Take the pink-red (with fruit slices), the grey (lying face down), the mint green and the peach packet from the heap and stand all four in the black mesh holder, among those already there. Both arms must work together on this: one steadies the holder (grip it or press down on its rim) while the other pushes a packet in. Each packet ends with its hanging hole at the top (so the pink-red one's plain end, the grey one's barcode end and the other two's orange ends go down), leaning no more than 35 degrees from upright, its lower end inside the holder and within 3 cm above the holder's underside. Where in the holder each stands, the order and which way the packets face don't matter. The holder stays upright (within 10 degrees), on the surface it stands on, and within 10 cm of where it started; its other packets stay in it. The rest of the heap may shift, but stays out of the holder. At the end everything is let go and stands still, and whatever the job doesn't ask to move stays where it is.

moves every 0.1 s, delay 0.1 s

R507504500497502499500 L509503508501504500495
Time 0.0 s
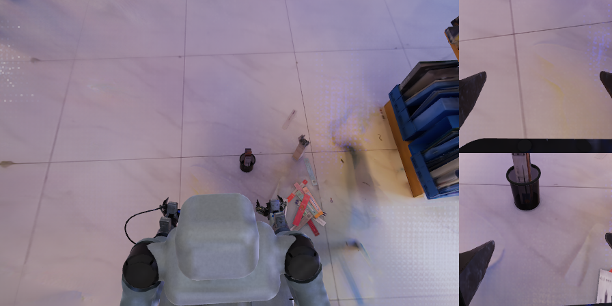C566 R542835342486560579598499518102e574757201 L436829340509555583599502488102e415757193

R513509501493505499500 L518507516502509500495
R518508504492507499490 L524509522502511500486
R519508505492507498490e504510511 L525510524502512499489
R520508504492507498493e508510513 L526510524502513499493e480521529
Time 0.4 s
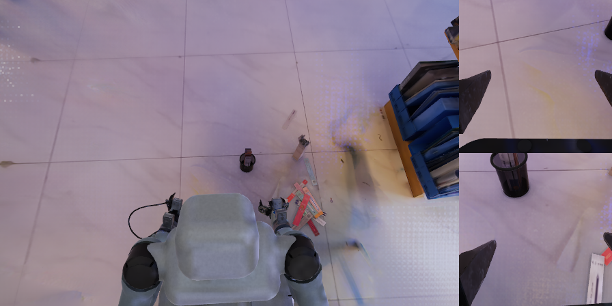C566 R547840341492568573599500511097e572759202 L444832346520553582597501476092e411762199

R518509504492506499491 L524511524502512500488
R519509504491507499493 L526511525502512499490
R520509505491507499495e505514517 L526510525502512499493
R512504505496504499500e516506515 L514507516502507500500
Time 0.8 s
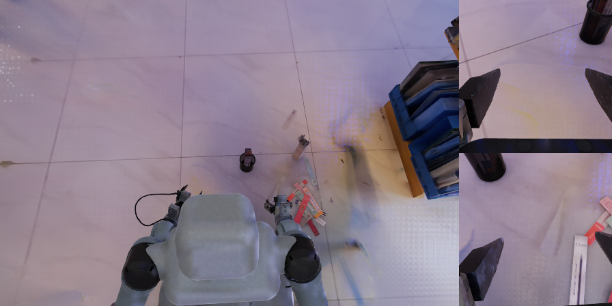C566 R555844341500578562600500501087e574764207 L455836355535551579591500459079e406770211

R513506504495504499493 L515507515502508500489
R515512500491506500493 L523510518501511499489
R521510505491507499495e552497539 L524509525502512499492
R513506504495502498500 L514506516501507500500
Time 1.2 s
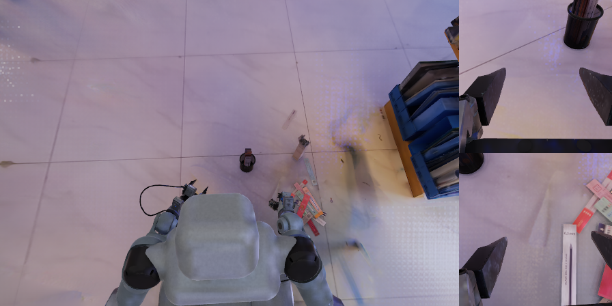C566 R561848341504585553600500492081e583766215 L464838362547548574585500447069e403776222

R511506503495502499493 L514508516501507500490
R515511500491506501493e528497529 L523510519501511499490
R522511505491507500495e531496536 L524511525502512499493
R514506505495503499500 L513507516502507500500
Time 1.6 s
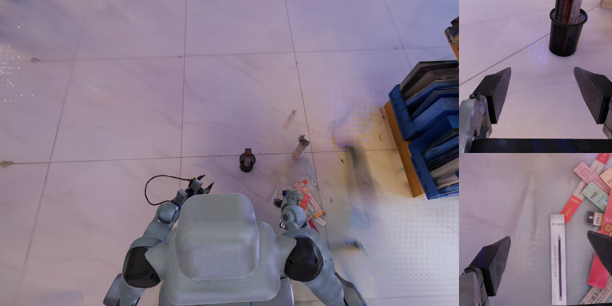C566 R567852341507590543599500485074e596765227 L473841369557546568576500435060e402781234

R513507503495503499493 L514508516501507499490
R516511500492506501493e516497525 L523510519501511498490
R522511504491507501495e521494532 L524510526502512499493
R516506504495503499500 L514508516501507500500
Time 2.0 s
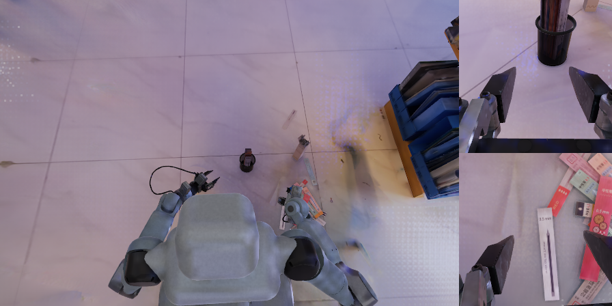C566 R573855341508594533597499477068e603764236 L481844376567543560567500425051e403784248

R515507504495503500493 L514508516500507499489
R516511500491506502493e511496524 L523510518500511498489
R524511504491507501495e516493531 L525510526501512498493
R516506505495504499500 L514508517501507500500
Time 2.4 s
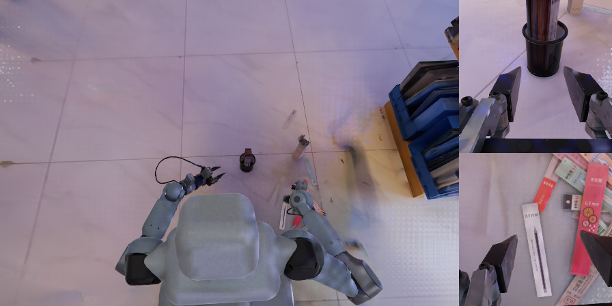C566 R578859341507597521596499470062e608762244 L490847383576541551556500417041e407787262

R516508503494504500492 L513509516501506500490
R515511501492506503493e511493524 L520510518501510499490
R523510503492507501495e513490526 L521509522500510499493
R517507503495504500500 L511508516500506499500
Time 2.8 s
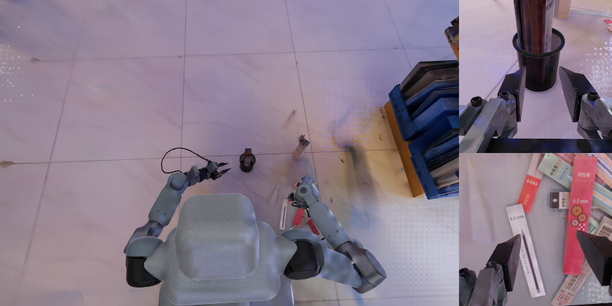C566 R584863341506599511593499463055e612760253 L498850389583539541544500410031e412787277

R514507502495504501493 L508507510500504499495
R514509500493505502493e509491521 L508507507499504500495
R517507503494504501495e511487524 L508504508500504500500e503493523
R515506503496503501500 L506503507500503500500e501493520
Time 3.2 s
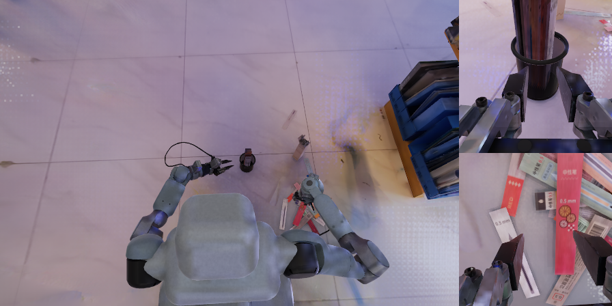C566 R589866341503600502590498457049e615757260 L503852393586537535538500408027e416786287

R510505501496503501500 L503505505500503501500
R506503500498502500500e507490514 L502502503
R507502502498501500500e508487514
R507503500497501501500
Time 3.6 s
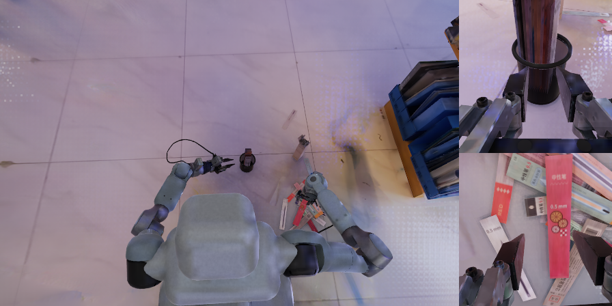C566 R593868341502600497589497454048e617754266 L504853395587538533535500406026e417784292

R508504502497502501500
R508504501497502501500e505491514
R505503501e507487515 Le494497503
R506500501 Le494497503
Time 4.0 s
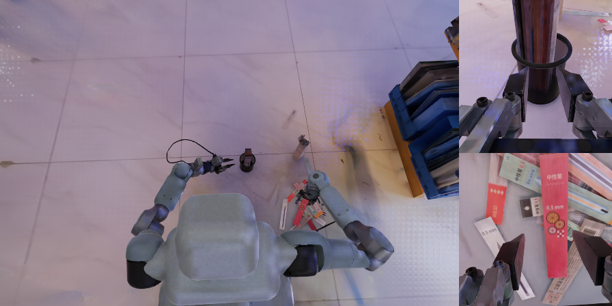C566 R595869341499600493588497452048e619752270 L504853395587537533535500406026e417784293

L498502500
hold
hold
hold
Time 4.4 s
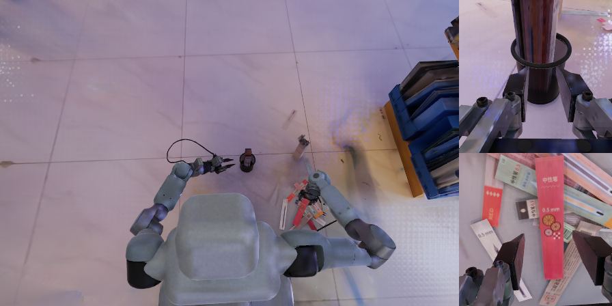C566 R595869341500600493588497453048e620750271 L504853395587538532535500406026e416783293

hold
hold
hold
hold
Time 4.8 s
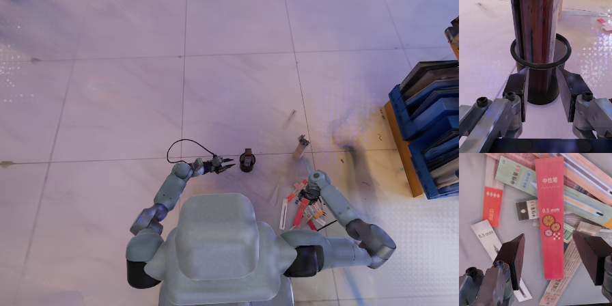C566 R596869341500600493588497453048e619750272 L504853395587538533535500406026e416783294

hold
R503509500 L509503503
R505518500500500499500 L518507507
R505525497 L527509509500500499500
R504528497499499499500e496503514 L528511510
R504523497e499498516 L516514505
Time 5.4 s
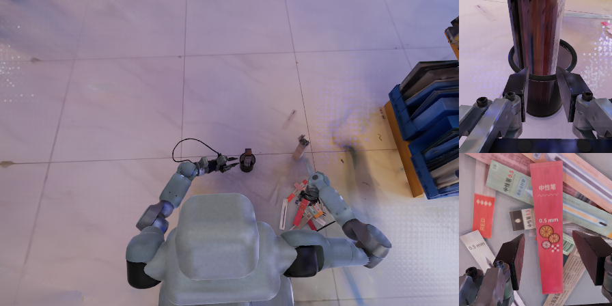C566 R597877341501600493588496453048e618753273 L512855398587537533536500407026e422783298

R504516498 L506514501
R503510499 L499512500
R499507499 L501507500e500496508
R499503500e503492510 L501505499e497496506
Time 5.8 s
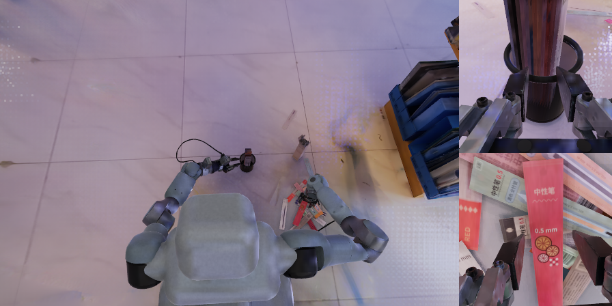C566 R599883341502600493588495453048e617753277 L515859399587536534536500407026e427782302

R498502500e505489512 L500505497
R502500500500499499472 L499504497
R500500499500500500472 L499504497
R499500499500500500481 L499504498
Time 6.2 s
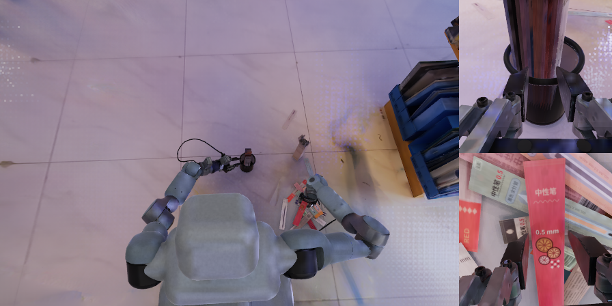C566 R598883341502600493588495453036e618751279 L515859400587536533536500407026e427781303

R499500500500500500490 L499504498
R499500500500500500490 L499503498
R500500500500500500490 L499503497
R500490500 L499503498
R500482500 L499503498
R500481501 L499503498
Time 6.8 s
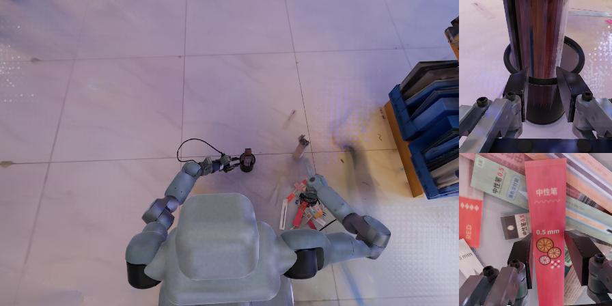C566 R598881341502600492588495453032e619749279 L515859400587536533536500407026e427781303

R499484500 L499503498
R499487499e507484505 L499503498
R500490500e507484507 L499502498e495497503
R500491501 L499502498e494497504
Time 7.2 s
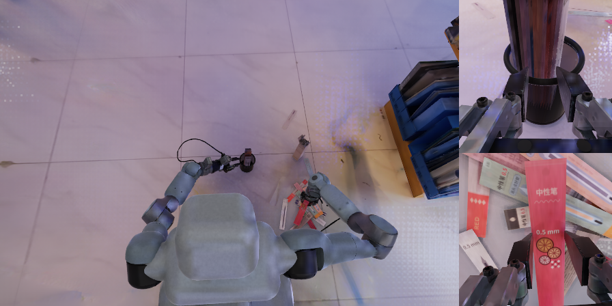C566 R598875340502600493588495453032e622744279 L515859400587536534536500407026e427781303

R499492501 L499503498
R500492501 L499503499
R500492501 L499502499
R500493501 L499502499
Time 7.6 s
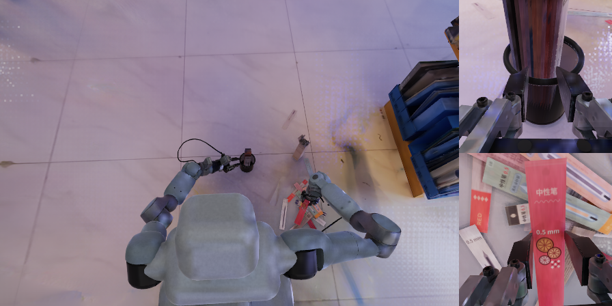C566 R598872340502600492588495453032e623741280 L515859400587536533536500407026e425780304

R501495502e502492505 L499502499
R500498502e502494505 L499502499
L499502499
L499502499
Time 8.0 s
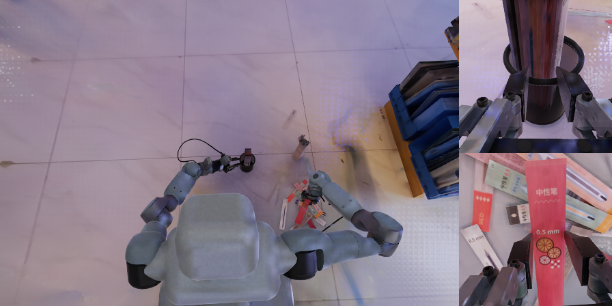C566 R598870341502600493588495453032e624739281 L515859400587536533536500407026e425780304

L499502499
L499502499
L499502499
L499502499
L499502499
L499502499
L499502499
L499502499
L499502499
R493496504504498498490 L499502499
R486491507508497497490 L499502499
R475487507511495496490 L499502499
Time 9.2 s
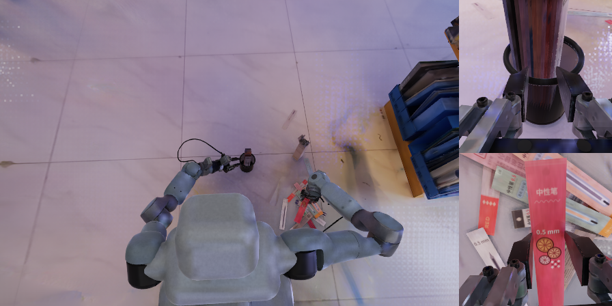C566 R597869343504600498588495454032e624739280 L515859400587536533536500407026e425780304

R472485509513494494490 L499502499
R476490504509496497490 L499502499
R476490504509496497490 L499502499
R476486509513495495490 L499502499
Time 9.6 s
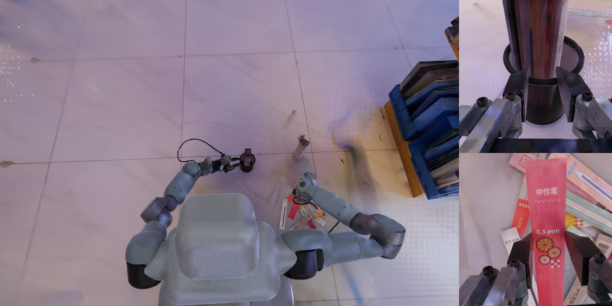C566 R588864348511598515591496458032e625738279 L515859400587536533536500407026e425780304

R476490504509495498490 L499502499
R475491503509495498490 L499502499e495497504
R475486510513495495490 L499502499e494496504
R474491504509496498490 L499502498
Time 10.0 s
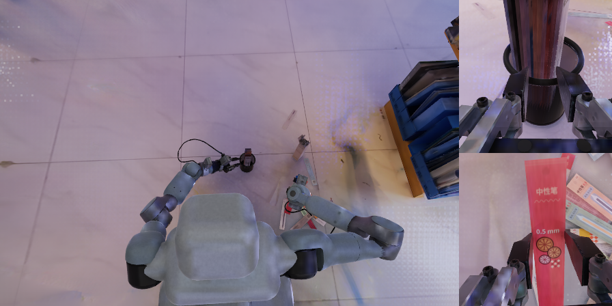C566 R580858354516593533593496464032e624739278 L515859400587536534536500407026e425780305

R475491504509496499490 L499502499
R475486510513495496490 L499502499
R476491504509496498490 L499502499
R476492503509496499490 L499502499
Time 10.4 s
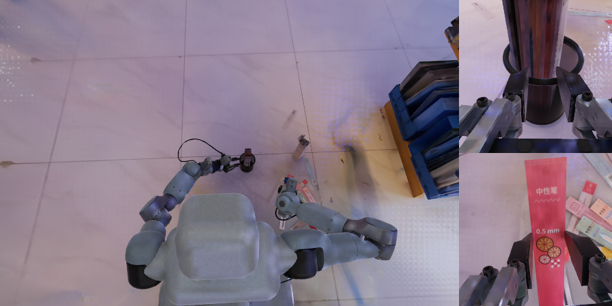C566 R570853358518585549595498469032e622744278 L515859399587536533536500407026e424779305

R476486510514495497490 L499502499
R477492503509496498490 L499502499
R478493502509497498490e491517495 L499502499
R475486510514495497490e488521494 L499502499
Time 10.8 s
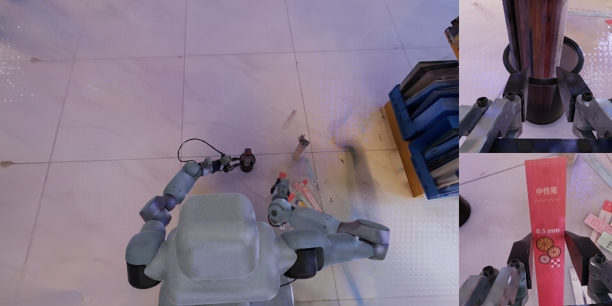C566 R561848363518575564597499475032e619749278 L515859399587536533536500407026e424779305

R480493504509496499490 L499502499e495496504
R482494505509497499490 L499502499e495496504
R477488511514496498490 L499502498
R480494505509497499490 L499501499
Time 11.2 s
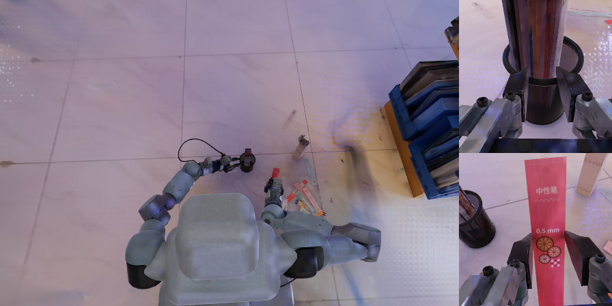C566 R552842368515561578598500481032e615756277 L515859399587536533536500407026e423778306

R483494504509497498490
R477487511514495498490
R480494505509496499490
R483494506509497499490e488515494
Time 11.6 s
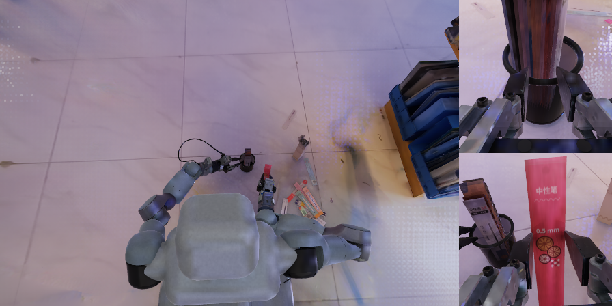C566 R542836372511547588599501487032e610762277 L515859399587537533535500406026e423778306

R477487511514496499490e484518493
R482493506510497499490
R484494507510497499490
R477488511514495499490
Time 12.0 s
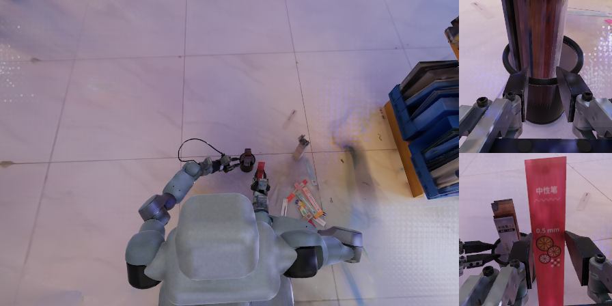C566 R534831376506531595600501493032e605768276 L515859399587537533535500406026e423778306

R482493507509496499490 Le496496505
R484494512509497500490 Le496496505
R478489519513496500490e480516501 L499502499
R481492516510497500490e482514500
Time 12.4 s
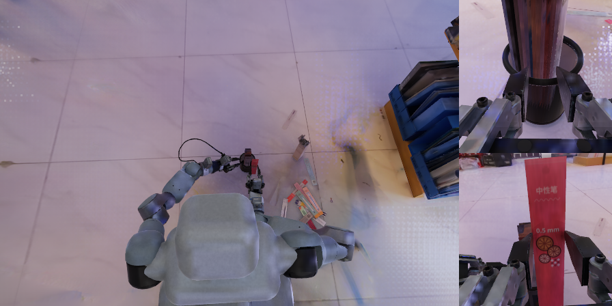C566 R525826381500514599600501500032e599773278 L515859399587537533535500406026e422777307

R493501521505499500490
R496504529503499499490
R499509529
R501515522
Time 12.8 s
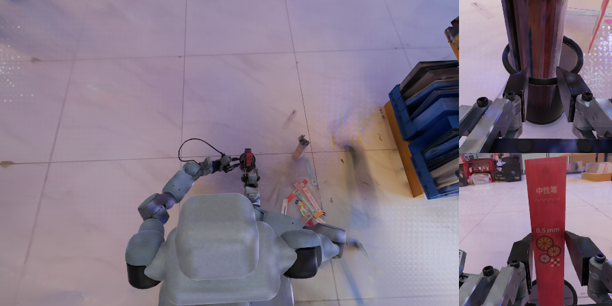C566 R521826391497506600600501503032e593777280 L515859399587537533535500406026e422777307

R502524511e484511496
R502526504e484512491
R504533499496501499490
R503536499493501499490
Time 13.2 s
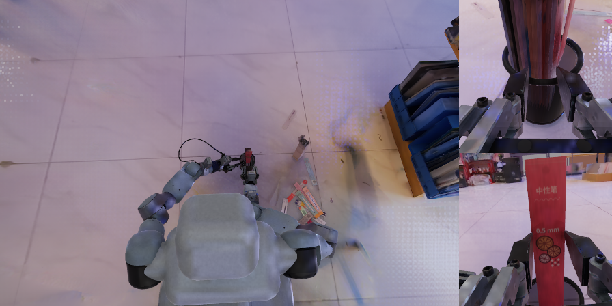C566 R520835395497506600600501503032e587781281 L515859399587537533535500406026e422777307

R502521500496501499490
R501517500496500499490e494505493 Le496496505
R501520500494500500490e494505491 Le496496505
R504521499494501500490 L499502499
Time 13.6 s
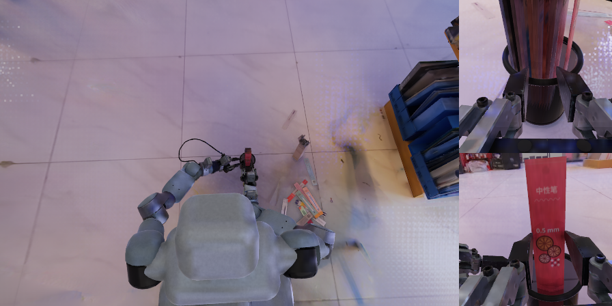C566 R520844395497514599600501503032e584782280 L515859399587536533536500407026e422777308

R503517499496501499490 L499501500
R501511499 L498501500
R500509500497500500490 L498502500
R501510500497500500490 L499502500
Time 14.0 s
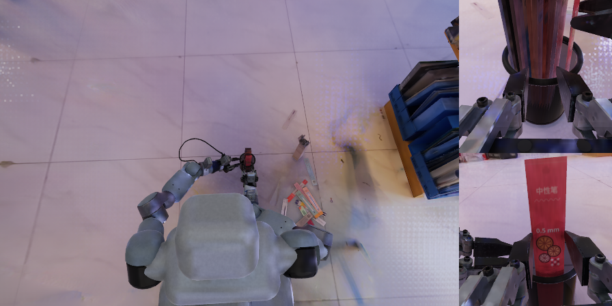C566 R521850395497519598600501503032e583783279 L515859399587537533535500406026e421776308

R501508500498500499490e496503494 L499501500
R501509500498500499490e495503493 L499501500
R502509499497501500490 L499501499
R502510499 L499502500
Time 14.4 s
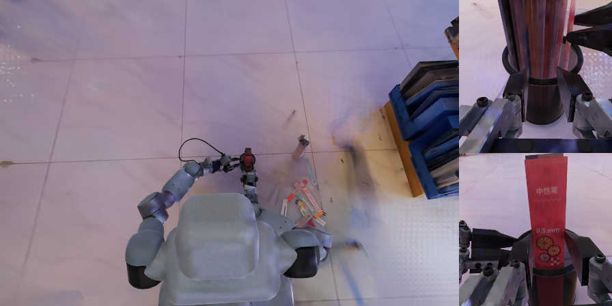C566 R521853395497522597600501503032e582784278 L515859399587537533535501406026e421776309

R500507499 L499501500
R501505499 L499501500
R501502499 L499502500
L499502500
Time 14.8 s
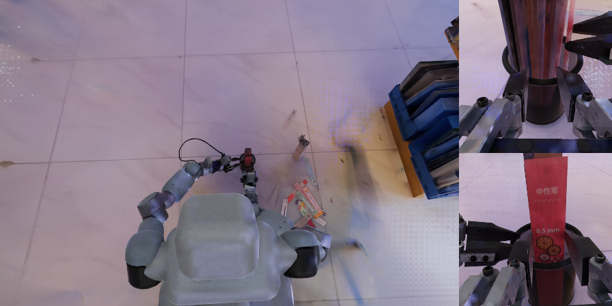C566 R521855395497523597600501502032e581784277 L515859399587537533535501406026e421776309

L498501500
L498501500
L499501500
L499501500
L499501500
L499501500
L499501500
L499502500
L499502500
L498501500
R500500500499500500514 L498501500
R500500500499500500511 L499501500
R500498501500500500507 L499501500
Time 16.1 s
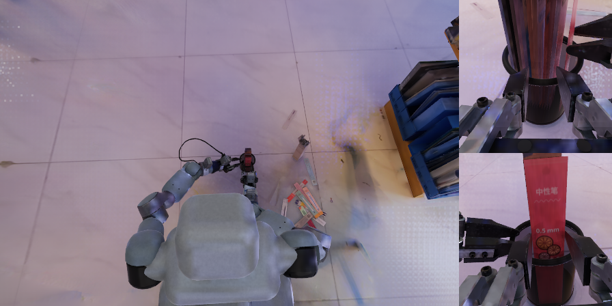C566 R521856395498525597600501502037e581784277 L515859399587537533535501406026e421776309

L499501500
L499501500
L499501500
L499501500
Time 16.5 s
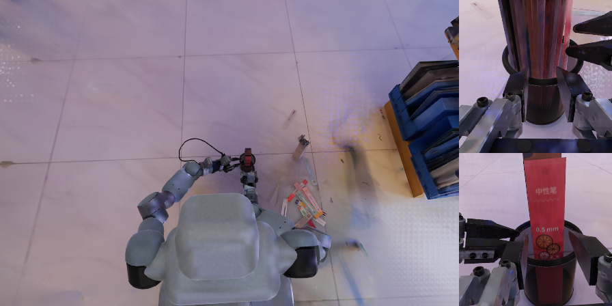C566 R521856395498525597600501502041e582784277 L515859399587537533535501406026e421776309

R500498489 L499501500
R501496477 L499501500
R508500468495498500500 L499501500
R515503467491497500500 L499501500
R512500480494497500500 L499501500
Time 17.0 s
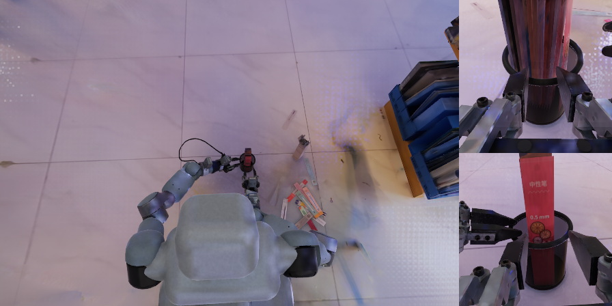C566 R524855386497529596600500503041e587781273 L515859399587537533535501406026e421776309

R513502486491496500500 L499501500
R524506486485495498500e533477491 L499501500
R520501492491497498500e523483492 L499502500
R518499492491497499500 L499501500
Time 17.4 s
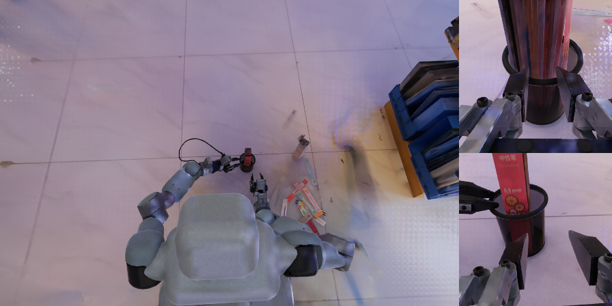C566 R533857380493543590600499508041e600773269 L515859399587537533535501406026e421776309

R523506486485495498500 L498501500
R522501493491497498500 L498501500
R516500493492497498500 L499501500
R523506487486495497500 L499501500
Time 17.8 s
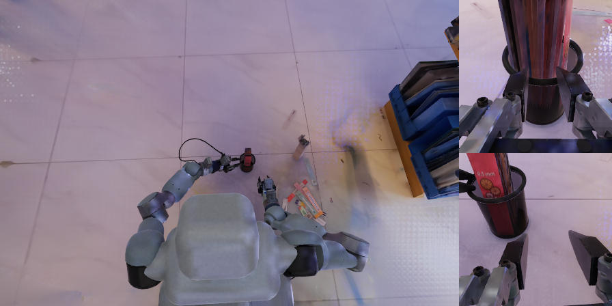C566 R541859375490557581599498513041e609765269 L515859399587537533535501406026e421776309

R521500495491497497500 L499502500
R519498497492497497500 L499502500
R523505488487495496500 L499501500
R522501495492496496500 L498501500
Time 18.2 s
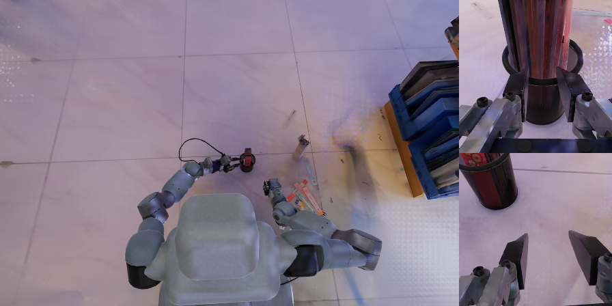C566 R550862370489572569598496519041e615756270 L515859399587536533535501406026e421776309

R519500495492496497500 L498501500
R524506488486495495500e510483501 L499501500
R522501496492497495500e506489500 L499501500
R519500496493497496500 L499501500
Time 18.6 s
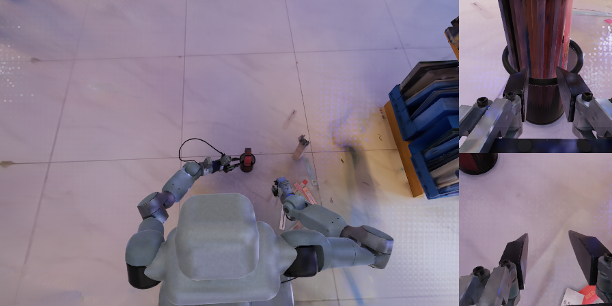C566 R561863366491582556596493526041e620748272 L515859399587537533535501406026e421776309

R525507487487495494500 L499502500
R521502495492497496500 L499501500
R521502496492497496500 L498501500
R527507487487495493500 L499501500
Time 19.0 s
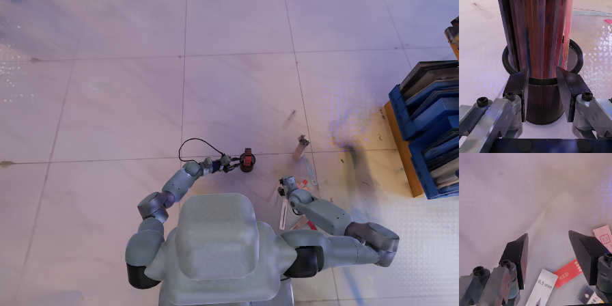C566 R569865362493590544594492532041e623744273 L515859399587537533535501406026e421776309

R522503495492497494500 L499501500
R521503495492497494500 L499502500
R527507487488494492500e502490516 L499501500
R521504495493496495500e502489515 L498501500
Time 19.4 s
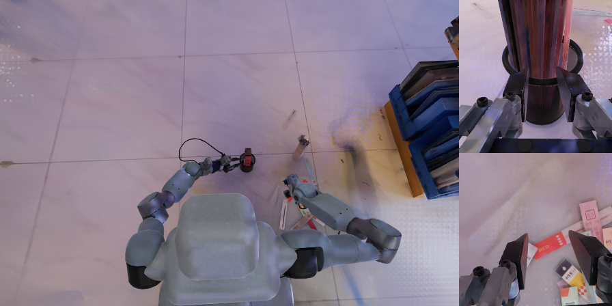C566 R578867357499596529591489540041e623741277 L515859399587537533535501406026e421776309

R522503495493497494500 L498501500
R524506489490496493500 L499501500
R522504494492496494500 L499501500
R520502496494496494500e498478531 L499502500
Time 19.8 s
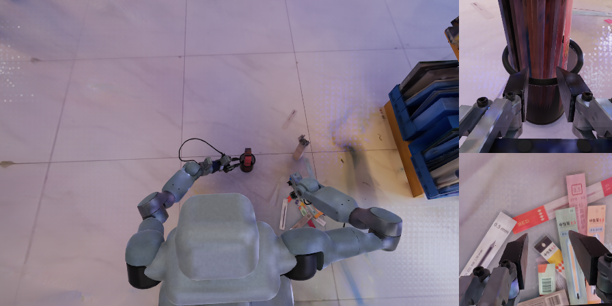C566 R587869353506598517588487546041e624735286 L515859399587537533535501406026e421776309

R518503494494496494500 L499501500
R517503496495496494500 L499501500
R512502497495497496500 L499501500
R509502497496498497500 L499501500
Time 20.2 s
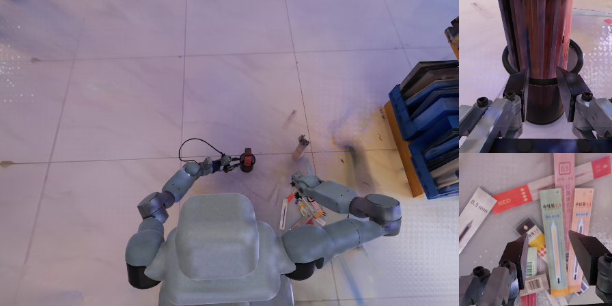C566 R594870350512599509584485552041e623728296 L515859399587537533535501406026e421776309

R506501499 L499501500
R505501498498499498500 L499501499
R506501497497499498500e495493513 L499501500
R507501499498498498500 L499501500
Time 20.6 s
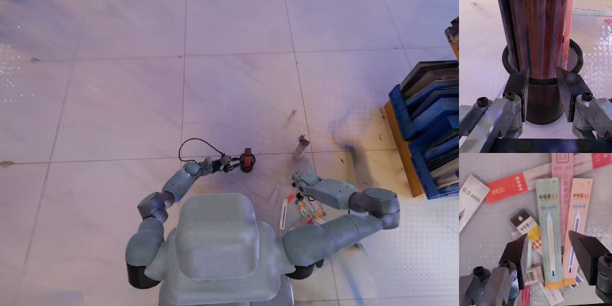C566 R596870349515599505583484554041e622726300 L515859399587537533535500406026e421776309

R507502499498498498500
R505502498498499498500
R502501499e496495510
Re497496507
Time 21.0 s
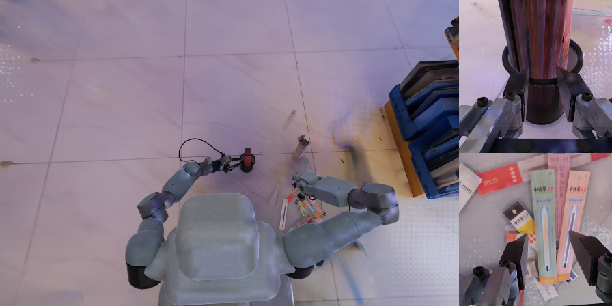C566 R599870348517598503582484555041e621724304 L515859399587537533535500406026e421776309

hold
hold
hold
hold
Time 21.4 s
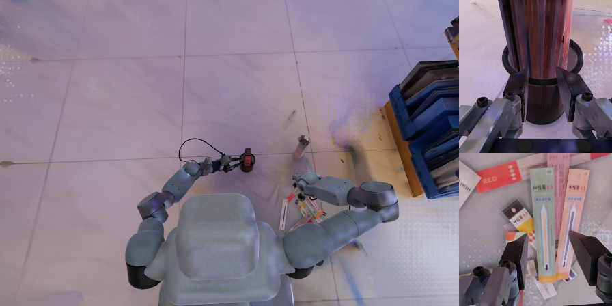C566 R599870348518598503581484556041e620724306 L515859399587537533535500406026e421776309

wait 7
R498508505
R495517510501500499500
R495525510
R497528509501500499500e479514525
R501523505e481508522
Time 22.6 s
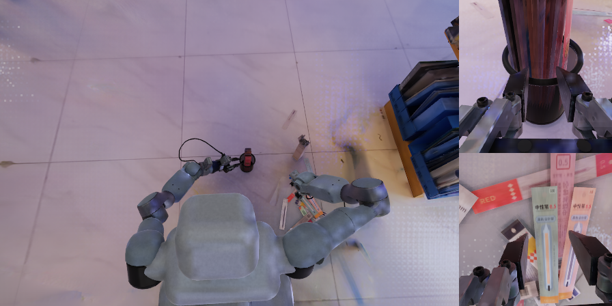C566 R596878353518598504581482555041e616728311 L515859399587537533535500406026e421776309

R507516502
R507510500
R503507498
R501504497e492497510
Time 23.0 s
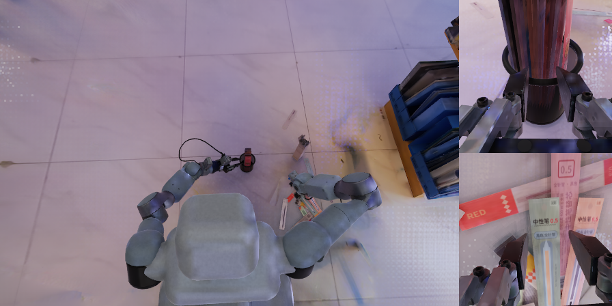C566 R598883354519598505581481555041e611730316 L515859399587537533535500406026e421776309

R500502498e492495512
R501500500499499499475
R501500500500500499475
R500500499500500500483
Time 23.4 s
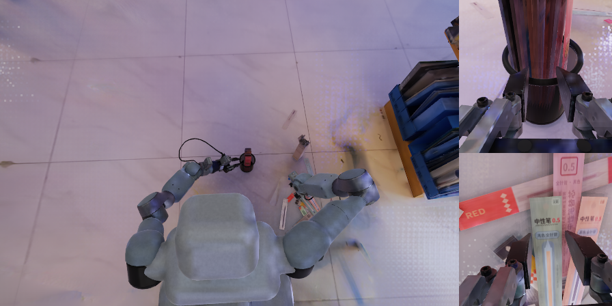C566 R598884354520598505581481555031e609729319 L515859399587537533535500406026e421776309

R499500498500500500489
R500500498500500500489
R500501499500500500489
R500488499
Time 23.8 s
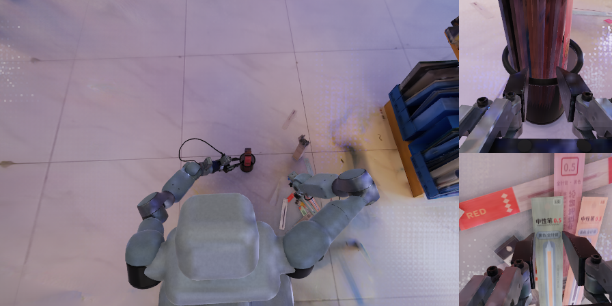C566 R598884354520598505581481555027e610729319 L515859399587537533535500406026e421776309

R500476499
R500468503
R498466502e509472497
R498479502e503481501
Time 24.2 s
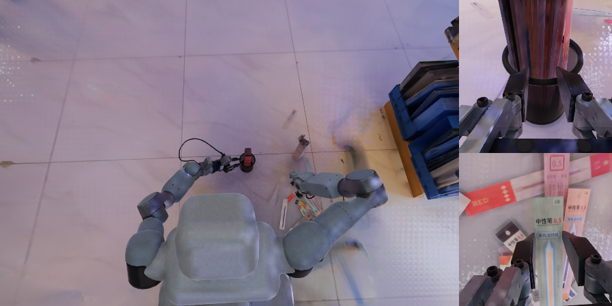C566 R598875353520598504581481555027e613723317 L515859399587537533535500406026e421776309

R499493502
hold
hold
hold
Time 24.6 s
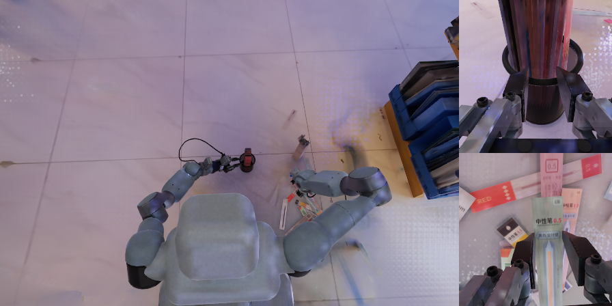C566 R598871354520598505581481555027e614719316 L515859399587537533535500406026e421776309

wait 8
R494495504503498503490
R489491507506497506490
R483486510508495510490
R479482512510493512490e513483484
R478480513511493513490e513485482
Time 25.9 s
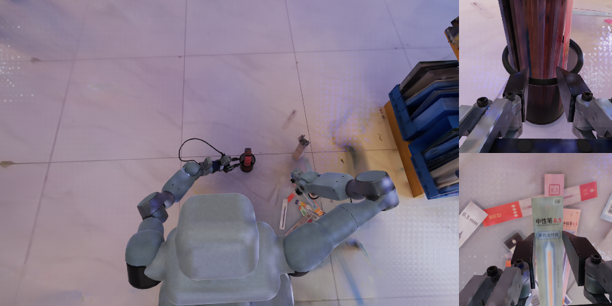C566 R593867358509598517579483558027e618716312 L515859399587537533535500406026e421776309

R477480513511492513490
R478481513511493514490
R478481513510493514490
R480481513510492514490
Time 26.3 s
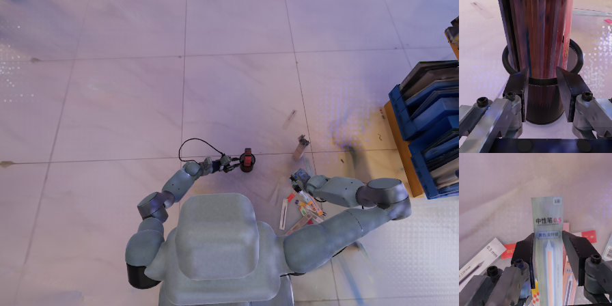C566 R583859365487593533575487565027e623711304 L515859399587537533535500406026e421776309

R479481514510492514490
R482482514509493513490
R482483514509492513490
R482482515509492514490
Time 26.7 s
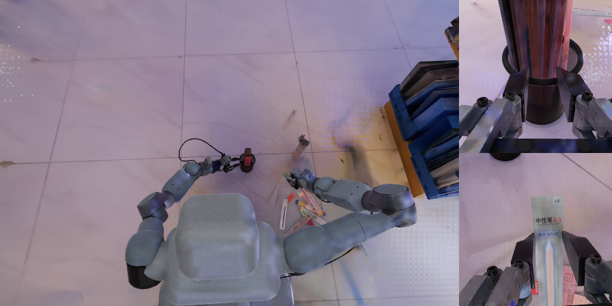C566 R573850372463582544569492572027e625711299 L515859399587537533535500406026e421776309

R483483514508492514490e500509499
R483484514508492514490e498512503
R482484515508492514490
R482485515507492514490
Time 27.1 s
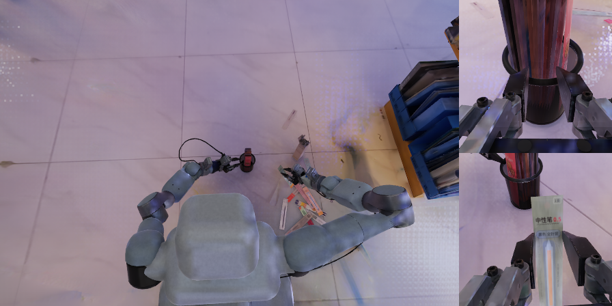C566 R564842378441565548561496579027e624714300 L515859399587537533535500406026e421776309

R482484515507491514490
R483485515507491514490
R483485515507492514490e490529508
R482486515506491514490e489535505
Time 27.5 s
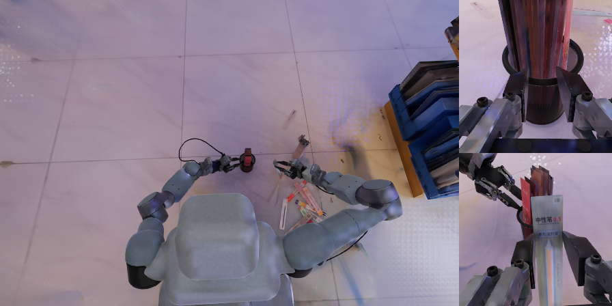C566 R554833384422544545550499586027e620722306 L515859399587537533535500406026e421776309

R483484516506492515490
R482484517507492515490
R483485517506493515490
R482485520505494516490
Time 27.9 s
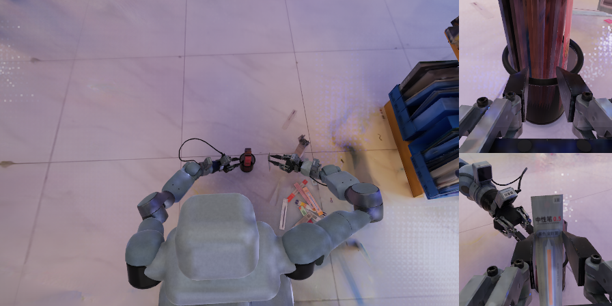C566 R545825390409521536537501593027e614738307 L515859399587537533535500406026e421776309

R479485519505493515490
R489494514503497508490
R486503512502500503490e480521503
R477504510501499503490e479521503
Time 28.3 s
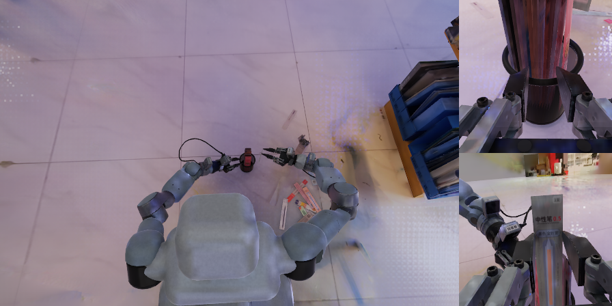C566 R537820396404503529529500596027e601753312 L515859399587537533535500406026e421776309

R472508509500499504490
R481516507
R494526503499501498490
R500528500
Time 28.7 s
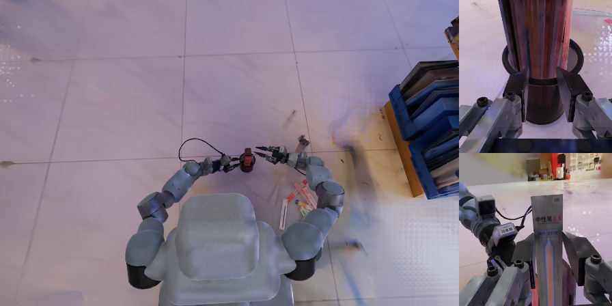C566 R527824399404500528528501596027e591761315 L515859399587537533535500406026e421776309

R503533500499501495490
R503535500498501492490
R502522499498500495490
R502519499498500495490
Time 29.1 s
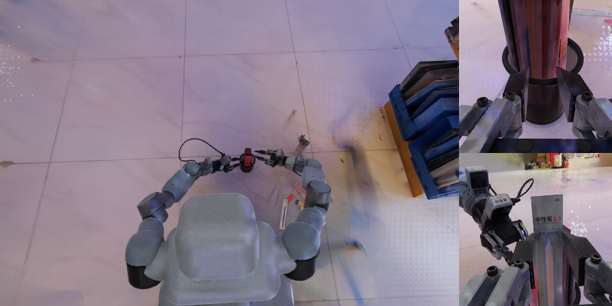C566 R527836400405507529529501596027e581766318 L515859399587537533535500406026e421776309

R501521499498499493490
R499520499498499493490
R501516501498500494490
R501511499499500497490e492503501
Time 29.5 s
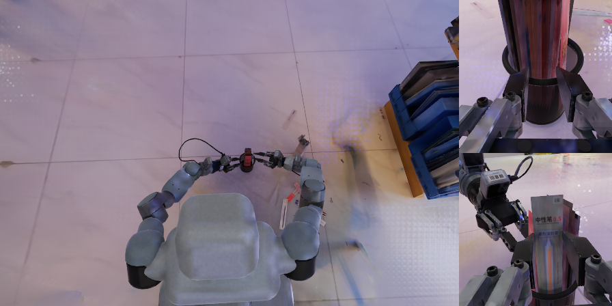C566 R527843399405516528529501596028e576767319 L515859399587537533535500406026e421776309

R500509499499500497490e491504501
R501509501
R501507500499501498490e495502500
R501509500499500497490
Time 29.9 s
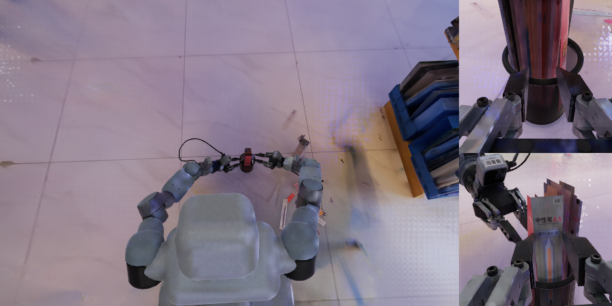C566 R527847399406520528528501596028e574767320 L515859399587537533535500406026e421776309

R501508499499500497490
R500509500499500497490
R500506499
R500503499
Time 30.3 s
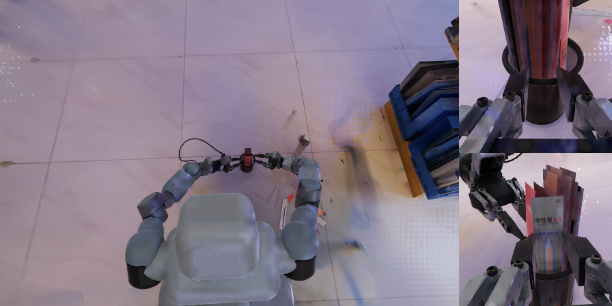C566 R527850399407524528529501596028e573768320 L515859399587537533535500406026e421776309

hold
hold
hold
Re504500498
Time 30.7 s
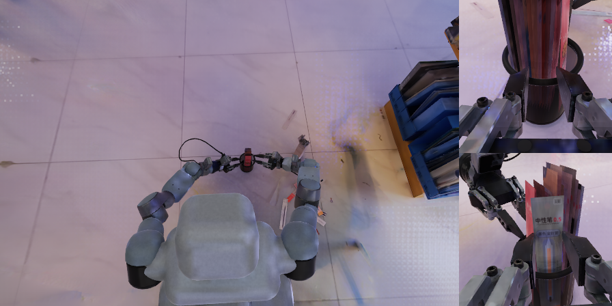C566 R527850399407524528529501596028e572768321 L515859399587537533535500406026e421776309

Re505500498
Re505500498
Re505500498
Re505500498
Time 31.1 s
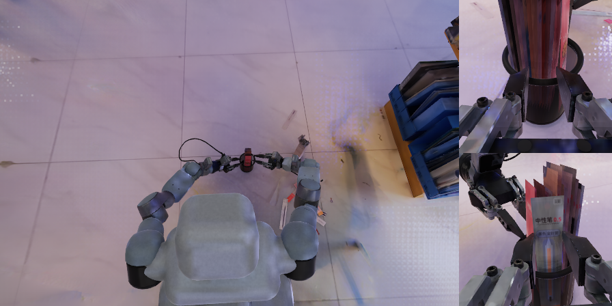C566 R527850399407524528529501596028e572768321 L515859399587537533535500406026e421776309

Re505499498
Re505499498
Re506499498
Re506499498
R500500500500500500514
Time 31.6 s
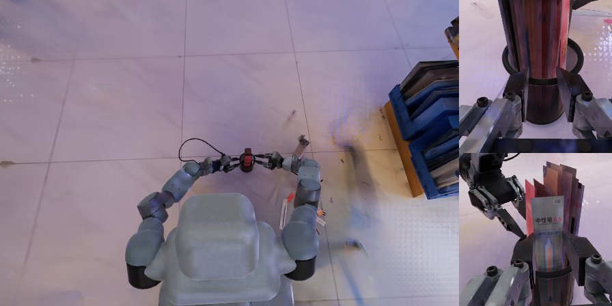C566 R527850399407524528529501596028e572768321 L515859399587537533535500406026e421776309

R500500500500500500514
R500500501500500500511
hold
hold
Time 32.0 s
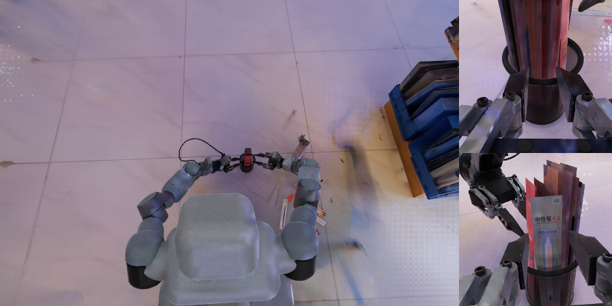C566 R527851399407524527529501596040e572768321 L515859399587537533535500406026e421776309

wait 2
R512497497
R524496494
R535499491499503496500
R536504487498505492500e582475468
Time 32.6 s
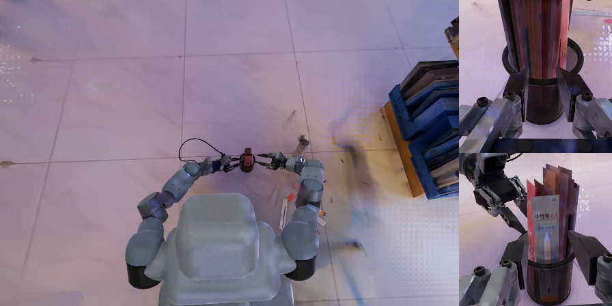C566 R533849399408525529530500595040e577766319 L515859399587537533535500406026e421776309

R523502479497502494500e563478472
R513501477496502493500
R517506481494506488500
R516503484496503492500
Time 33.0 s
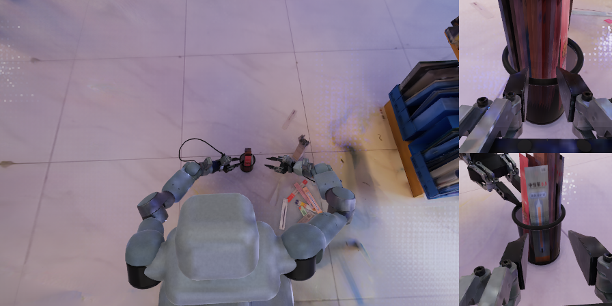C566 R547852394415540534538501593040e602756308 L515859399587537533535500406026e421776309

R510502483496503493500
R519507483494506488500e528478477
R519503486496504492500e520485481
R513501489495505494500
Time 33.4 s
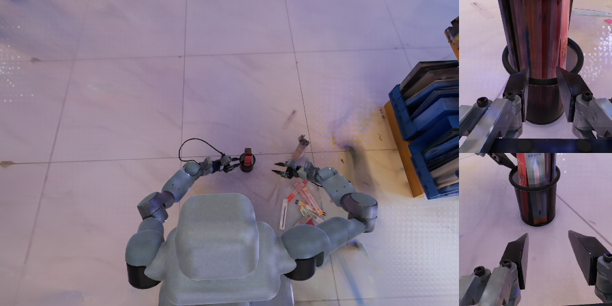C566 R556855387425555536544501590040e614746299 L515859399587537533535500406026e421776309

R522508485492507489500
R519504487495505492500
R515503488495505492500
R522507484492507489500
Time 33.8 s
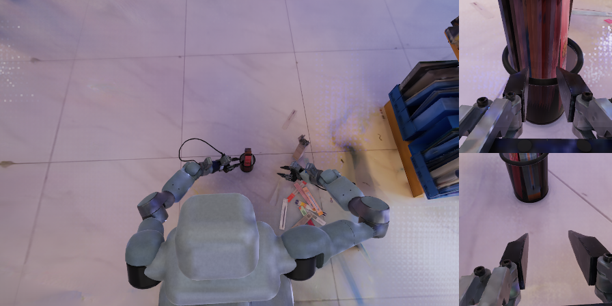C566 R563857383435567537553503585040e620739295 L515859399587537533535500406026e421776309

R518503488495504493500
R516504488494504493500
R525508485490507489500
R518503490494505493500
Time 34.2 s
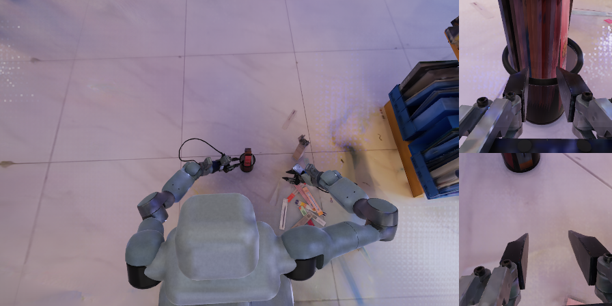C566 R572860377449579534561505579040e623734292 L515859399587537533535500406026e421776309

R516503490494505493500
R525508484490508490500
R518503490494505494500
R517504490493505494500
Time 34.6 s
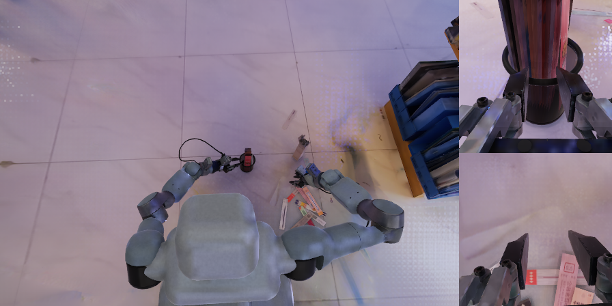C566 R581863372461588528568507573040e625730290 L515859399587537533535500406026e421776309

R527508484489508490500
R519504491493505494500e501501496
R518504491493505495500e500502497
R527508485489508492500
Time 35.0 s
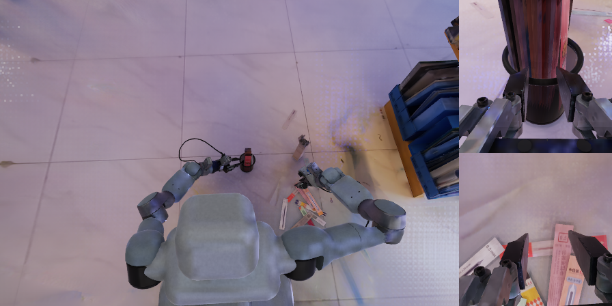C566 R589865367472594520574508566040e625730289 L515859399587537533535500406026e421776309

R518506490493505494500
R517505493493505495500
R523507487489507493500
R519505491492506495500
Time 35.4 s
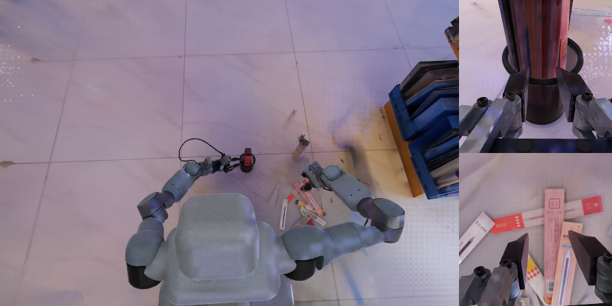C566 R598867361482598508581510558040e624730291 L515859399587537533535500406026e421776309

R514504493494505497500
R515505491493505496500
R514504493494504496500
R511503495495503498500e497496512
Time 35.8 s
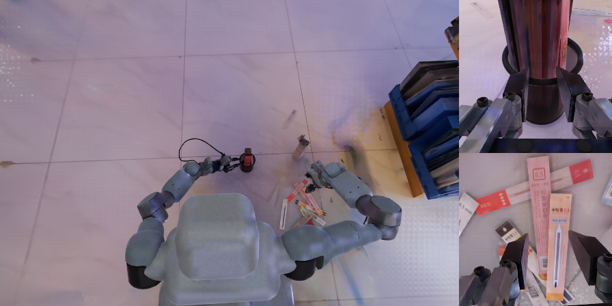C566 R604869357488599499586511550040e623732293 L515859399587537533535500406026e421776309

R510503495496503498500e497495512
R508502497498501498500
R506502497498501498500
R506502496497502499500
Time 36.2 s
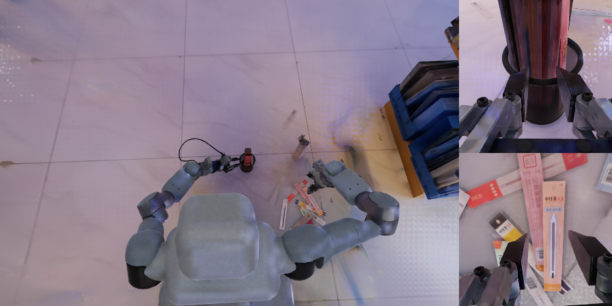C566 R607870356490599494588511547040e622730296 L515859399587537533535500406026e421776309

R507502497497502498500
R508502496497502498500
R507502497497501498500
R506501498
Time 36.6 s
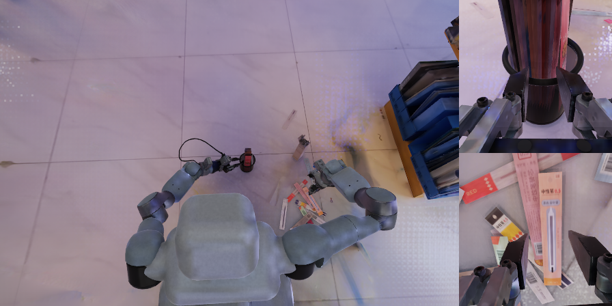C566 R609870354492599491589512544040e621729300 L515859399587537533535500406026e421776309

R503500499
hold
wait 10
R498509504
R496517508
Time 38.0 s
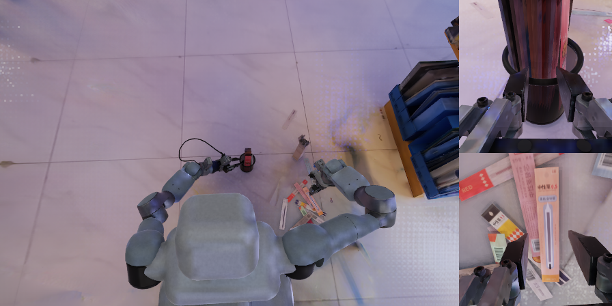C566 R610871354492599490589511544040e620729302 L515859399587537533535500406026e421776309

R493525509
R495529508
R498525503e484513517
R501519498e489507513
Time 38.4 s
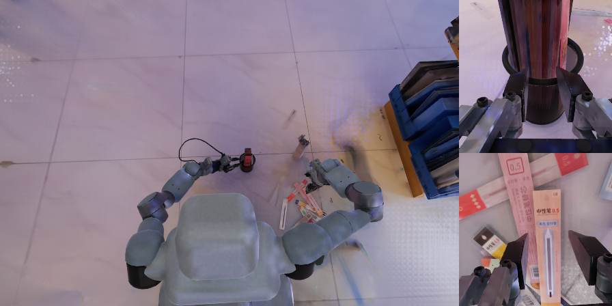C566 R607880358491599490589512544040e615735308 L515859399587537533535500406026e421776309

R505510498
R502506500
R499504500
R499503499
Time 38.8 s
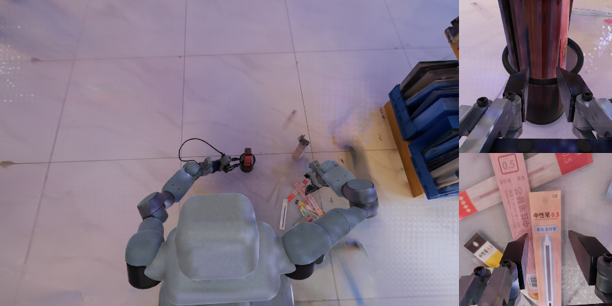C566 R608884358492599490589512543040e612737311 L515859399587537533535500406026e421776309

R499502499500500499476e497496506
R499502499500500499476e498496506
R499501500500499500483
R499500501500499500489
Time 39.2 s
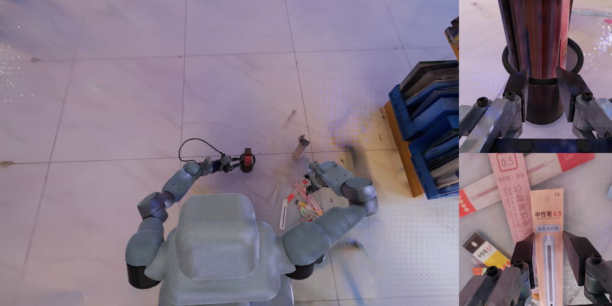C566 R608885358493599489590511543028e612736312 L515859399587537533535500406026e421776309

R500501500500500500489
R499501500500500500489
R500488500
R500475500
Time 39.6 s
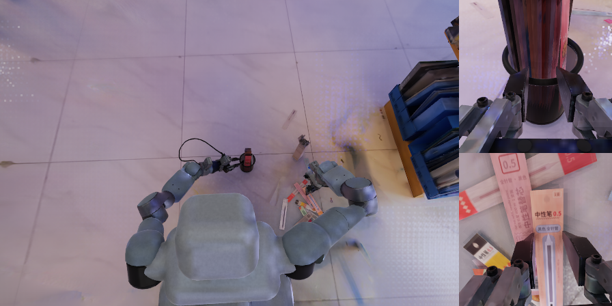C566 R608884358493599489589511543028e612736312 L515859399587537533535500406026e421776309

R500467502
R498466502
R498480501
R498494501e501491502
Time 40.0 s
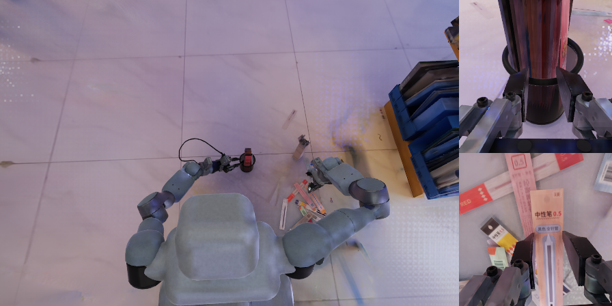C566 R608873358493599489589511543028e617728308 L515859399587537533535500406026e421776309

Re499495504
hold
hold
hold
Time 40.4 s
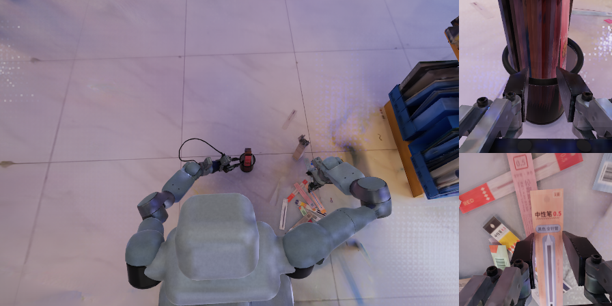C566 R608872358493599489589511544028e618726308 L515859399587537533535500406026e421776309

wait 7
R492495502504501502490
R483490504508503504490
R475485505512504506490
R468484505514504506490
R475489500509503505490
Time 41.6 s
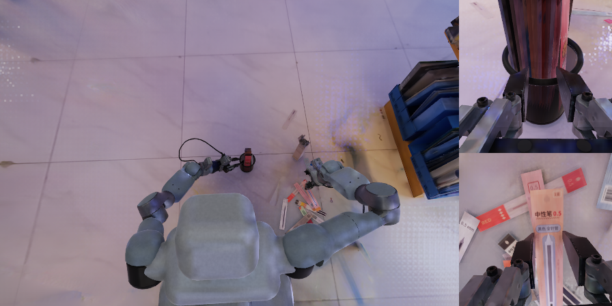C566 R601868361488599505591509541028e622723302 L515859399587537533535500406026e421776309

R473488500509502505490
R472484505514504505490e509489482
R476488500510503505490e507491487
R476488499509503504490
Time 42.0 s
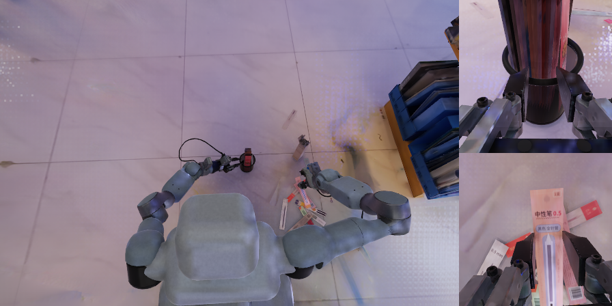C566 R590862364482596522592508538028e626720294 L515859399587537533535500406026e421776309

R474484505513504504490
R476488499510502504490
R475489499510503504490
R473485504513505505490
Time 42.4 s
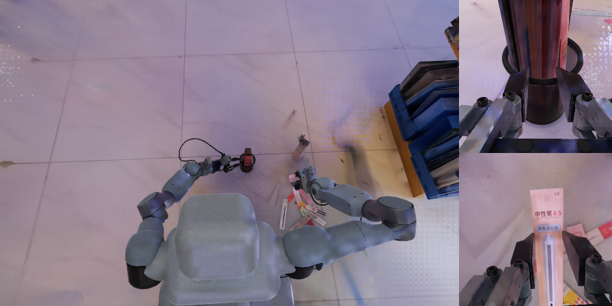C566 R581857367480590539594506535028e627718290 L515859399587537533535500406026e421776309

R476489500509503504490
R478489500510503503490
R473485505514504504490
R476491498509503503490
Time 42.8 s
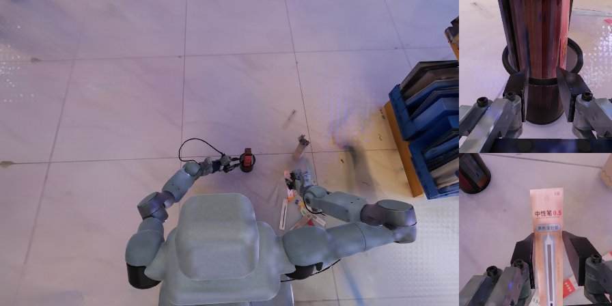C566 R571850371479579557595504530028e628719289 L515859399587537533535500406026e421776309

R475491498509503503490
R472486503513504503490
R475491499509502503490e496516501
R475491498509503503490e495519501
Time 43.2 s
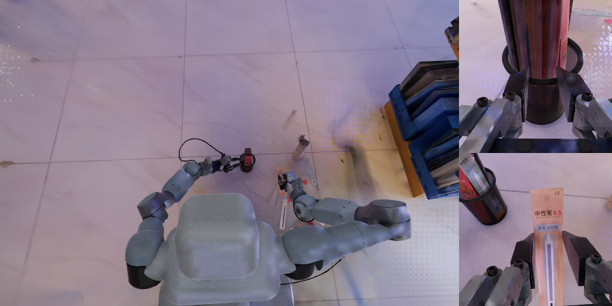C566 R561845373479568571597503525028e626724291 L515859399587537533535500406026e421776309

R475485505514505503490
R473491500510502503490
R477492500510503502490
R474486504514505502490
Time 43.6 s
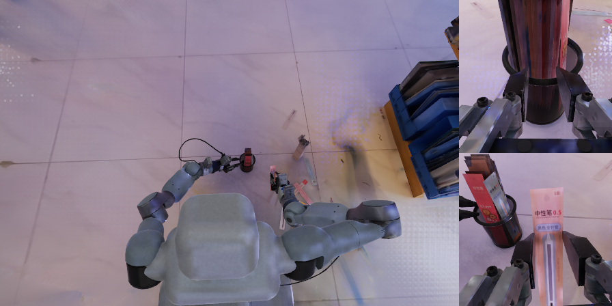C566 R551839375482553583598502520028e623732293 L515859399587537533535500406026e421776309

R477492501509503503490
R479492502509503502490e487528499
R477485507515505501490e482538497
R477492502510504502490
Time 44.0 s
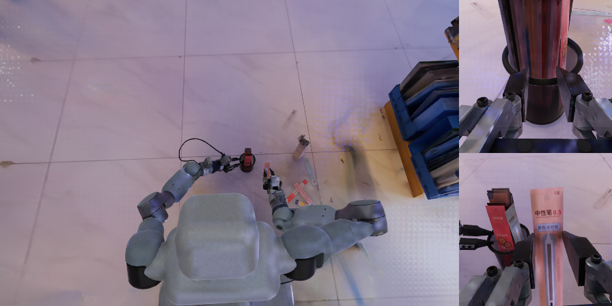C566 R541832378486536592599501515028e617743296 L515859399587537533535500406026e421776309

R481494502509505502490
R477486506514505501490
R478491503510503501490e481532489
R482493506510504501490e480534482
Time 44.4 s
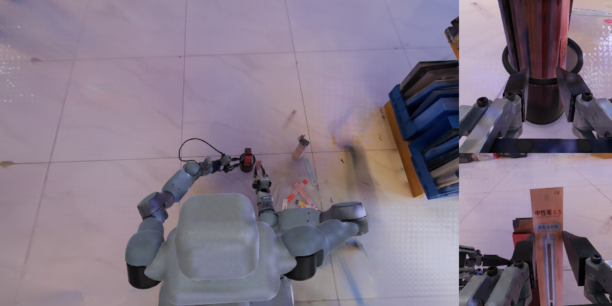C566 R531827380490519598600501510028e608757297 L515859399587537533535500406026e421776309

R479489509514506501490
R480492507510505501490
R489500517506503500490e481523487
R492502529506502499490e481521486
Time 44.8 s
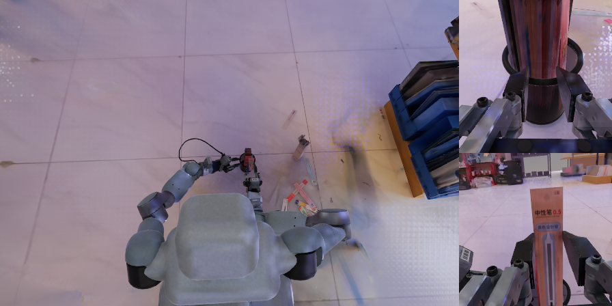C566 R522822384496504600600502504028e598769294 L515859399587537533535500406026e421776309

R499511527503503499490
R503518521
R503524512e488512491
R502525506499500499490e488513485
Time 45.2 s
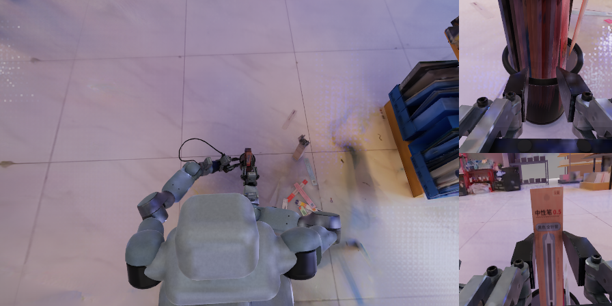C566 R520827393498500600600501502028e591775292 L515859399587537533535500406026e421776309

R505534500494501499490
R505535500492501499490
R501520500496500499490
R501517500495499499490e497505489
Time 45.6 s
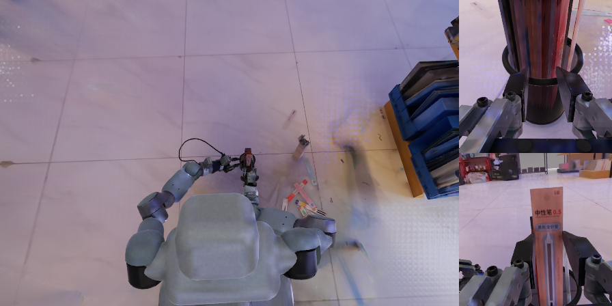C566 R521838394498507600600501502028e587778289 L515859399587537533535500406026e421776309

R500521500493499499490e498505488
R504521500493501500490
R501518500494501500490
R501511500496500499490
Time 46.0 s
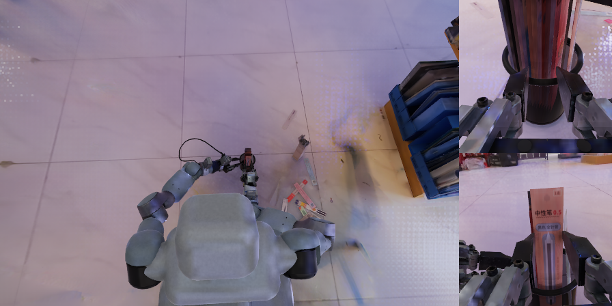C566 R521845395498515599600501502028e586780286 L515859399587537533535500406026e421776309

R500509500497500499490
R501508501497500499490e498504491
R501508501497500500490e498504489
R503509499497500500490
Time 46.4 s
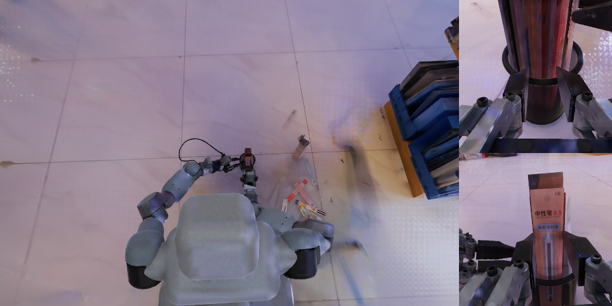C566 R520849395498520598600501502028e586780285 L515859399587537533535500406026e421776309

R501510499
R501510499497500499490
R501508499
R501503500
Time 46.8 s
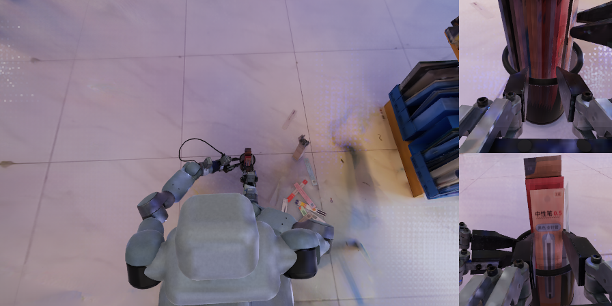C566 R521852395498524597600501502028e585781284 L515859399587537533535500406026e421776309

hold
Re499502495
Re499502495
R501502499
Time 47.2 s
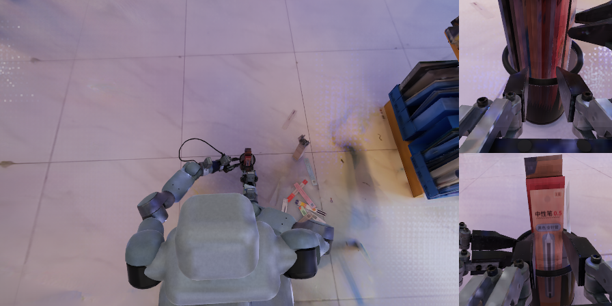C566 R521852395498524597600501502028e585781284 L515859399587537533535500406026e421776309

hold
hold
hold
hold
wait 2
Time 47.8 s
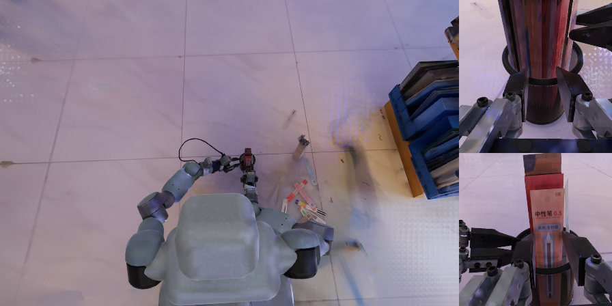C566 R521853395498524597600500502028e585781283 L515859399587537533535500406026e421776309

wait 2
R500500500500500500514
R500500500500500500511
R500500500500500500508
hold
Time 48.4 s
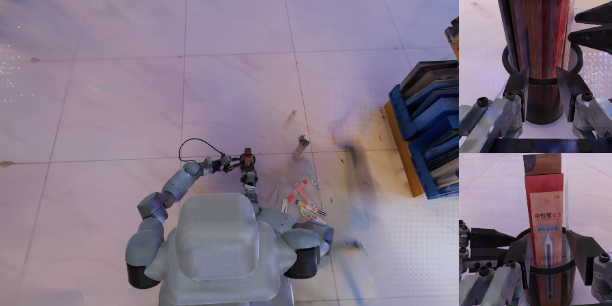C566 R521853395498524597600500502037e585781283 L515859399587537533535500406026e421776309

hold
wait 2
R501498487
R502496475
R506500466496495500500
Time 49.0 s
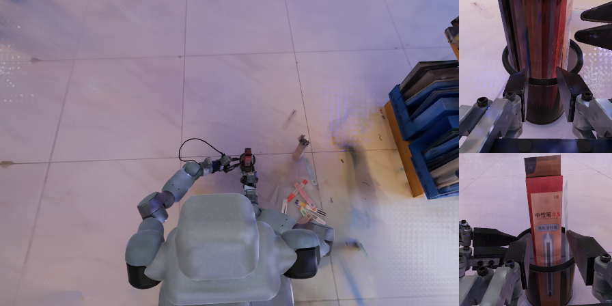C566 R521852392498524597600500502037e587781281 L515859399587537533535500406026e421776309

R509501465493490500500
R515502472491487499500e543472486
R513503477490485499500e542468490
R517502482490485498500
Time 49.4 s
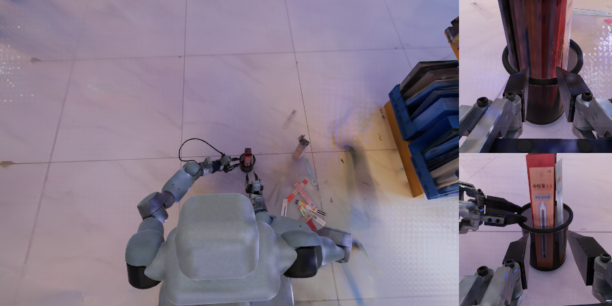C566 R524854379483535592598500518037e600772276 L515859399587537533535500406026e421776309

R516502483490484497500
R515501483490484496500
R515501483491485496500
R515501483491485496500
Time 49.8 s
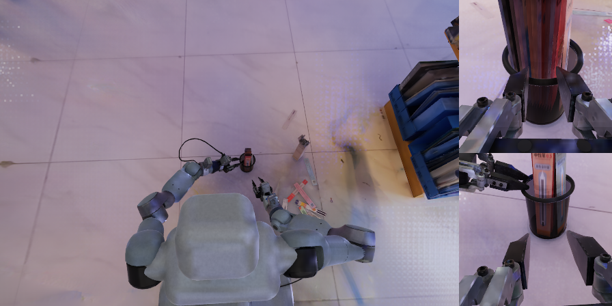C566 R531856370465549579592501540037e614757276 L515859399587537533535500406026e421776309

R516503483491484495500
R517502485492484493500
R518502485492485493500
R516502484493485493500
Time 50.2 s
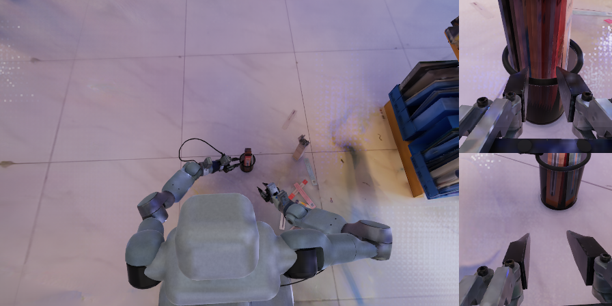C566 R537858362452563561580502560037e622745278 L515859399587537533535500406026e421776309

R517503484494485492500
R517503484493485492500
R517503484493484492500
R518502486495484491500
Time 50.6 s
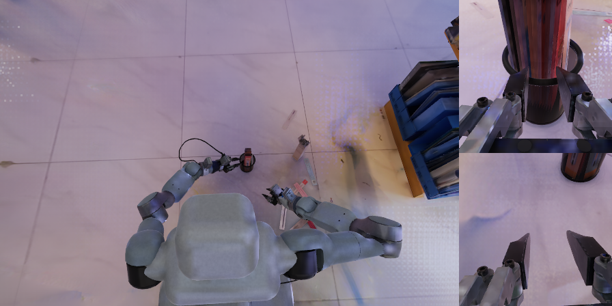C566 R543860353447574541563502577037e625737279 L515859399587537533535500406026e421776309

R519504486495485490500
R519504485496485490505e502494500
R518503486496485491505e502495500
R518503485496486490500
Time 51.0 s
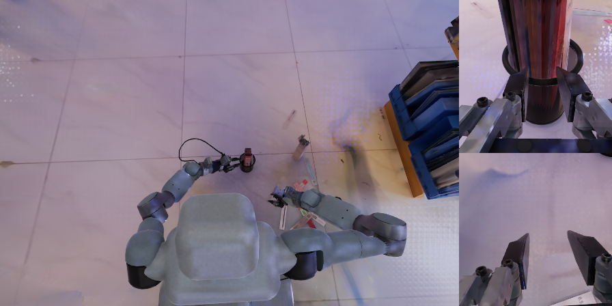C566 R549863345451584522543501590040e626733280 L515859399587537533535500406026e421776309

R518503486498485490500
R516503484498485490500
R516504483498485489500
R515503483499484490500
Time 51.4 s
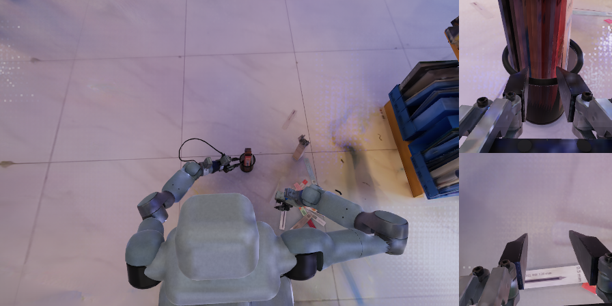C566 R557865338462592508522501598042e626732281 L515859399587537533535500406026e421776309

R515502483499485490500
R516503483499485489500
R514503483500484490500
R513503482501484490500
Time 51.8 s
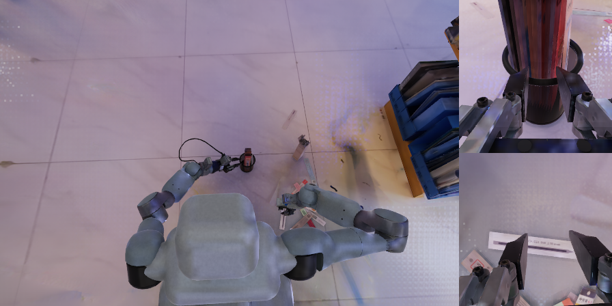C566 R565867331476597499499501600042e626731283 L515859399587537533535500406026e421776309

R513503481501485490500
R513503481502485491500
R514504481503484490500
R515504479503484490500
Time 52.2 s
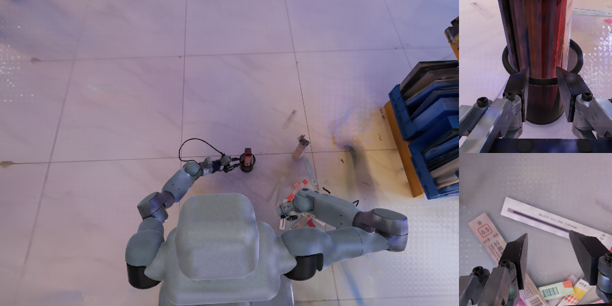C566 R571869324493600498475500597042e627730283 L515859399587537533535500406026e421776309

R512504479503485491500
R514504479503485491500
R512504479503486492500
R508502484502491495500e501502492
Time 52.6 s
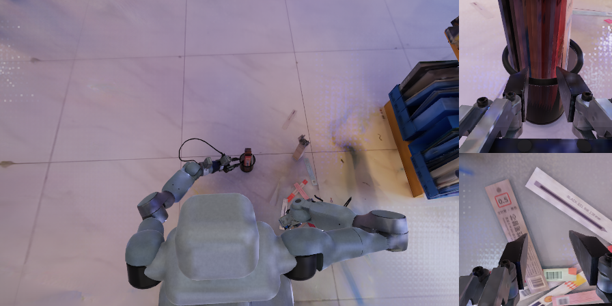C566 R577871317507600504454500589042e627730283 L515859399587537533535500406026e421776309

R507502486502493496500e502502491
R508502489502493496500
R506502488502494497500
R505501490502495497500
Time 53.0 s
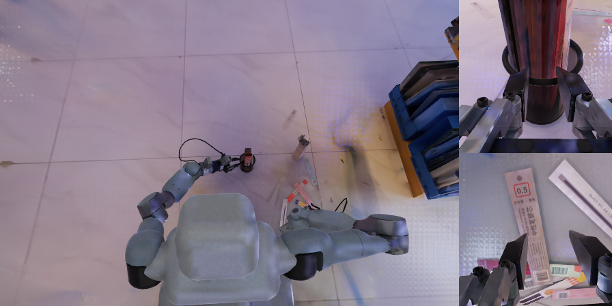C566 R580872313513599509444500583042e627731281 L515859399587537533535500406026e421776309

R503501492500497498500
R503501493500497499500
R504501495502495498500
R505501492502495498500
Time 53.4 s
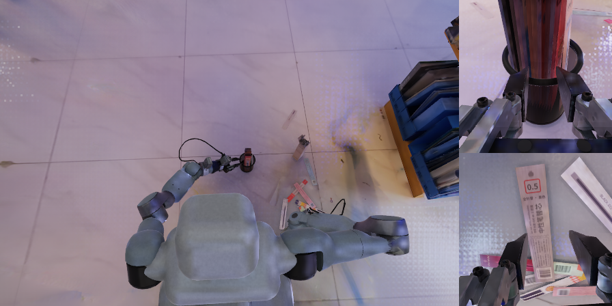C566 R582872311516598512439500579042e627731280 L515859399587537533535500406026e421776309

R503501492501496498500
R502500495
R499500497e501501495
R499500498e501501495
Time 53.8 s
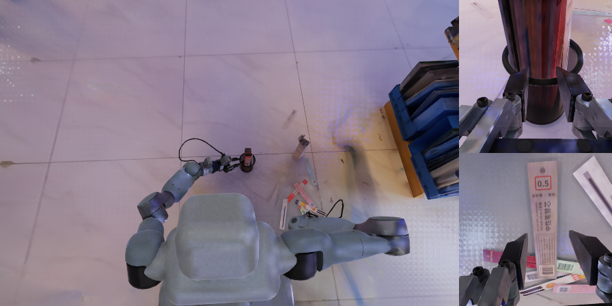C566 R584872309518597515436500577042e627731280 L515859399587537533535500406026e421776309

R498500498
hold
hold
hold
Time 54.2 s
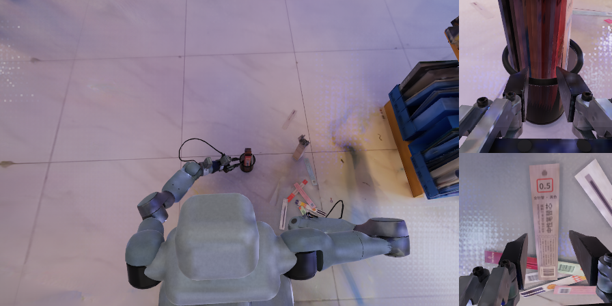C566 R583872309518597514436501576042e627731279 L515859399587537533535500406026e421776309

hold
hold
hold
hold
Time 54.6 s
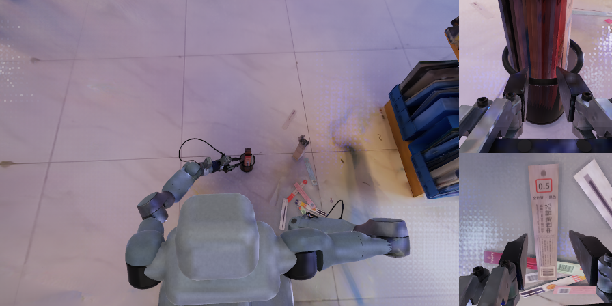C566 R583872309518597514436500577042e627732279 L515859399587537533535500406026e421776309

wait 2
R499508499500501501500
R498517497501501502500
R499524497501500502500
R502527496
R504523498500500500500
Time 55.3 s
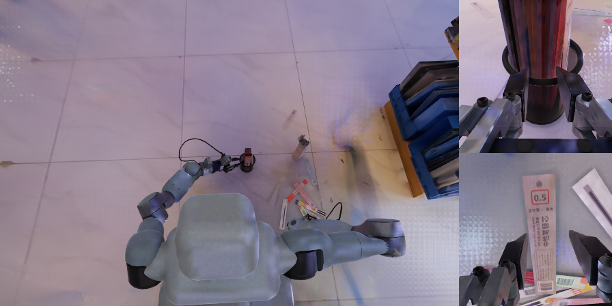C566 R581879309515598516436497577042e626735279 L515859399587537533535500406026e421776309

R504517499e496512494
R504510499e498508493
R503506499
R503503500
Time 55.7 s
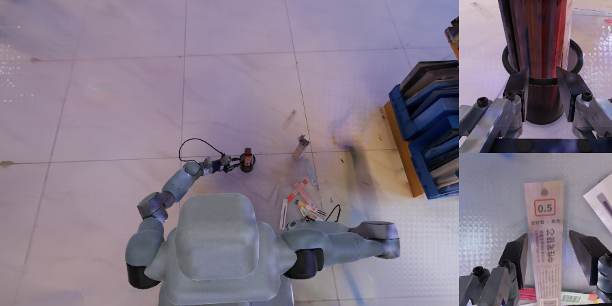C566 R582885308514598516436497577042e624740278 L515859399587537533535500406026e421776309

R502502501
R501502501500501500480
R500501500500501500480
R500501500500500500485
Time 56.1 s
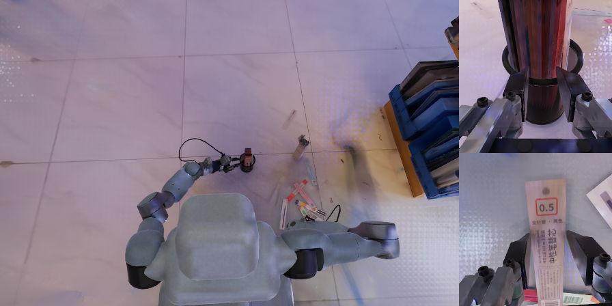C566 R583886308515598516436497577035e624740278 L515859399587537533535500406026e421776309

R501500500500500500489
R500500500500500500489
R500500500500500500489
R501488500
R501476500
R500468501
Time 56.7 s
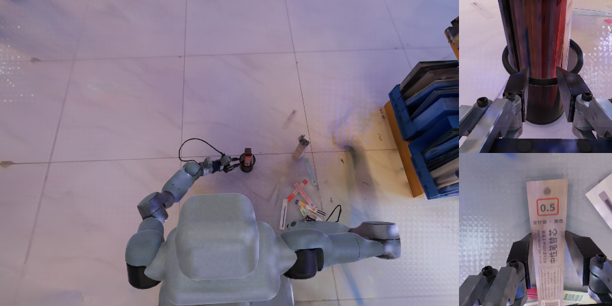C566 R583883308515598515436497577033e625738277 L515859399587537533535500406026e421776309

R498466503e509477490
R498478503e506487492
R498492500
hold
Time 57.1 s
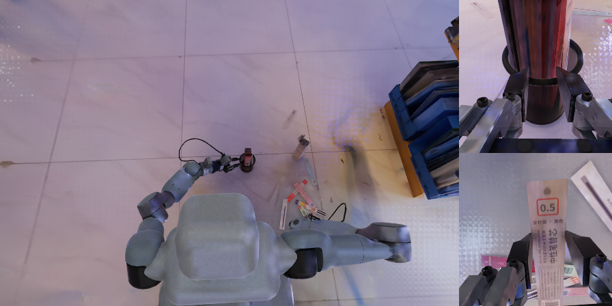C566 R583873309514598516436497577033e628731275 L515859399587537533535500406026e421776309

hold
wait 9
R497496507498502503490
R493492514495505506490
R489486527494507509490
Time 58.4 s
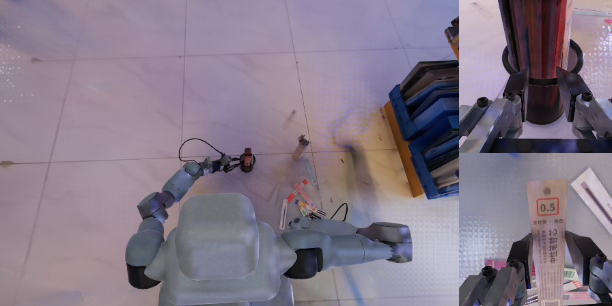C566 R581872308512599512438498579033e628730275 L515859399587537533535500406026e421776309

R487484533493508511490
R495489526497505506490
R495489526497506506490
R487486524492508511490
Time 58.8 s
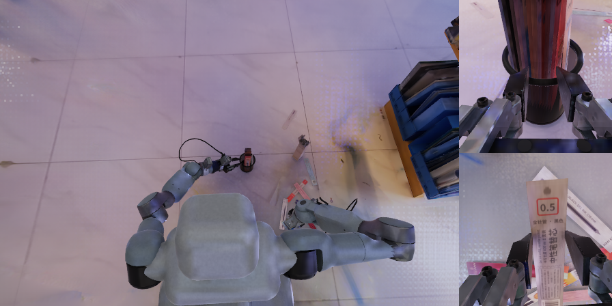C566 R577867317499600502446498584033e628728276 L515859399587537533535500406026e421776309

R494488529497506507490
R495489528497506507490
R486486525493508512490
R493489527497506508490
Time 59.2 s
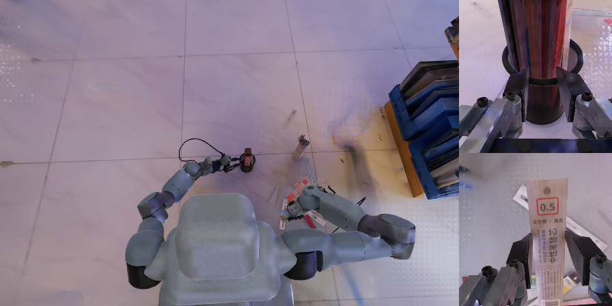C566 R572862325485599493455499589033e628728278 L515859399587537533535500406026e421776309

R494489526497506507490
R486486525494508512490
R492489526498506508490
R495490525498506508490
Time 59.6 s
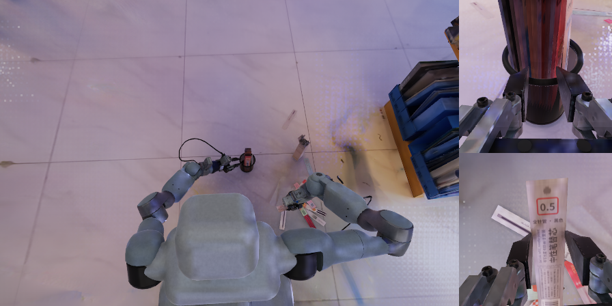C566 R568856334470595490464499593033e627730280 L515859399587537533535500406026e421776309

R485486526495508513490
R493490525498507508490e495512504
R494490525498506508490e495513503
R486486525496508513490
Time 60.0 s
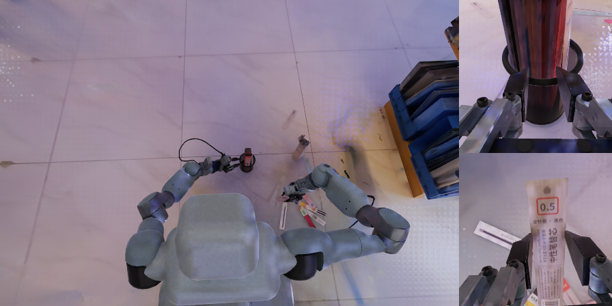C566 R564852343456589488473499596033e626733283 L515859399587537533535500406026e421776309

R492490522498507509490
R494490523498506509490
R486485527497508514490
R492490524499506509490
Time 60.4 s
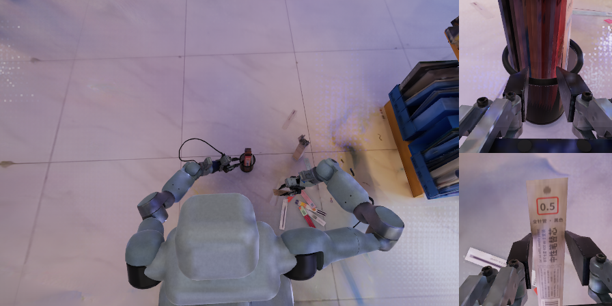C566 R559846351440580489482500598033e623738285 L515859399587537533535500406026e421776309

R494491522499506508490
R486485527498508514490
R491489522499506510490
R494490523499507509490
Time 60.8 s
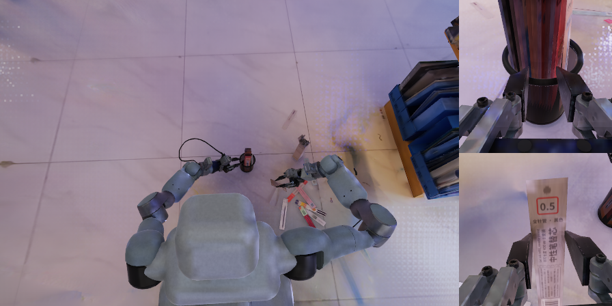C566 R555841360428569494491500600033e620743288 L515859399587537533535500406026e421776309

R488484528499508513490
R491490522500506509490
R492490522500507509490
R487485527500508514490
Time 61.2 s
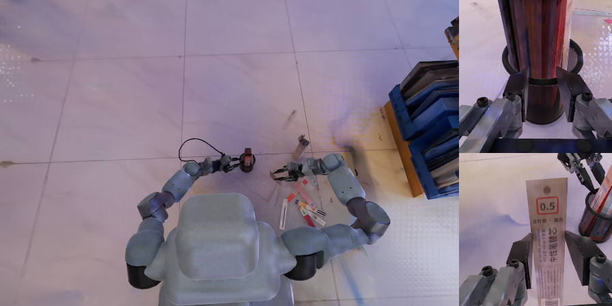C566 R551836369418557501501500600033e617747291 L515859399587537533535500406026e421776309

R491491520500506510490
R493491521501507509490
R488484527502508513490
R490491518501505510490
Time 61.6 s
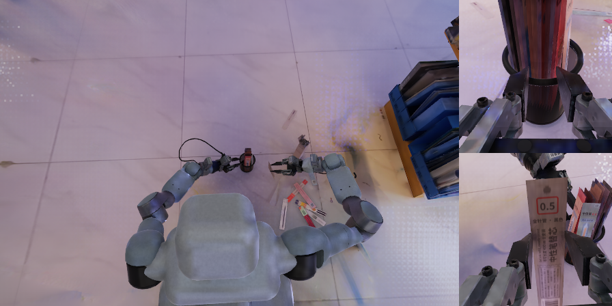C566 R547830378410542510511500599033e613752293 L515859399587537533535500406026e421776309

R492491520501506510490
R489485528502509513490
R490491519501506510490
R489493517501505509490
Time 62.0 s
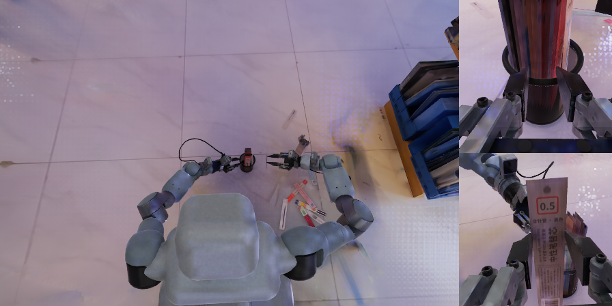C566 R542825387406527519520500598033e608758296 L515859399587537533535500406026e421776309

R484489525502507511490
R484490521502506510490
R480496516502504505490
R474501515501502503490
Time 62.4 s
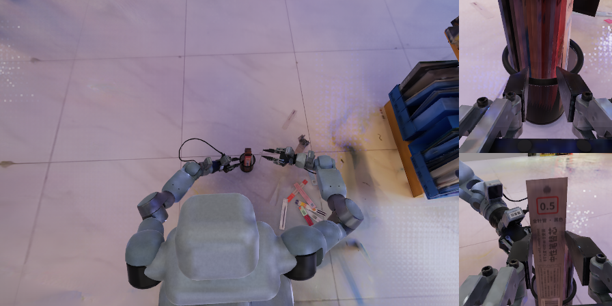C566 R536822395405514527528500596033e602763299 L515859399587537533535500406026e421776309

R473508510
R481517507
R493524504
R498526503500501499490
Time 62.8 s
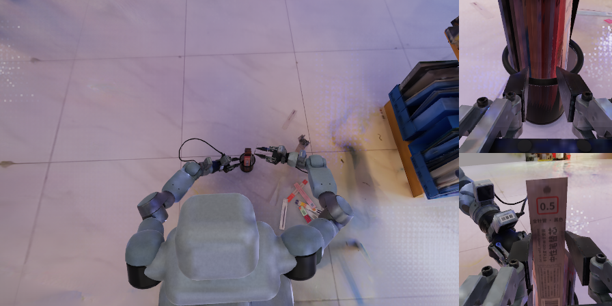C566 R528826398405512528528500596033e595766303 L515859399587537533535500406026e421776309

R500530503499501497490
R500533502498501496490
R500520502
R500517502499500497490
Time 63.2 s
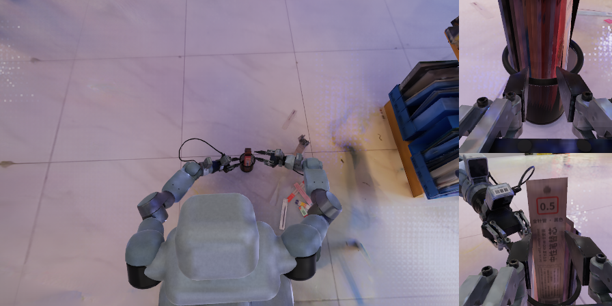C566 R527838399405515528528501596033e586769309 L515859399587537533535500406026e421776309

R500518503500500496490
R497518503499500496490
R500516501499501497490
R500509502
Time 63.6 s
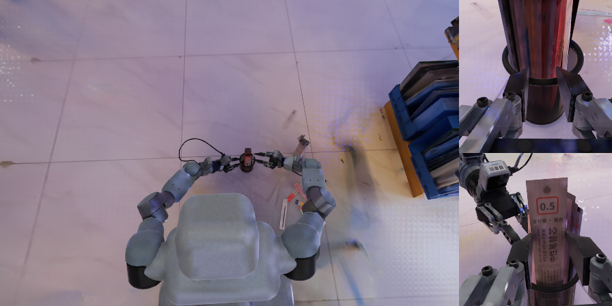C566 R527845399406520528529500596033e581770313 L515859399587537533535500406026e421776309

R499508501500500499490
R499508502500500498490
R500508503
R500507502499500499490
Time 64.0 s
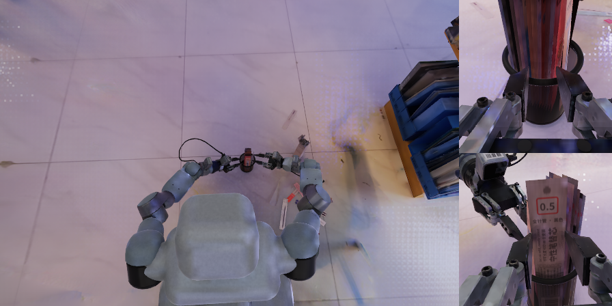C566 R527848399406522528528500596033e577769316 L515859399587537533535500406026e421776309

R499507502499500499490e486497510
R501506504500501498490e491498507
R501505503e495499503
R500502502
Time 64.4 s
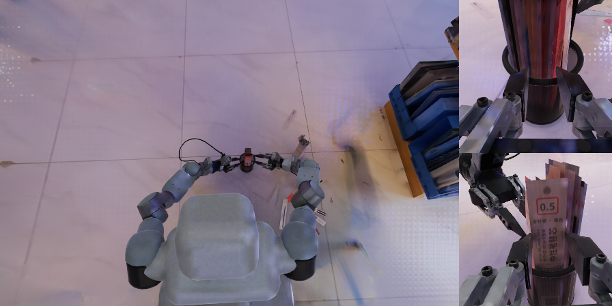C566 R527851399407524528529500596033e571769320 L515859399587537533535500406026e421776309

hold
hold
hold
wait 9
R500500500500500500514
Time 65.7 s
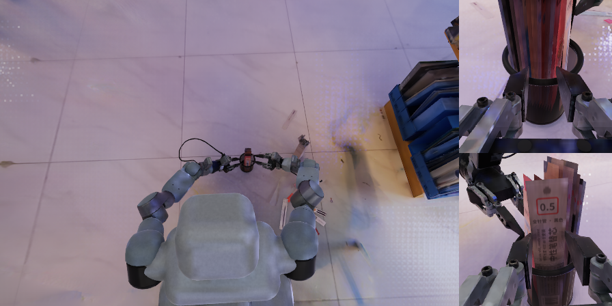C566 R527852399407525528529500596033e571768321 L515859399587537533535500406026e421776309

R500500500500500500511
R500500500500500500508
hold
hold
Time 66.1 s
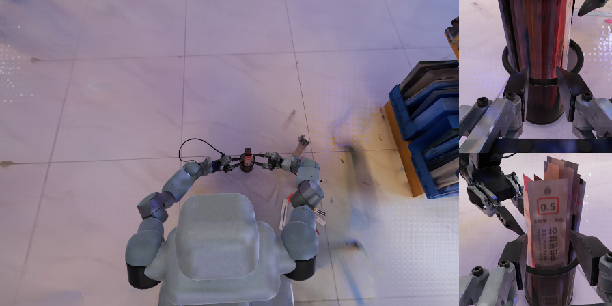C566 R527852399407525528529500596042e571768321 L515859399587537533535500406026e421776309

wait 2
R506499498 L501500501
R512498497 L502498501
R521496495 L502494501
R525496493 L502490501
R527491492 L498482499
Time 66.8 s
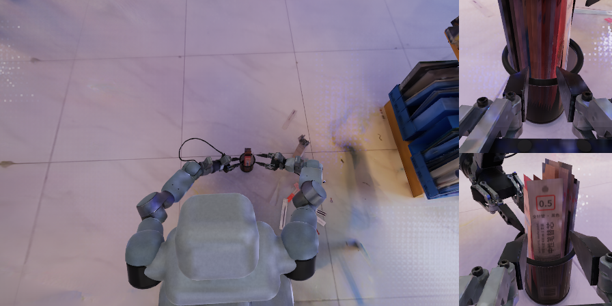C566 R532850398407525528529500596042e575768319 L515859399586538533535500406026e419776308

R526485492 L496474498
R517485489 L491474497501500497500
R505488492 L491477496502500496500
R503491495 L490483495501500497500
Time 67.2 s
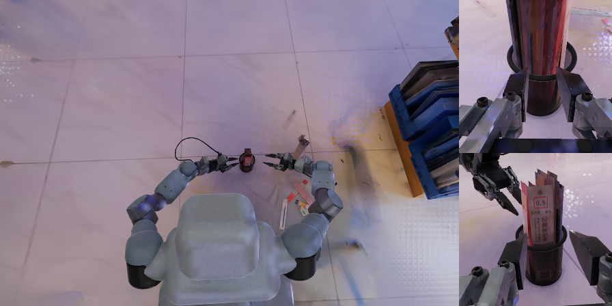C566 R542845396408525529530500595042e588767310 L509855397586539533536500407026e411775305

R506493496 L493485496
R506494497 L497485498
R503496498 L501487500
R502497499 L501488500
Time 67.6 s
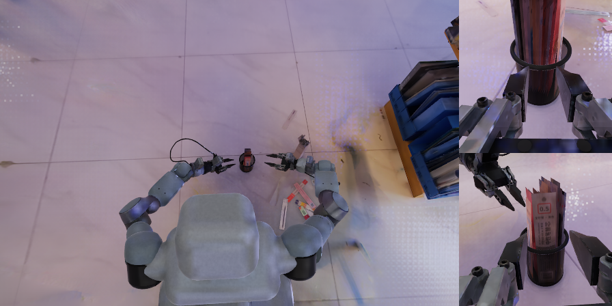C566 R543842395407525528529500596042e592766307 L504853395586539533536499407026e405775302

R503497498 L500488500
R505497498 L498489500
R505497498 L499488500
R504496499 L500488500
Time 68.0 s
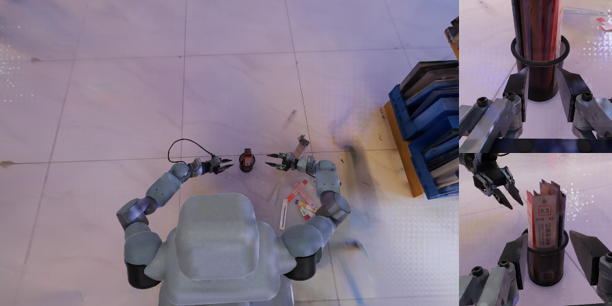C566 R544841394407525528529500596042e594766306 L502852394586539533536499407026e403774301

R503497499 L502489501
R502499499 L504490502
L505490502
L505490503
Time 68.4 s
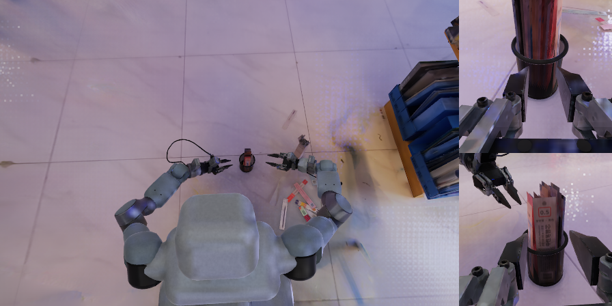C566 R544840394407525528529500596042e595766305 L501852393586539533536499407026e401774300

L505490503
L504493502
L503494502
L501496502
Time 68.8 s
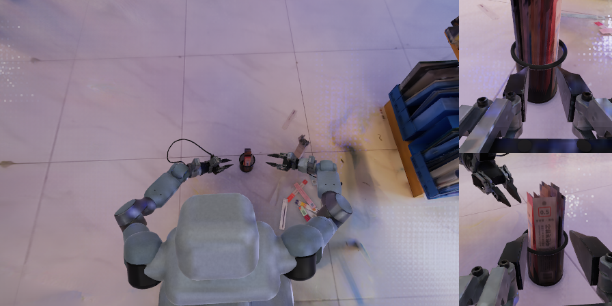C566 R545840394407525528529500596042e595766305 L502850393587537533536499407026e401774300

L501498502
hold
hold
hold
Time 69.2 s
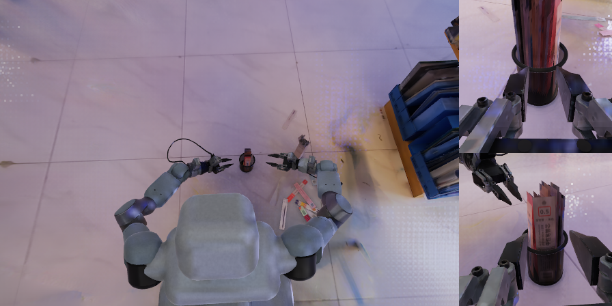C566 R545840394407525528529500596042e595766305 L502849394587537533536499407026e401774300

hold
hold
hold
hold
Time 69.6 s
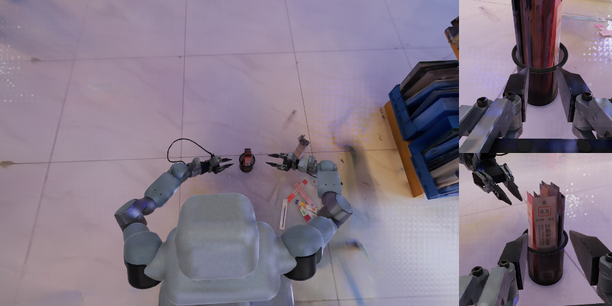C566 R545840394407525528529500596042e595766305 L502849394587537533536499407026e401774300

hold
hold
hold
hold
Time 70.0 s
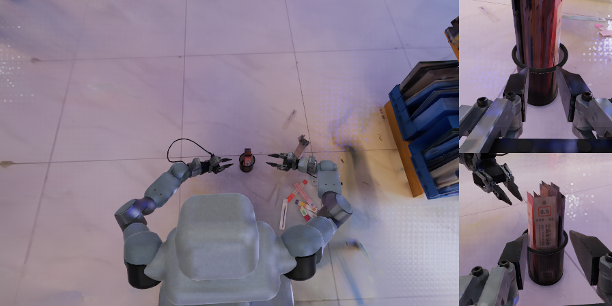C566 R545840394407525528529500596042e595766305 L502849394587537533536499407026e401774300

hold
hold
hold
hold
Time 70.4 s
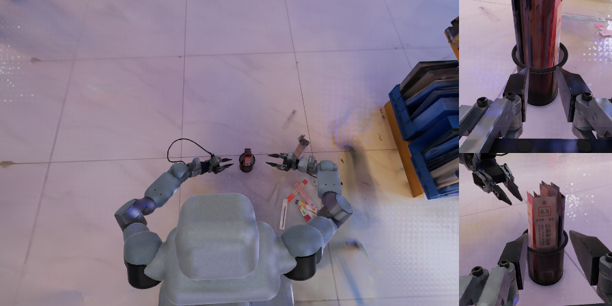C566 R545840394407525528529500596042e595766305 L502849394587537533536499407026e401774300

done
